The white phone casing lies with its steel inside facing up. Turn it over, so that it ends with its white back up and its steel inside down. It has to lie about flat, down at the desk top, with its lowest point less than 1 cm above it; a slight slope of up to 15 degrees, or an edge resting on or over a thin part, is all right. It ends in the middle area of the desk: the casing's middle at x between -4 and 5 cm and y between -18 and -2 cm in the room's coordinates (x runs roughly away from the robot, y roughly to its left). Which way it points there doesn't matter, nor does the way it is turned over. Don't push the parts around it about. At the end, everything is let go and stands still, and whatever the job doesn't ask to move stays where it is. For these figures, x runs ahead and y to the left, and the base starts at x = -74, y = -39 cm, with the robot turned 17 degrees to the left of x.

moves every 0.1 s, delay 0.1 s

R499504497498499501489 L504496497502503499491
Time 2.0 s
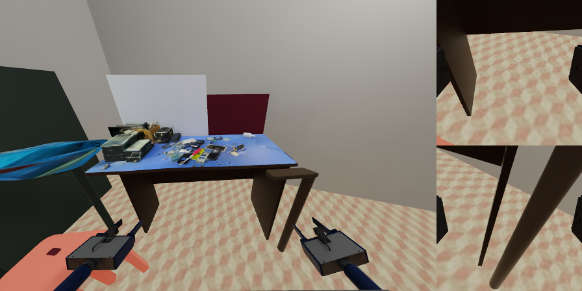C525 R599644337499536593595472511087e614628195 L400641338500533594600500500087e400630193 E500526

R496512493494498503489 L508492495504505498491
R497509494495498502494 L506495496502504498500
R497508494496498502500 L506495496502504498500e484493494
R496510493494498503500 L508492495503505498500
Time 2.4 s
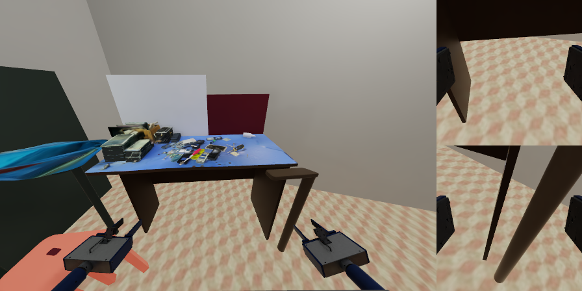C525 R598646335497540591596475514077e617627195 L402638336506529595600499494079e395627191 E500526

R495511492493498503500 L509491494504506498500
R495511492493497503500 L509491493504507497500
R495511492493497503500 L509491493503507498500
R497508494496498501500e498500499 L506495496502504499500
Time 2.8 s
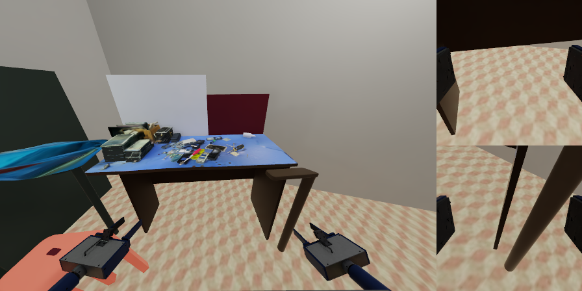C525 R597649333492548587596480520076e621626197 L406633334516524596599498484079e387623188 E500526

R497506495496498501500e497501499 L505495497502503498500
R496507493494498503500 L507492495503505497500
R495507492494498503500 L509491493503506498500
R495508492494498503500 L509491493503506498500
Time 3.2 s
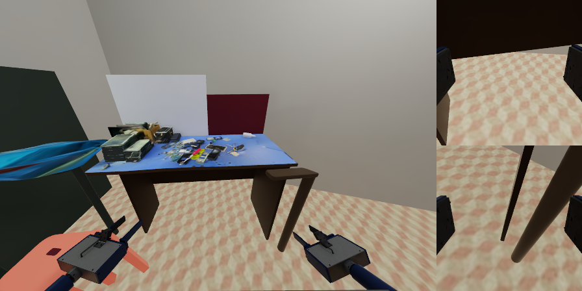C525 R595651331488553584596484523076e623626198 L409630332523519595597497477079e381619186 E500526

R495508493494497503500 L508491494504506497500
R496506494495498502500 L506494496502504498500
R496505494495498501500 L506494495502504498500
R495504494494497502500 L507491494503505498500
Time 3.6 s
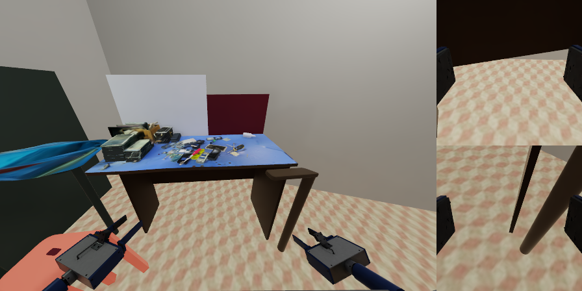C525 R594653329484558580596488527076e627626200 L412626330531514594595496470079e375615185 E500526

R495504493494497502500 L508490494503506498500
R495504493494497502500e504502508 L508490494503506498500
R495504493494497502500e503503509 L508491494503506498500
R495503494495498502500 L506493495502505498500
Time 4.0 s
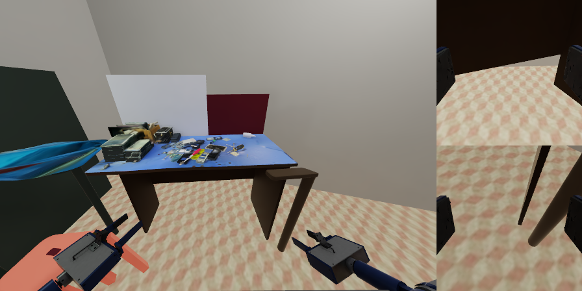C525 R592653327480563575594493532076e630626204 L415621327539509592592496461079e370611185 E500526

R495502495495498502500 L506492495502505498500
R495501494494498502500 L507490495503505498500
R495500494494497502500 L508490495503505498500e494496501
R494499494494497501500 L507490494502506498500
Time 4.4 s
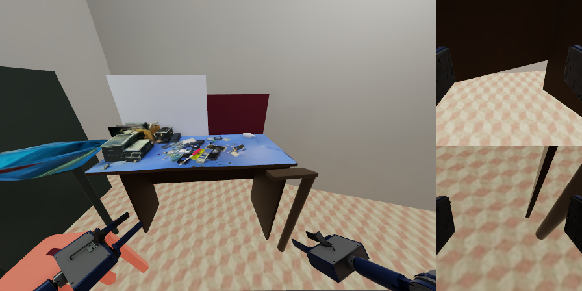C525 R591653325476568569594497535076e633626209 L418617325546504588589496454079e364608186 E500526

R494500494494497501500 L507490494503506499500
R494500494495497502500 L507491495503505498500e496497502
R494498495495497502500 L507491495502505498500
R494496495495497501500 L507490495502505499500
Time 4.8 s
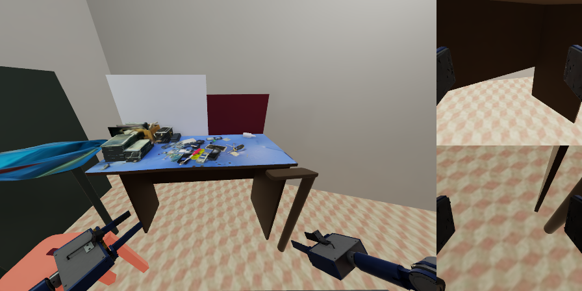C525 R588652323472572563592502539076e637626216 L421613323554500584584496446079e361605188 E500526

R494495495495497501500 L507489495502505498500
R494495495494497501500 L507489494503505498500
R494495495494497501500 L507490494503505498500
R494495495495497501500 L507490495502506498500
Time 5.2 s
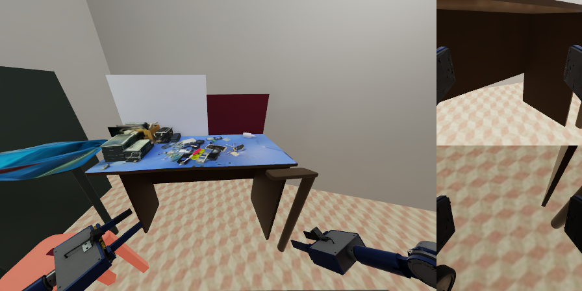C525 R586649322469576557591505542076e641625224 L425608321560496580580498439079e358603190 E500526

R495497496496498501500 L504493497501504499500
R495495496496498501500 L504493497501503499500e500501502
R494492496495497501500 L506490495502504498500e499501502
R494491497495497500500 L507489495502505499500
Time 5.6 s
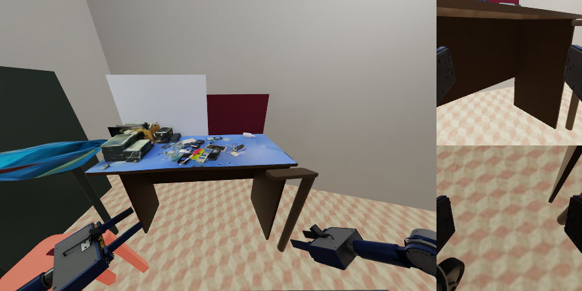C525 R584646322466578552589509544076e644623232 L428604319566493575575498434079e355602192 E500526

R494491497496497500500 L507489495502505498500
R494491496496496501500 L506489495502505498500
R494491496495497501500 L506489496502505499500
R494492496495497500500 L506490496502504499500
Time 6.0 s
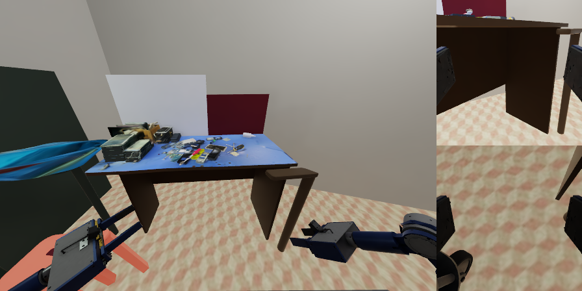C525 R582641321464581547587512547076e647621241 L431599317571489570570499428079e352601194 E500526

R495491497496497500500 L506490496501504498500e499502504
R495490498497498500500 L506489496501505498500
R495489498497498500500 L506489496502505499500
R494489497496497500500 L506489496502505499500
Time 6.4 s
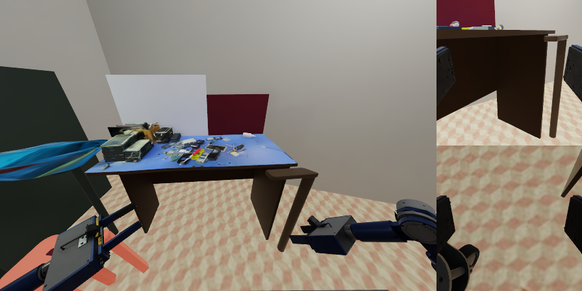C525 R580637321463583542586514549076e649617251 L434595315576487564565500424079e350600197 E500526

R494489497496497500500 L506489496501504499500
R495489498496497500500 L506489496501504499500
R495489498496497500500 L506488495502505499500
R497493498498498500500 L503492497501503499500
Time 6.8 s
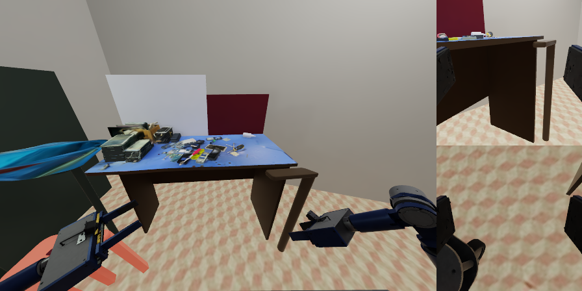C525 R578631320461585536584517551076e650612260 L436590313580485558559502419079e347599200 E500526

R497493498498498500500 L504492498500503499500e500503504
R496491497497498500500 L505490497501504499500e499503506
R495489498497498500500 L506488496502504499500
R495490498497498500500 L506488497501504499500
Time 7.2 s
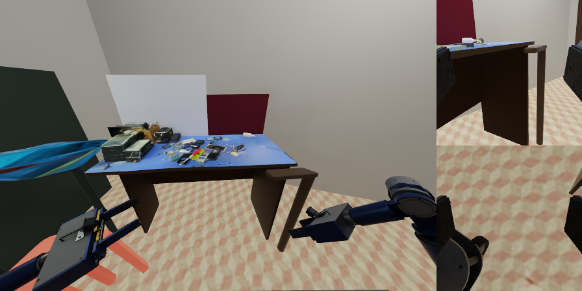C525 R577627320461586534583517553076e650609266 L439586311583483554555503416079e346599203 E500526

R495490498497498500500 L506488497501504499500
R495489498498497499500 L506489496501504499500
R496489499498497499500 L505488496501504499500
R496491499497498500500 L504490497501504499500
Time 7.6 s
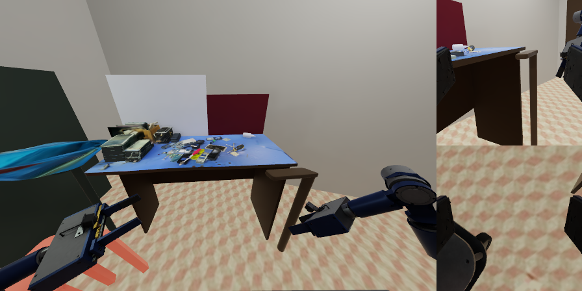C525 R575622321461587530582518554076e649605273 L442581310586481548550504413079e343598208 E500526

R496492498497498500500 L505490497500504499500
R496490498498498500500 L506488497500504500500
R496490499498498500500 L505488497501504500500
R496490499498498500500 L505488497501503499500e498503509
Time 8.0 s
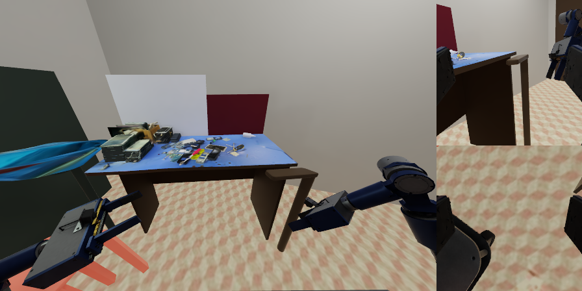C525 R574617321460587528581519555076e647602279 L444576308589481542544506410079e341597212 E500526

R496490498498498499500 L506487497501503499500e499503509
R496490498497498499500 L505488497501504500500
R496489499497497500500 L505488497500504500500
R496490499498497500500 L505488497500504499500
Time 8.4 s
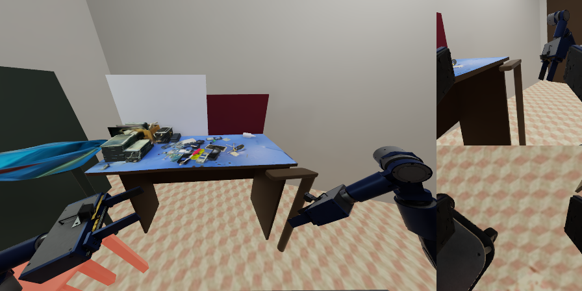C525 R572612321460588525580520557076e644598285 L447571307591480537539507408079e339596217 E500526

R496491498 L505488498500504499500
R496490499498498499500 L505488498500503500500
R497490499498498499500 L505487498501503500500
R496490499498498499500 L505487498500503500500
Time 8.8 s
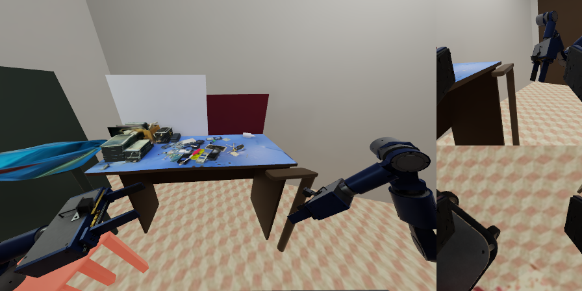C525 R571607322460589522579521558076e642594289 L449566305593480532534508406079e337594222 E500526

R496490499498498499500 L505487498500503500500
R496490499 L505487498500504500500
R497490499498498500500 L505487498500504500500
R497490499498497500500 L505487497500503500500e498499513
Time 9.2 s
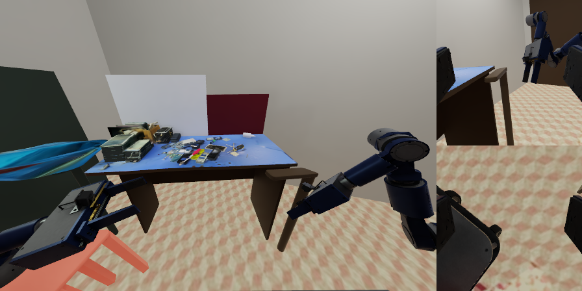C525 R569602322460589521578521559076e639591294 L452560304594480527529509405079e334591228 E500526

R498495499 L503493499e500503507
R498495499498499499500 L503492500501502500500
R497492499 L504489499
R496490499498498499500 L504487498500503500500
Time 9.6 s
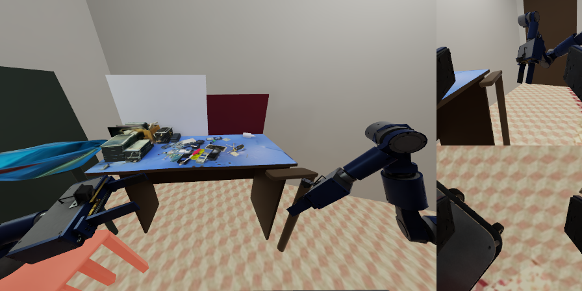C525 R568599322460590519577522560076e637587297 L454556303595481524526509404079e333590233 E500526

R497490499498497499500 L504487499499503500500
R497490499 L505487499499503500500
R497490499 L505487499500503500500
R497490500498498499500 L505486498500503501500
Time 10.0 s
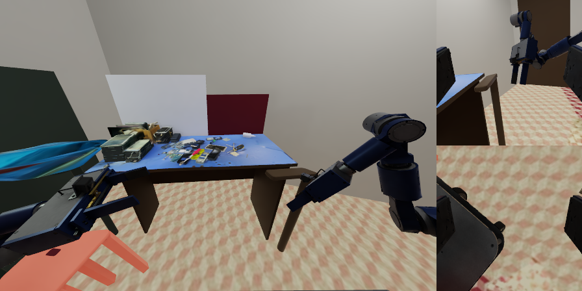C525 R567594323460590517576522561076e634583301 L456551302596481519521509403079e332585238 E500526

R497490500498497499500 L504487498499503501500
R498495499 L502492499
R498495499 L502492500
R498492499498499499500 L504488500499502500500
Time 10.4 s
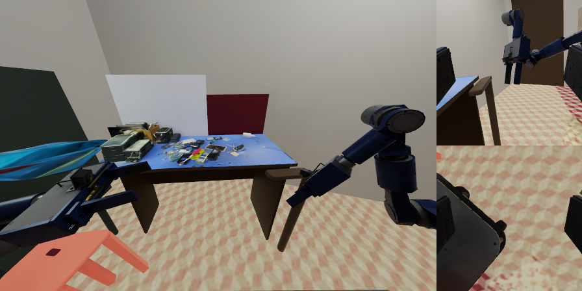C525 R566590323461591515575522562076e631579303 L458547302597483516518510402079e331580243 E500526

R497490499498498499500 L505486499499503501500
R497490500 L504486499
R497491500499498499500e499486503 L504487499500502501500
R497491499499498499500e500485502 L504487500499503501500
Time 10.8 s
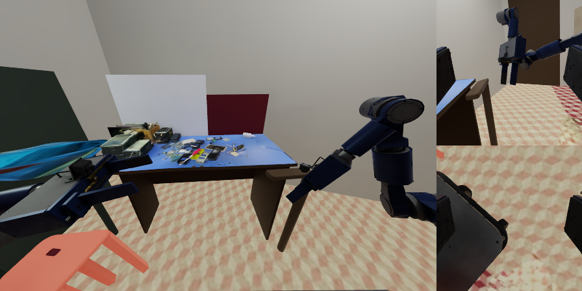C525 R565585324461591513574523563076e629575305 L460541301598484513515509402079e330573247 E500526

R498490500498498499500 L504486499
R497490500498498499500 L504486499499502500500
R498494499 L502491500
R498495499 L502491500500502501500
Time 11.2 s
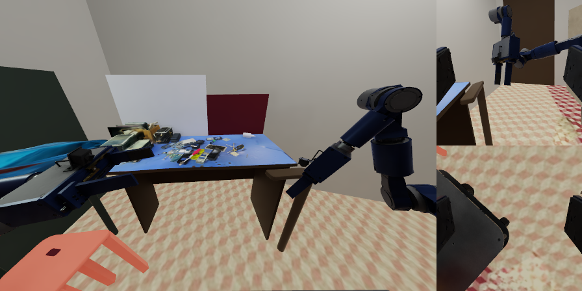C525 R564580324461591512573523564076e628569307 L462536300598486510512508401079e330565251 E500526

R498492500499498499500 L504488500499502501500
R498490500499498498500e499484501 L504486500499502501500
R497490500498498498500e500484500 L504486499499502501500
R497490500 L504486500499502501500
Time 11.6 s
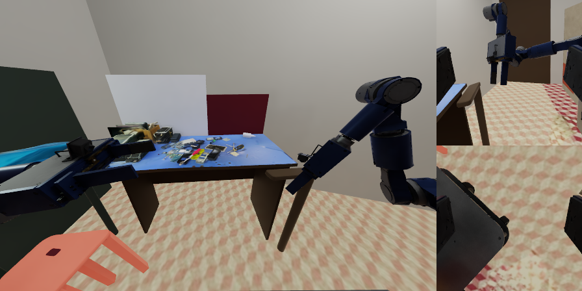C525 R563576324463592511573522565076e626565308 L464532300599488508509508401079e330555252 E500526

R498491500 L504486500499502501500
R498491500499498499500 L504487500498502502500
R497491500499498499500 L504487500
R498495500 L502491500
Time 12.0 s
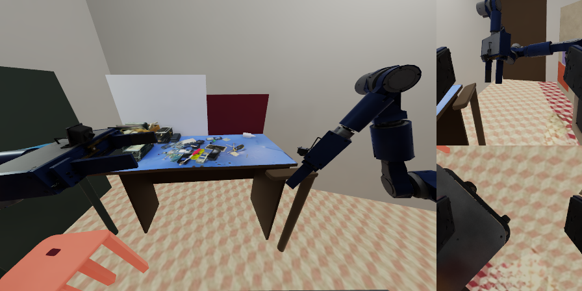C525 R562571325463592510572522566076e625560308 L466526300599491505506506400079e332544253 E500526

R499495500499498499500e502489498 L502490500499501501500
R498492500e501486498 L502487500498502501500
R498490500498499499500 L503486500499502501500
R498490500 L504486501499501502500
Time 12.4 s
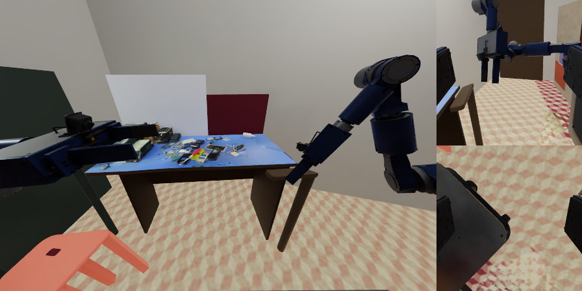C525 R561567326463593509571522566076e624555308 L468522300600493503504505400079e334536253 E500526

R497490500499498499500 L504486500498501502500
R497491500 L503485500498501502500e506487500
R497491501499498499500 L503485500498501501500e506487501
R498491501499498498500e499484498 L503486501499502501500
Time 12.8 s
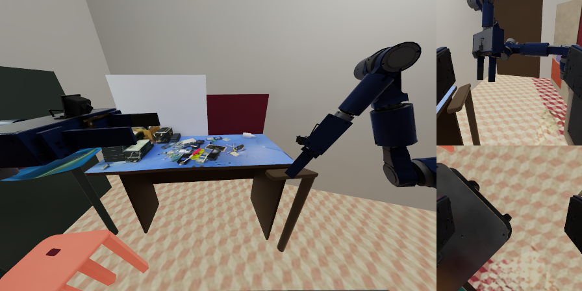C525 R560562326464593507570522567076e622550309 L470516300600496502502503400079e337528252 E500526

R498491500e500483497 L503486501499502502500
R498490500499498499500 L503486500498501502500
R498490501 L503486500498501502500
R498494500 L502489501
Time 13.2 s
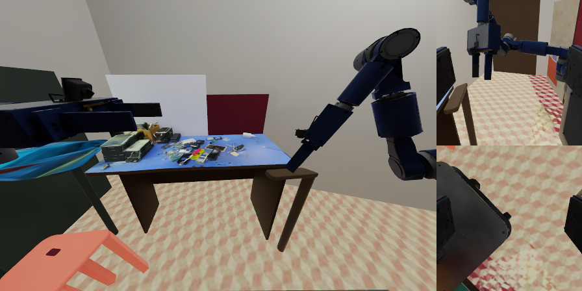C525 R559557327465593507569522569076e621544308 L471511300600500500500501400079e341521251 E500526

R499498499 L500494501
L499497500
R500502499
R500503499
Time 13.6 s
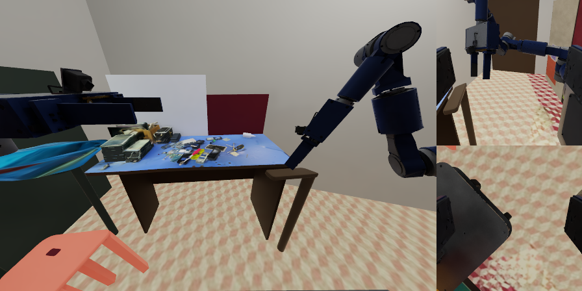C525 R558556327465593506569522569076e620543308 L472509300600501500500501400079e343518251 E500526

R500503499
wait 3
B505501500
B510501500
B515502500
B518503500
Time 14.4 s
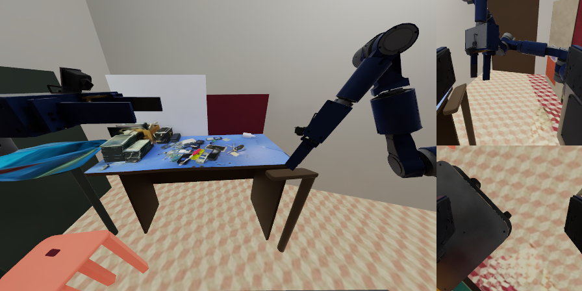C525 R558556328465594506569521569076e619543309 L472509300600501499499500400079e342518251 E500526

B519503500
B519503500
B519503500
B519503500
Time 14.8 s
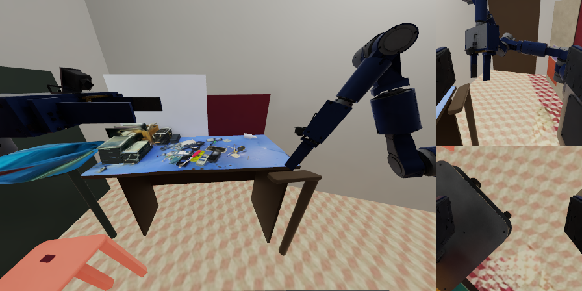C525 R557552333465594505568521570076e618539315 L471505304600501501501500400079e342515253 E500526

B519503500
B519503500
B518503500
B518503500
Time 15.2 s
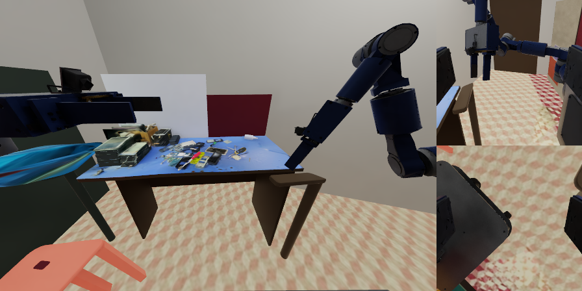C526 R558551327465594505568521570076e619538309 L472504299600501501501500400079e343513248 E500526

B518503500
B519503500
B519503500
B519503500
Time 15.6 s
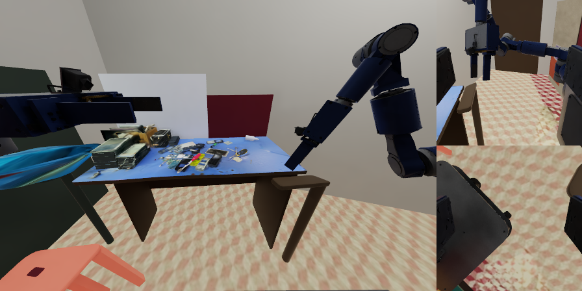C526 R556557335465594506569521569076e617544317 L469510308600501500500500400079e340520258 E500526

B519504500
B519504500
B519503500
B519503500
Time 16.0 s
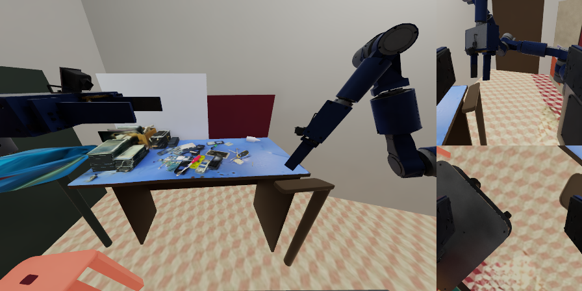C526 R558553330465594506569521569076e619539312 L472505303600501500500500400079e342515254 E500526

B519503500
B519503500
B519503500
B519503500
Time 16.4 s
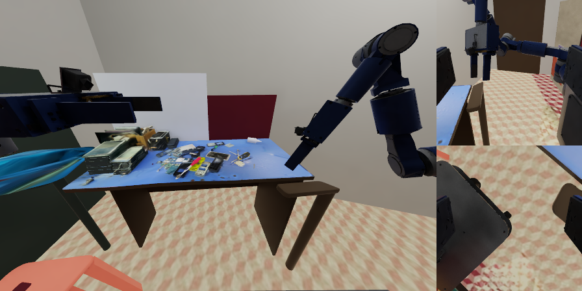C526 R560557333465594506569521569076e621544315 L474510306600501500500500400079e345519256 E500526

B519503500
B519503500
B519503500
B519503500
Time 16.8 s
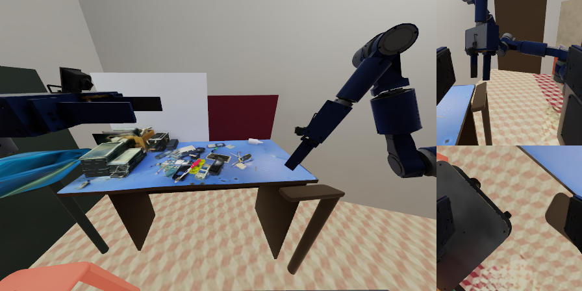C525 R562557334465594506569521569076e623544315 L476510307600501499499500400079e346519258 E500526

B519503500
B519503500
B519503500
B519504500
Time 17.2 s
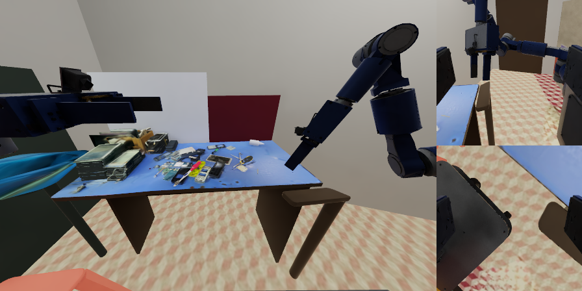C526 R559558330465594506569521569076e620544311 L473510302600501500500500400079e344520252 E500526

B519504500
B518504500
B518503500
B518503500
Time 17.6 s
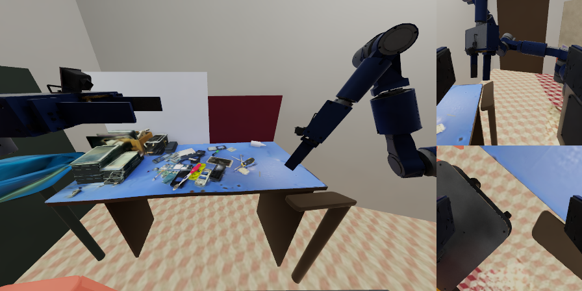C526 R555557327465594506569521569076e616544309 L469510300600501500500500400079e340519251 E500526

B519503500
B519503500
B519503500
B519503500
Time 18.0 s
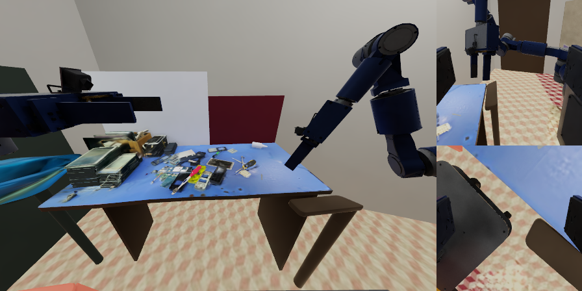C526 R560551333465594506569521569076e621538314 L474504305600501500500500400079e344513256 E500526

B519503500
B519503500
B519503500
B519503500
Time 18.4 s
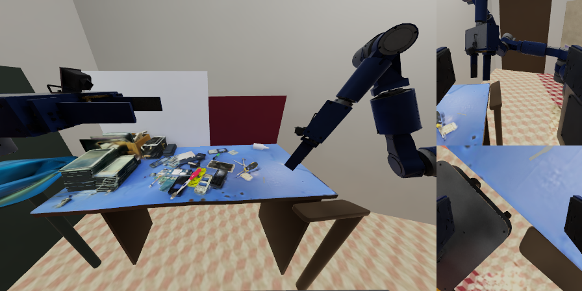C526 R557554332465594506569521569076e618541313 L471507304600501500500500400079e341517255 E500526

B519503500
B519503500
B519503500
B519503500
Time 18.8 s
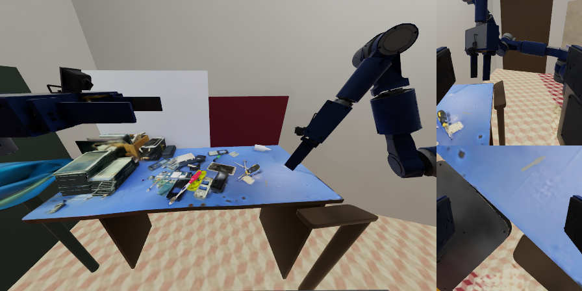C526 R558554330465594506569521569076e619541311 L472507303600501499499500400079e342516254 E500526

B519503500
B519503500
B519503500
B519503500
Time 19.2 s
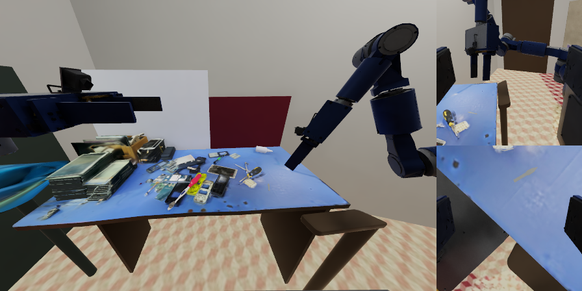C526 R556554328465594506569521569076e617540309 L470507301600501500500500400079e340516251 E500526

B518503500
B518504500
B518504500
B519503500
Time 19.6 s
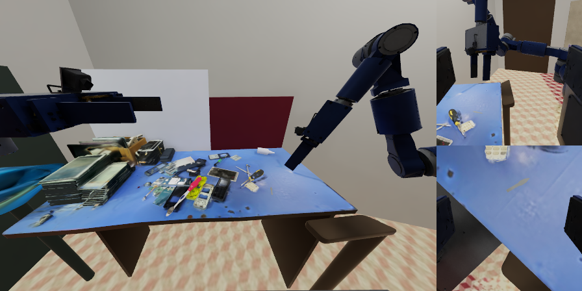C525 R557554331465594506569521569076e618541313 L471507304600501500500500400079e342516255 E500526

B519503500
B519503500
B519503500
B519503500
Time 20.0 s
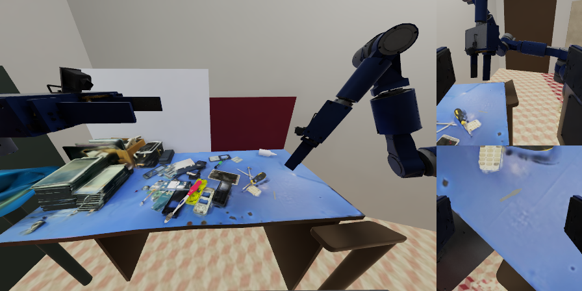C525 R558554330465594505569521570076e619540312 L472506302600501500500500400079e343516252 E500526

B519503500
B519503500
B519503500
B519503500
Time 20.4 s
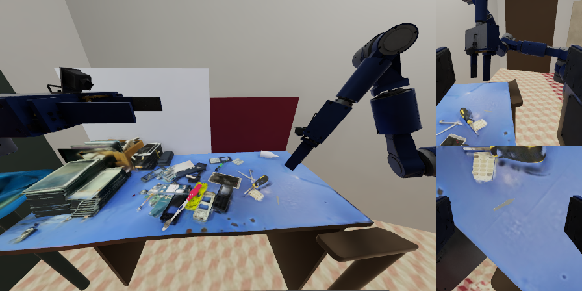C526 R558554332465594506569521569076e619540314 L472506305600501500500500400078e342516255 E500526

B519503500
B519503500
B519503500
B519503500
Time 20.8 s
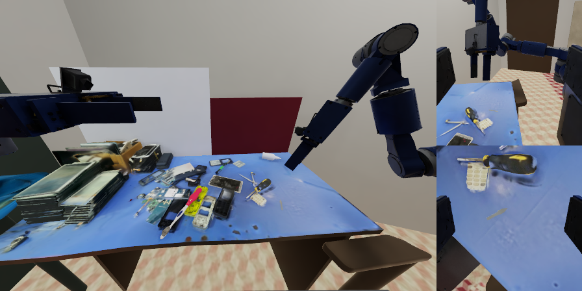C525 R556556331465594506569521569076e617542312 L470508304600501499499500400078e340518255 E500526

B519504500
B518504500
B518504500
B519503500
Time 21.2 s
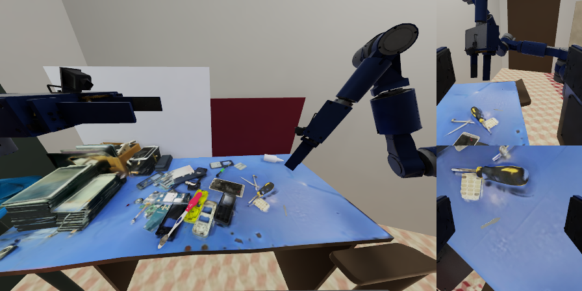C526 R562553328465594506569521569076e623540309 L476506300600501500500500400078e347516251 E500526

B519503500
B519503500
B519503500
B519503500
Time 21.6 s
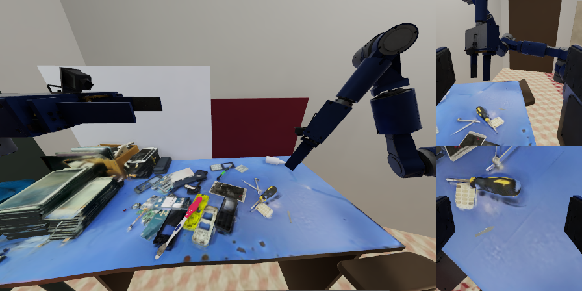C526 R556553330465594506569521569076e617540311 L470506302600501500500500400078e340515253 E500526

B519503500
B519503500
B519503500
B519503500
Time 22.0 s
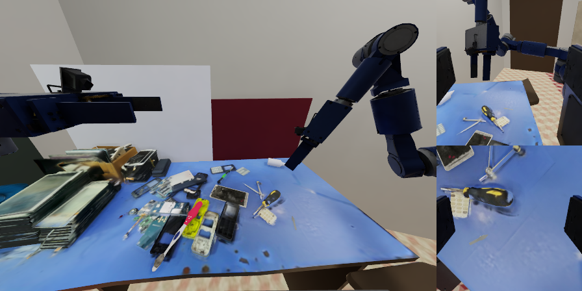C525 R558553330465594506569521569076e619540312 L471506302600501500500500400078e342515252 E500526

B519503500
B514503500
B509502500
hold
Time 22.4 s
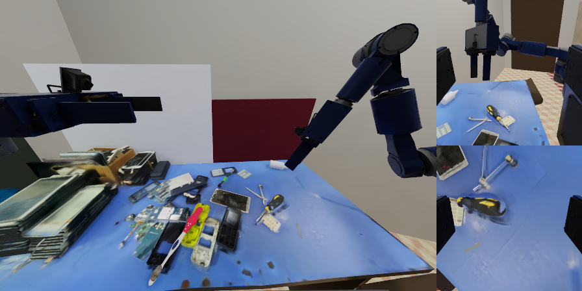C525 R557551327465594506569521569076e618537308 L470503299600501500500500400078e341513249 E500526

hold
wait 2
R497500499499499499500e497498500
R488501496498495499500e492495501
R476503492498490498500e486492502
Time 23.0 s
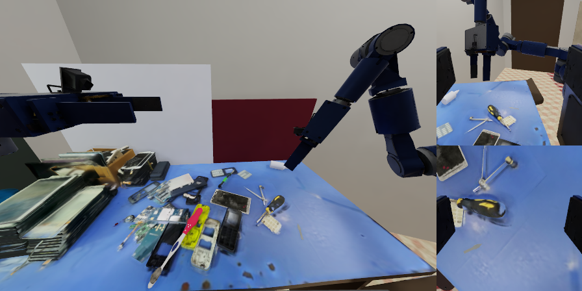C525 R556551326466594504568522570076e616536308 L471503299600501500500500400078e341513249 E500526

R466505487497487497500e479487502
R459507484496486496500e474483501
R454510481495484495500e469479500
R452513480496484494500e465477497
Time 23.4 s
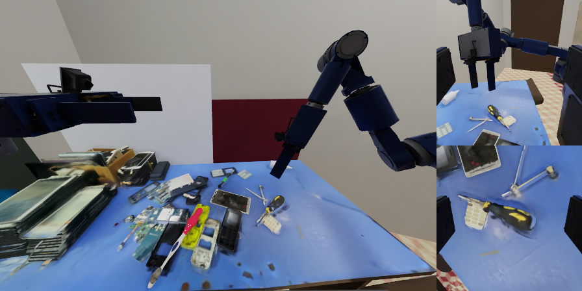C525 R541554320471595492554523581076e607530308 L471503299600501500500500400078e341513249 E500526

R453516481497486493500e462475494
R455519484498488492500e460474491
R459521488500490492500e460474488
R464522494502493492500e461475484
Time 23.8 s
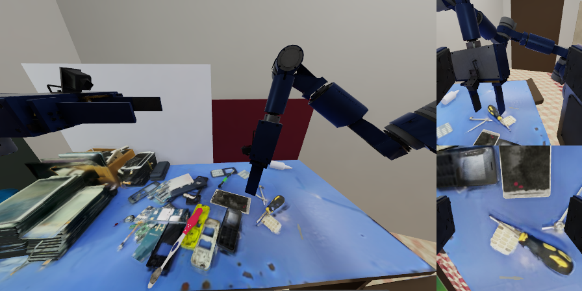C525 R521561313484597484539521590076e591520306 L471503299600501500500500400078e341513249 E500526

R469521500504495493500e462476482
R474519506506497494500e465478480
R478516512508498494500e467482480
R483511515509498495500e471485481
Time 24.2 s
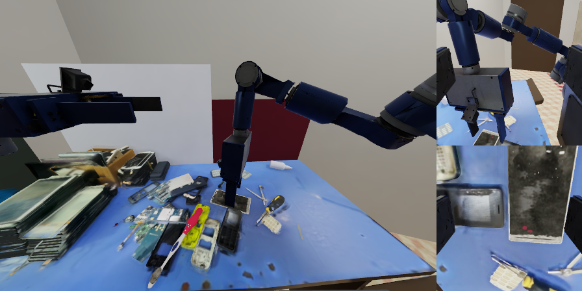C525 R509569314495599489534512593076e577510298 L471503299600501500500500400078e341513249 E500526

R487507514508499497500e477489484
R491504512506500498500e483492488
R495502507504500498500e489496493
R498500503e495499497
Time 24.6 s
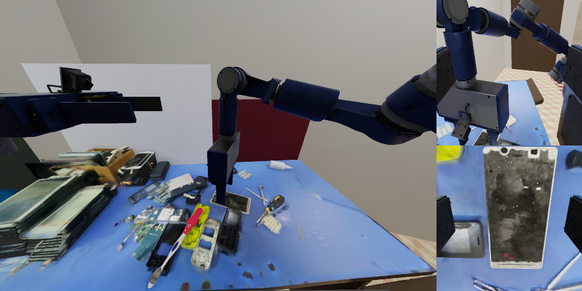C525 R504572319499600499533501594076e568506292 L471503299600501500500500400078e341513249 E500526

hold
hold
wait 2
R501505501
R501508501
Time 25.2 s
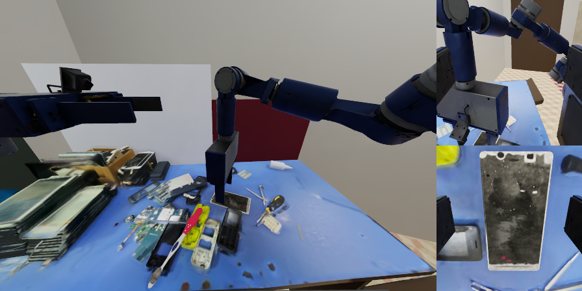C525 R503572320500600501533499594076e567506292 L471503299600501500500500400078e341513249 E500526

R501509501
R501508502
R501507502499500501500
R501506501
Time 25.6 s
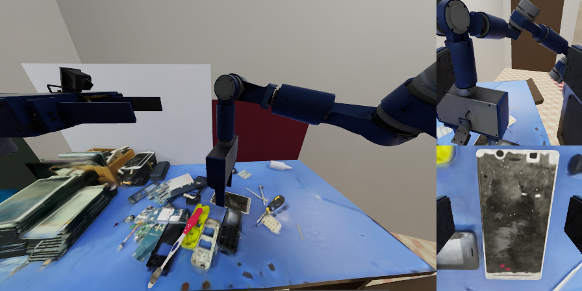C525 R504576320500600500533500595076e568507293 L471503299600501500500500400078e341513249 E500526

R501506501
R500506501
R500504501
R500504500
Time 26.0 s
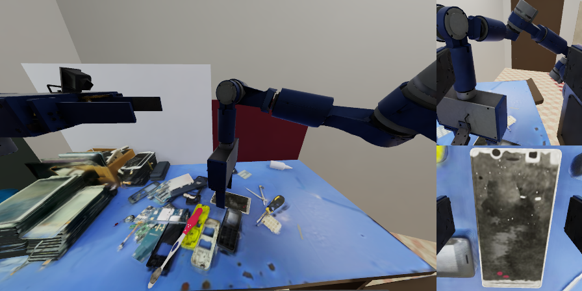C525 R504578320499600500532501595076e569508294 L471503299600501500500500400078e341513249 E500526

R500504500
R501504501
R501505500
R500505500
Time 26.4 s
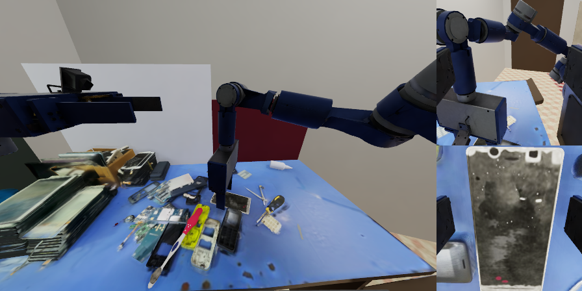C525 R504580320499600500532501595076e569508295 L471503299600501500500500400078e341513249 E500526

R500504500
R500504500
R500504500
R500504500
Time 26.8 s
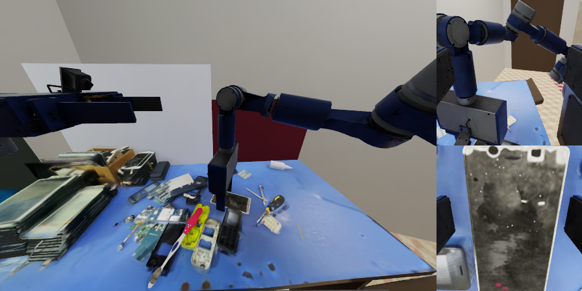C525 R504581320499600500532501595076e570509295 L471503299600501500500500400078e341513249 E500526

R500504500
R500503500
hold
hold
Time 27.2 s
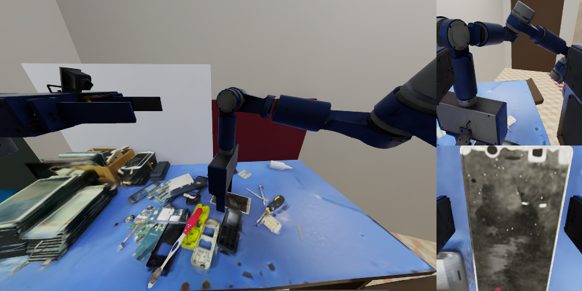C525 R504582320499600500533501595076e570509296 L471503299600501500500500400078e341513249 E500526

hold
R500500501500500500472
R500500500500500500472
R500501499500501500489
R500500500500501500489
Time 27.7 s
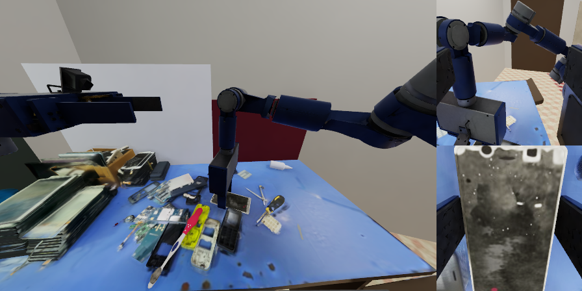C525 R504582321499600500533500594060e570509296 L471503299600501500500500400078e341513249 E500526

R500500500500500500489
R500496500
R500492500
R500488500500500502490
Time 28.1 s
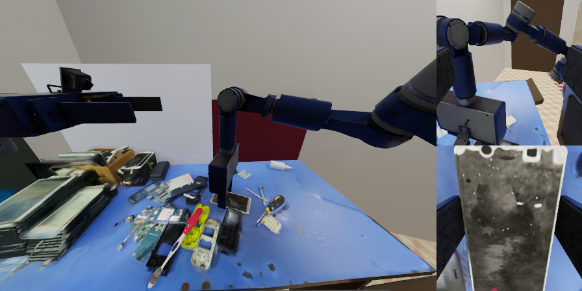C525 R504581321499600500534500594060e571509296 L471503299600501500500500400078e341513249 E500526

R499486500501499504490
R500486501501499504490
R500486501501500504490
R500486500501499506490 L501501501
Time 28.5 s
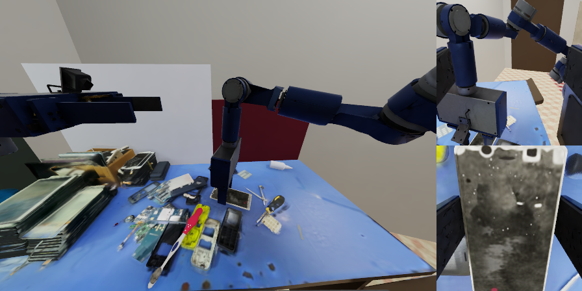C525 R504576321495600501532501595060e574506295 L471503299600501500500500400078e341513249 E500526

R499486500501499508490 L502502502
R500486500502499509490 L502502502
R500486500502499509490 L503502501
R500490501501499506490 L502502501
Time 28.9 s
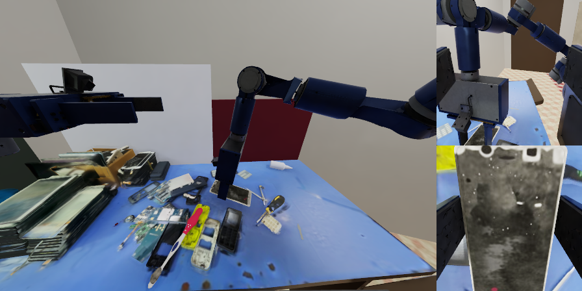C525 R504570320483599502530503595060e582504295 L471503299600500500500500400078e342512250 E500526

R500490501501499506490 L503503502
R499487500502499508490 L505504503
R500485500502499510490 L507504504
R500485500501499510490 L507505504
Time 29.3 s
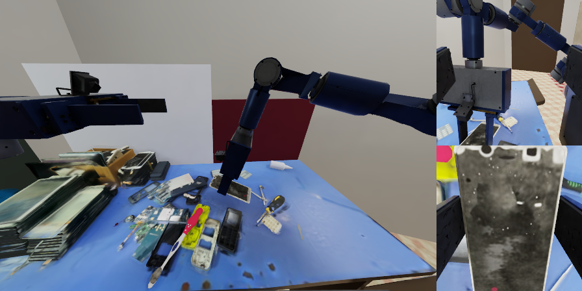C525 R504565320473596504528504596060e590503294 L473504300600500500500501400078e342512251 E500526

R500490500501499506490 L504504503
R500490500501499506490 L504504503
R500487500502499508490 L506504504
R500485500502499509490 L507505504
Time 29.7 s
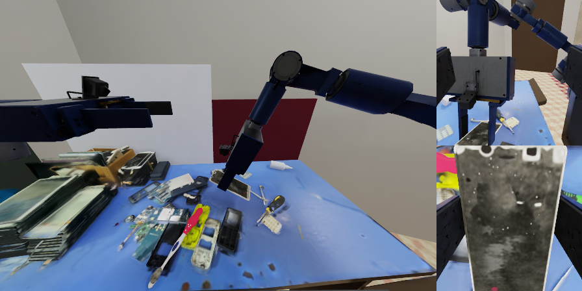C525 R503560320462592505526506596060e598503294 L475506301600500500500501400078e344511253 E500526

R500485500502498509490 L507505504
R500490500501499506490 L505504503
R500490500501500506490 L505504503
R499487499501499508490 L506504504
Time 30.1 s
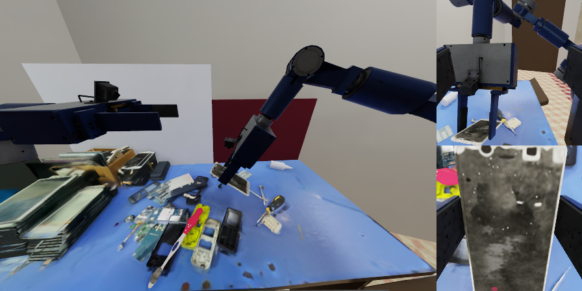C525 R503555320452588506523506597060e606505293 L477507303600500500500501400078e345510255 E500526

R500485500501498509490 L507505504
R500485500502498509490 L507505504
R500490500501500506490 L505504503
R500490499501500506490 L505504503
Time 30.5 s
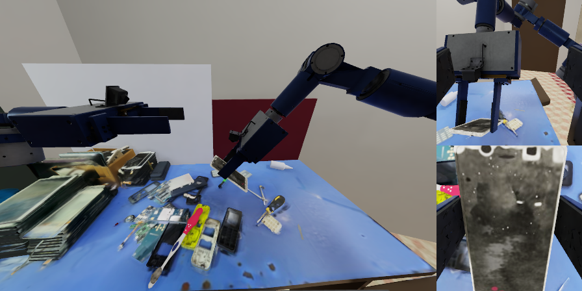C525 R503549320442581506520507598060e613507293 L480509304600500499499500400078e347509258 E500526

R500487499502499508490 L506505504
R500485500502498509490 L506505505
R500486500501498509490 L506505504
R500491500501499506490 L505504503
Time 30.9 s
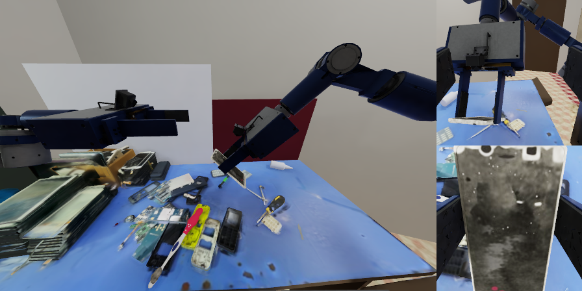C525 R503544319433574507517507598060e619509293 L482511306600500499499500400078e349508260 E500526

R501490499501500506490 L505504503
R500487499501499508490 L506504504
R500486499501499509490 L507505504
R500486499501499509490 L507505504
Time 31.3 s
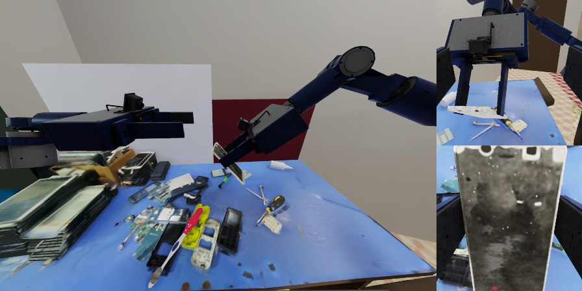C525 R503539319425566507515507599060e624512292 L485512307600500499499500400078e350507263 E500526

R500490500501499506490 L504503503
R500490500501499506490 L505504503
R500487499502499508490 L506505504
R500485499502499509490 L507505504
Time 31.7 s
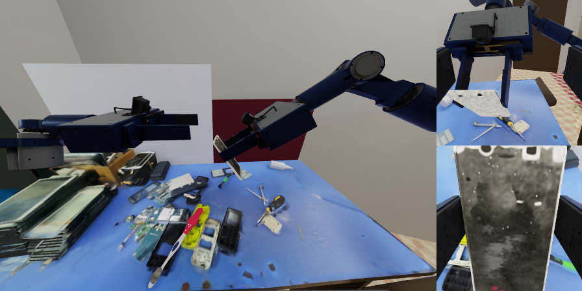C525 R502534318418557506512507599060e628516292 L487514308600500499499500400078e352507265 E500526

R501485499501498509490 L507505504
R501490499501499506490 L505504503
R500491500501500506490 L504504503
R500487499501499508490 L506505503
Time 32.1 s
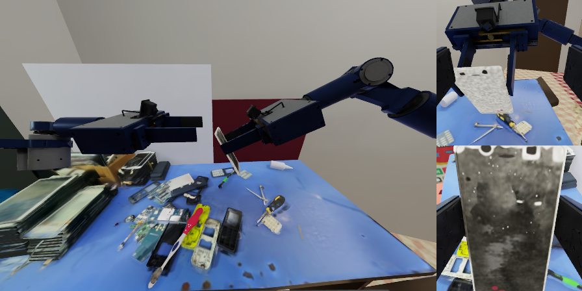C525 R502529318412547505509506599059e632520292 L489515310600500499499500400078e354507268 E500526

R500486499501498509490 L507505504
R500486499502499509490 L507505504
R500490499501499506490 L505504503
R501490499501499506490 L504503503
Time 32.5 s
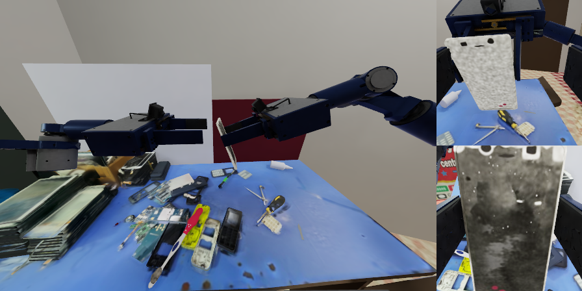C525 R502523317407536504507505600059e636524292 L492517311600500499499500400078e356506270 E500526

R500490499501499507490 L505504503
R500490499501499506490 L505504503
R500491499501499505490 L504504503
R500491499501499505490 L504503502
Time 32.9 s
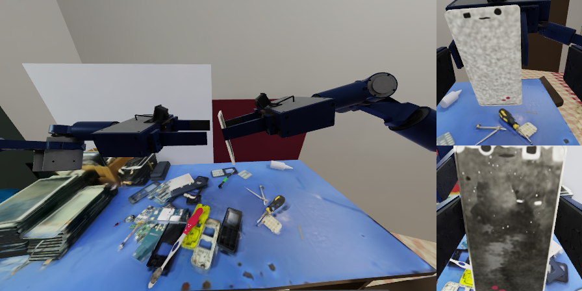C525 R502519316404528503505504600059e637528293 L493518312600500499499500400078e357506272 E500526

R501492500500500505490 L504503502
R501494500500500504490 L503503502
R500494500501499504490 L503503502
R500494499501499505490 L504503502
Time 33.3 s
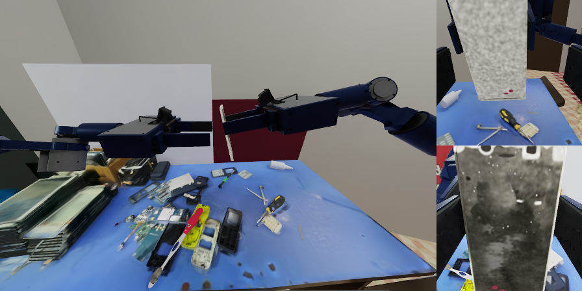C525 R502516316402521503503503600059e638531293 L495519313600500499499500400078e358506274 E500526

R500495499501500505490 L503502502
R500496500500500504490 L503502502
R500495500500499503490 L503502502
R500495500501499503490 L503503501
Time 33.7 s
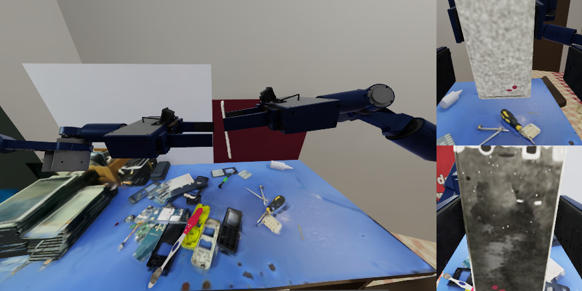C525 R502513316401515502502503600059e639534294 L496520314600500499499500400078e359506275 E500526

R500496499501499504490 L503503501
R500496499500500504490 L503502502
R501496500500500504490 L502502502
R501496500501499503490 L502502501
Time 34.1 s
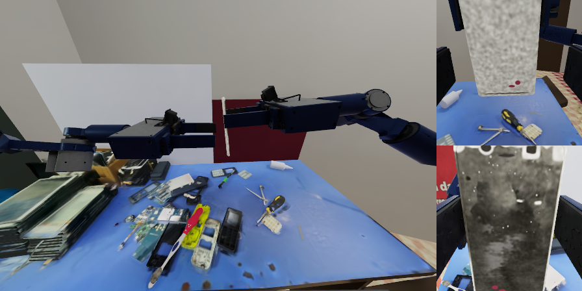C525 R502511316400510501501502600059e639537294 L497520314600500499499500400078e360506276 E500526

R500497500501499504490 L503502501
R500497499501499506490 L504503502
R500498499501499507490 L503503502
R500498500500500504490 L502502501
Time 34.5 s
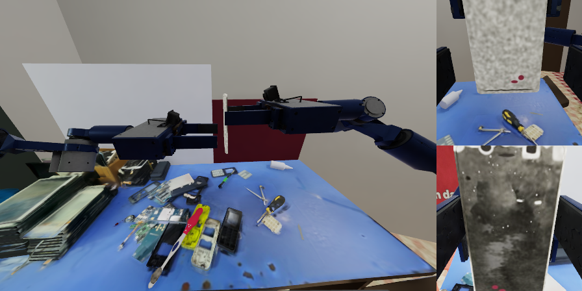C525 R502510315400502499499500600059e640541295 L498521315600500499499500400078e361507277 E500526

hold
hold
hold
hold
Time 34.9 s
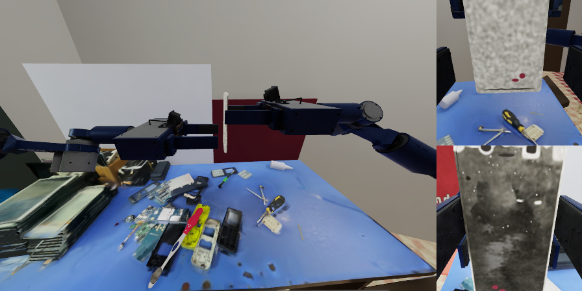C525 R502509315400500500500500600059e640543296 L499521315600500499499500400078e362506277 E500526

L504499501499499500500
L508497501
L508497500499500500500
L507498501498500500500
L504499501
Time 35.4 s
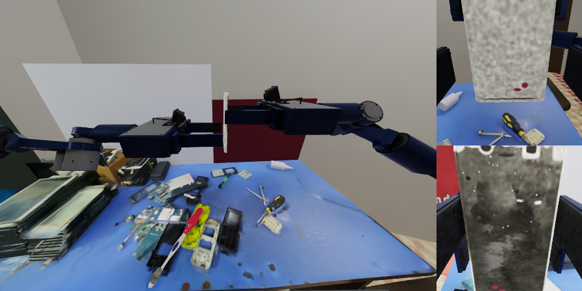C525 R502509315400500500500500600059e640543296 L501520315600500500500499400078e363506278 E500526

L503500500
L504500499
L505501500
L505501500
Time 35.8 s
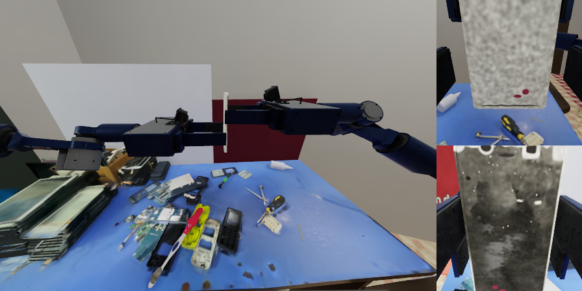C525 R502509315400500500500500600059e640543296 L503520315600500500500498400078e365505279 E500526

L504501500
L502500500500500501470
L501500500500500501470
L500500499500501500488
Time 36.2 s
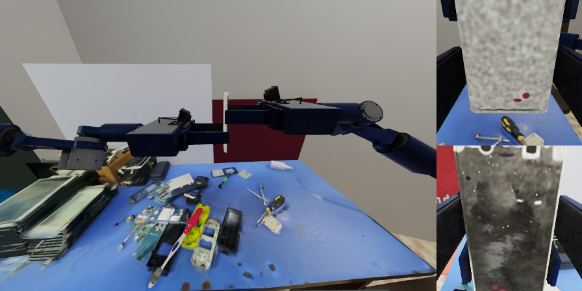C525 R503509315400500500500500600059e640543296 L504520315600501500500498400060e366505279 E500526

L500501500500500500489
L500500500500500500489
L500500500500500500489
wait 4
R500501500500500500516
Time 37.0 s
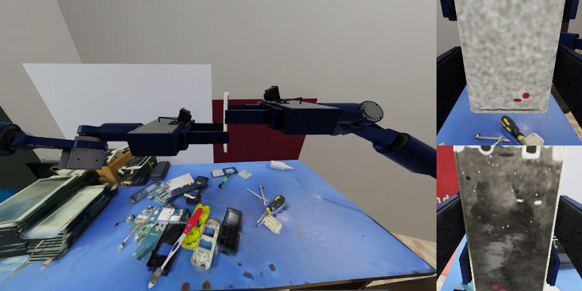C525 R503509316400500500500500600060e640543296 L504520316600501500500498400059e366504279 E500526

R500501500500500500516
R500500500500500500507
hold
hold
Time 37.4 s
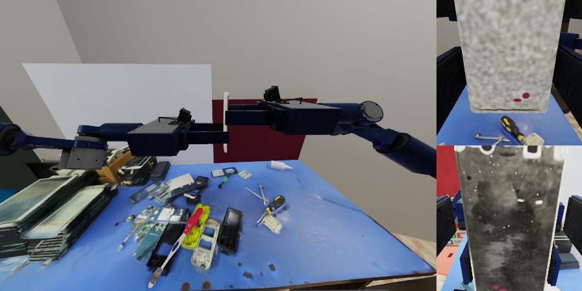C525 R503509315400500500500500600075e640543296 L504520316600501500500498400059e366504279 E500526

hold
R506500501
R512500500
R509500501
R509501500 L500502501501500502490
R513501500 L500503501501501504490
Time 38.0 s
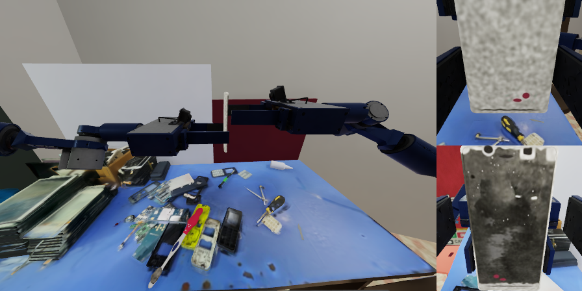C525 R506509316400500500500500600075e642544294 L504520316600501500500498400059e366504279 E500526

R515500500 L500504500501501504490
R514500500 L501504500501501504490
R514500501e505508497 L501507501501501507490
R514500501500500499500e505508497 L501510502502501510490
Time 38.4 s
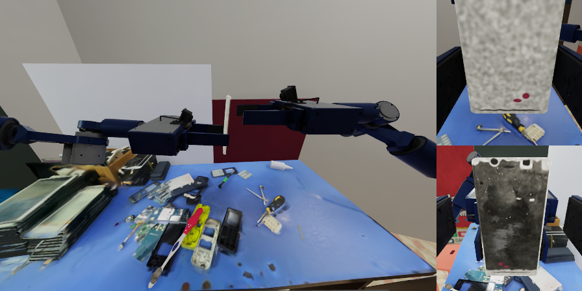C525 R512509316400500500500500600075e646545291 L504522316600508499499498400059e369500277 E500526

R514501501 L501511502503502511490
R512501500500500499500 L501509501502502508490
R511501500500500497500 L501511501501501508490
R513500500500500495500 L501513502502501511490
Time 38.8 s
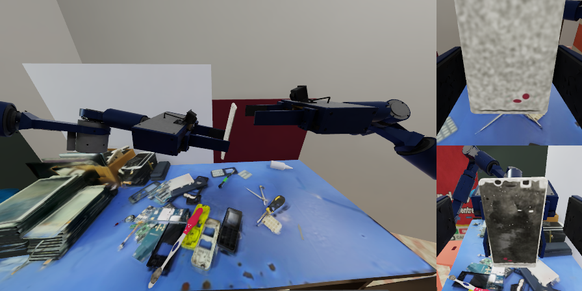C525 R517510316400502500500500600075e648547289 L505527317598522497497500400059e375494274 E500526

R515500500500500495500 L501514502503502512490
R509500500e501502500 L500509501502502508490
R508500500500500498500e500503501 L501510501501502508490
R511500500500500496500 L501514502501502511490
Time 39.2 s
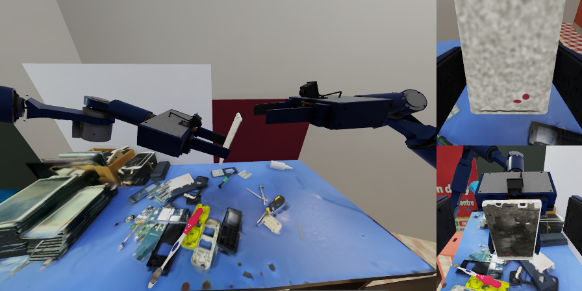C525 R522510316400508500500500600075e649545287 L505532318593536496494502400059e383489271 E500526

R513500500500500496500 L501515502502502512490
R512500501500500496500 L501515501503502512490
R511500501500500496500 L500516501502502512490
R511500500500500497500 L500515502502502512490
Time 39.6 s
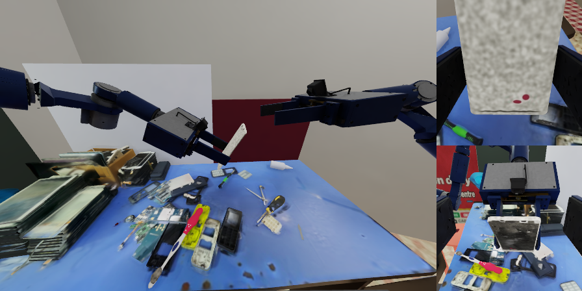C525 R527510316401514499499500600075e650544286 L505537319586551494491504400059e393485269 E500526

R510500500500500497500 L501515502502502513490
R509501500500500497500 L501515501502502513490
R509500500500500497500 L500516501502502512490
R509500500500500497500 L500516502502502512490
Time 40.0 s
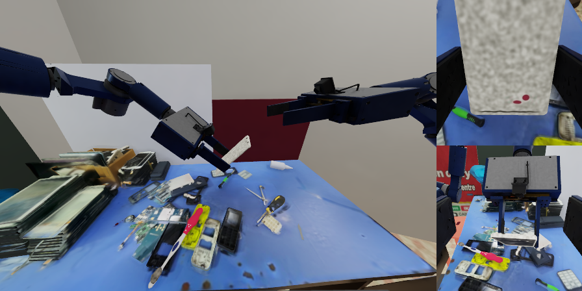C525 R531510316402518499499500600075e651542285 L505544320575566493488504401059e405483267 E500526

R508500500501500497500e499502502 L500516502502502513490
R508501500e499502502 L500515501502502513490
R507501500500500498500 L500515501502502512490
R506501500 L500515501502502512490e522504502
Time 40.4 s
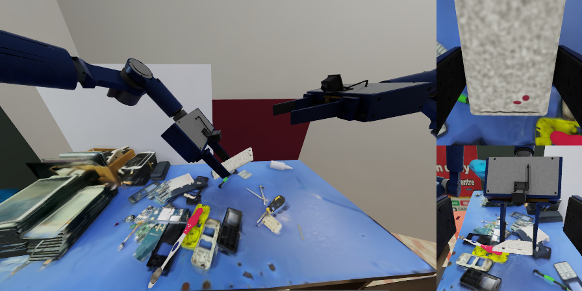C525 R535510316402522500499499600075e651542285 L505550320561579494484504401059e416483267 E500526

R506500500500500498500 L499515501502502512490
R505500500 L499516501502502512490
R504500500500500498500 L500516501502502513490
R505501500 L500516501502502513490
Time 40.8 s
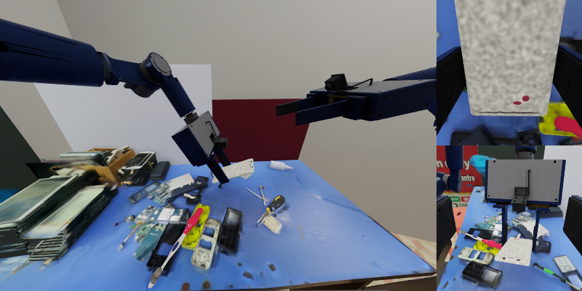C525 R537510316403524499499500600075e651541284 L505556321546589495480505402059e426485267 E500526

R504500500 L500516500502502512490
R503500500 L499515500501502512490
R503500500 L499515501501502512490
R503500500 L499516501502502512490
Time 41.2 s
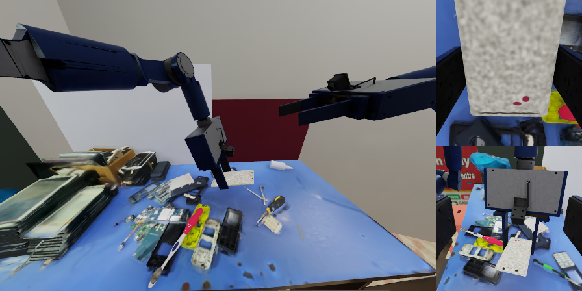C525 R538510316403525499499500600075e651540284 L505562321529596496477503403059e438490268 E500526

R502500500 L499515500502502512490
R502500500 L500513500501502511490
L500510501501501508490
Re498503504 L499509500501501506490
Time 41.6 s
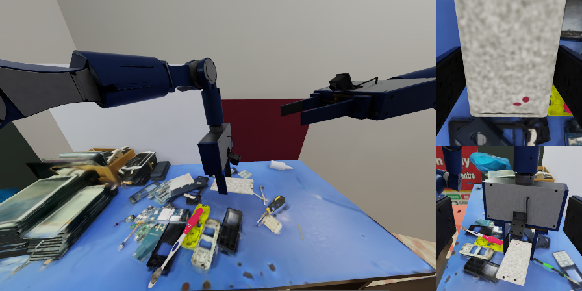C525 R539510316403525499499500600075e652541283 L505567321513599498474501403059e447496270 E500526

R501501500e498503504 L499509500501501506490
L500509500501501506490
L500508500501501505490
R501500500 L500507500500500504490
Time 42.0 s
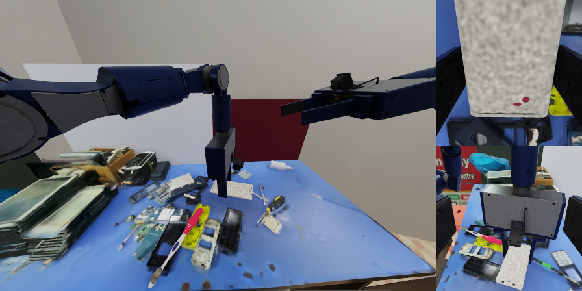C525 R540510316403525500500500600075e652541284 L505571322505600499472501404059e452500270 E500526

L500506500500500503490
L500506500
L499505500
L499505500
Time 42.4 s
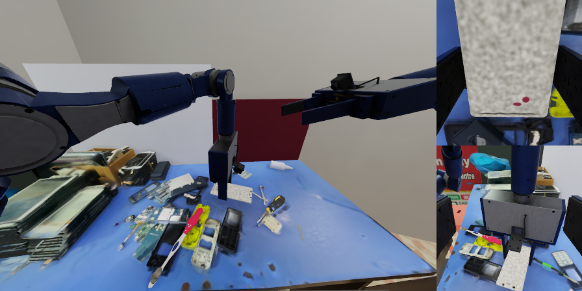C525 R540510316403525500500500600075e652541284 L504573322501600499472500404059e454502271 E500526

L500505500
L500504500
L500504500
L500504500500500501490
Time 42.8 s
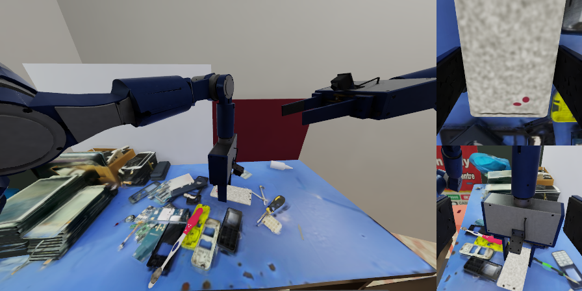C525 R540510316403525500500500600075e652541284 L504575322501600499473499404059e454502271 E500526

R501500500 L500505500
L500504500
L500504500
L500504500
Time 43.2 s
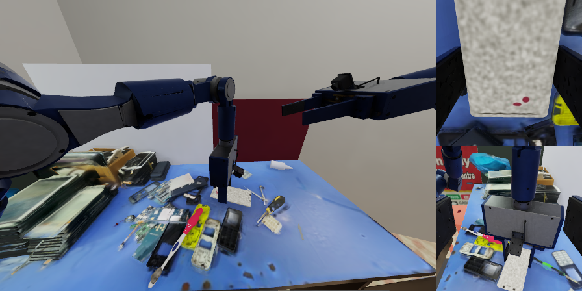C525 R540510316403525500499500600075e652541284 L504577322500600499473499404059e455502271 E500526

L500505500
L500504500
hold
hold
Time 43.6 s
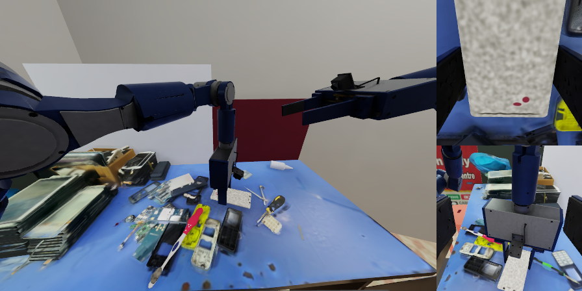C525 R540510316403525500499500600075e652541284 L504578322500600499473499404059e455502270 E500526

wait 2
L500503501500499500490
L499506502
L499505502500499500490
L500504501
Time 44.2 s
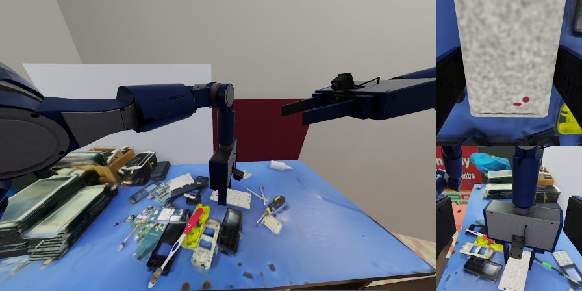C525 R540510316403525500499500600075e652541284 L504579322500600499473499404059e455502270 E500526

L500504500
L500505500
L500505500
L500504500
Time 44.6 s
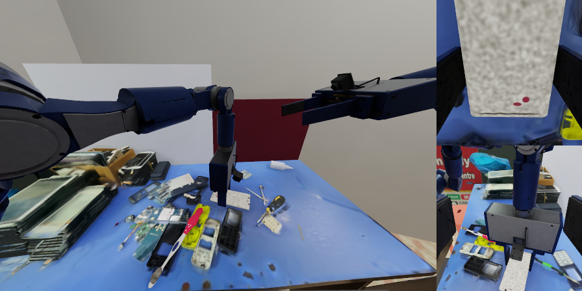C525 R540510316403525500499500600075e652541284 L504581322500600499474499403059e455502270 E500526

L500504500
L500502500500499500514
L500501500500500500510
hold
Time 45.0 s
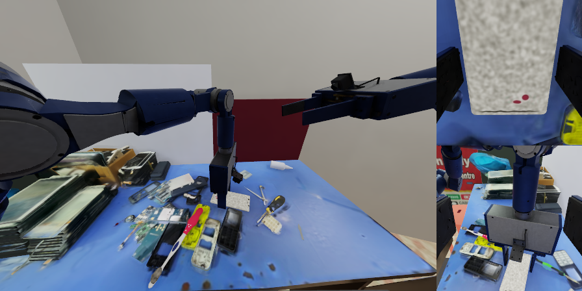C525 R540510316403525500499500600075e652541284 L504582322500600499474499403068e455502270 E500526

hold
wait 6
L500493500
L500486500
L497471498
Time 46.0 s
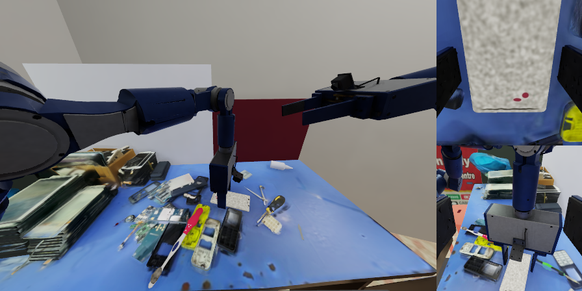C525 R540510316403525500499500600075e652541284 L504581322500600500474500404070e455502270 E500526

L494459497
L485459493
L476465488
L479476490
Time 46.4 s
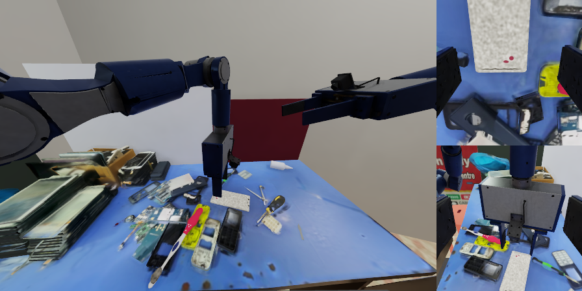C525 R540510316403525500499500600075e652541284 L499566320500600499474499403070e452499269 E500526

L485486492
L493494496
L499497499
hold
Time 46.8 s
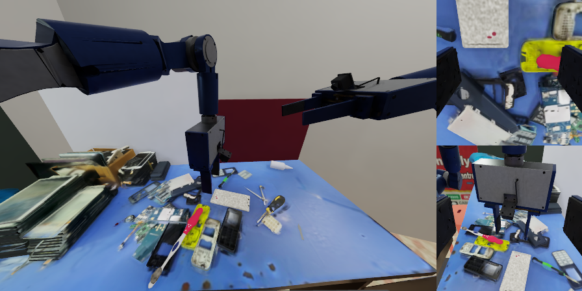C525 R540510316403525500499500600075e652541284 L494560317500600499474499403070e447493265 E500526

hold
hold
hold
hold
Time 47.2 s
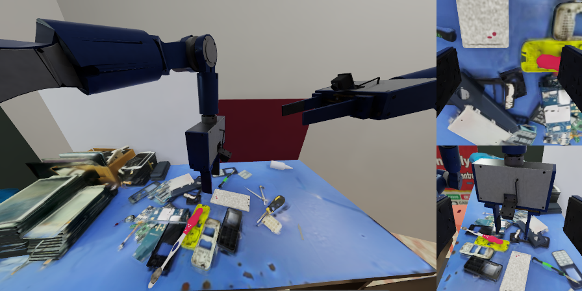C525 R540510316403525500499500600075e652541284 L494560317500600499474499403070e447493265 E500526

hold
hold
hold
hold
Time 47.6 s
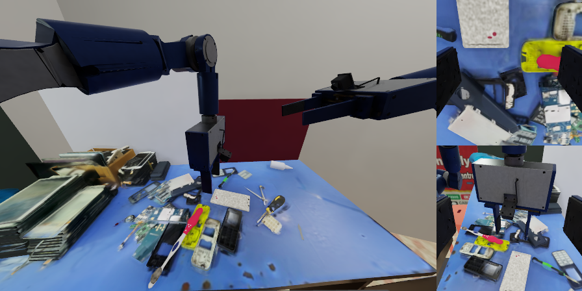C525 R540510316403525500499500600075e652541284 L494560317500600499474499403070e447493265 E500526

hold
hold
hold
hold
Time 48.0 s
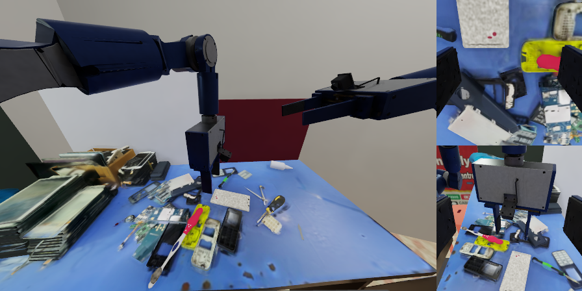C525 R540510316403525499499500600075e652541284 L494560317500600499474499403070e447493265 E500526

done
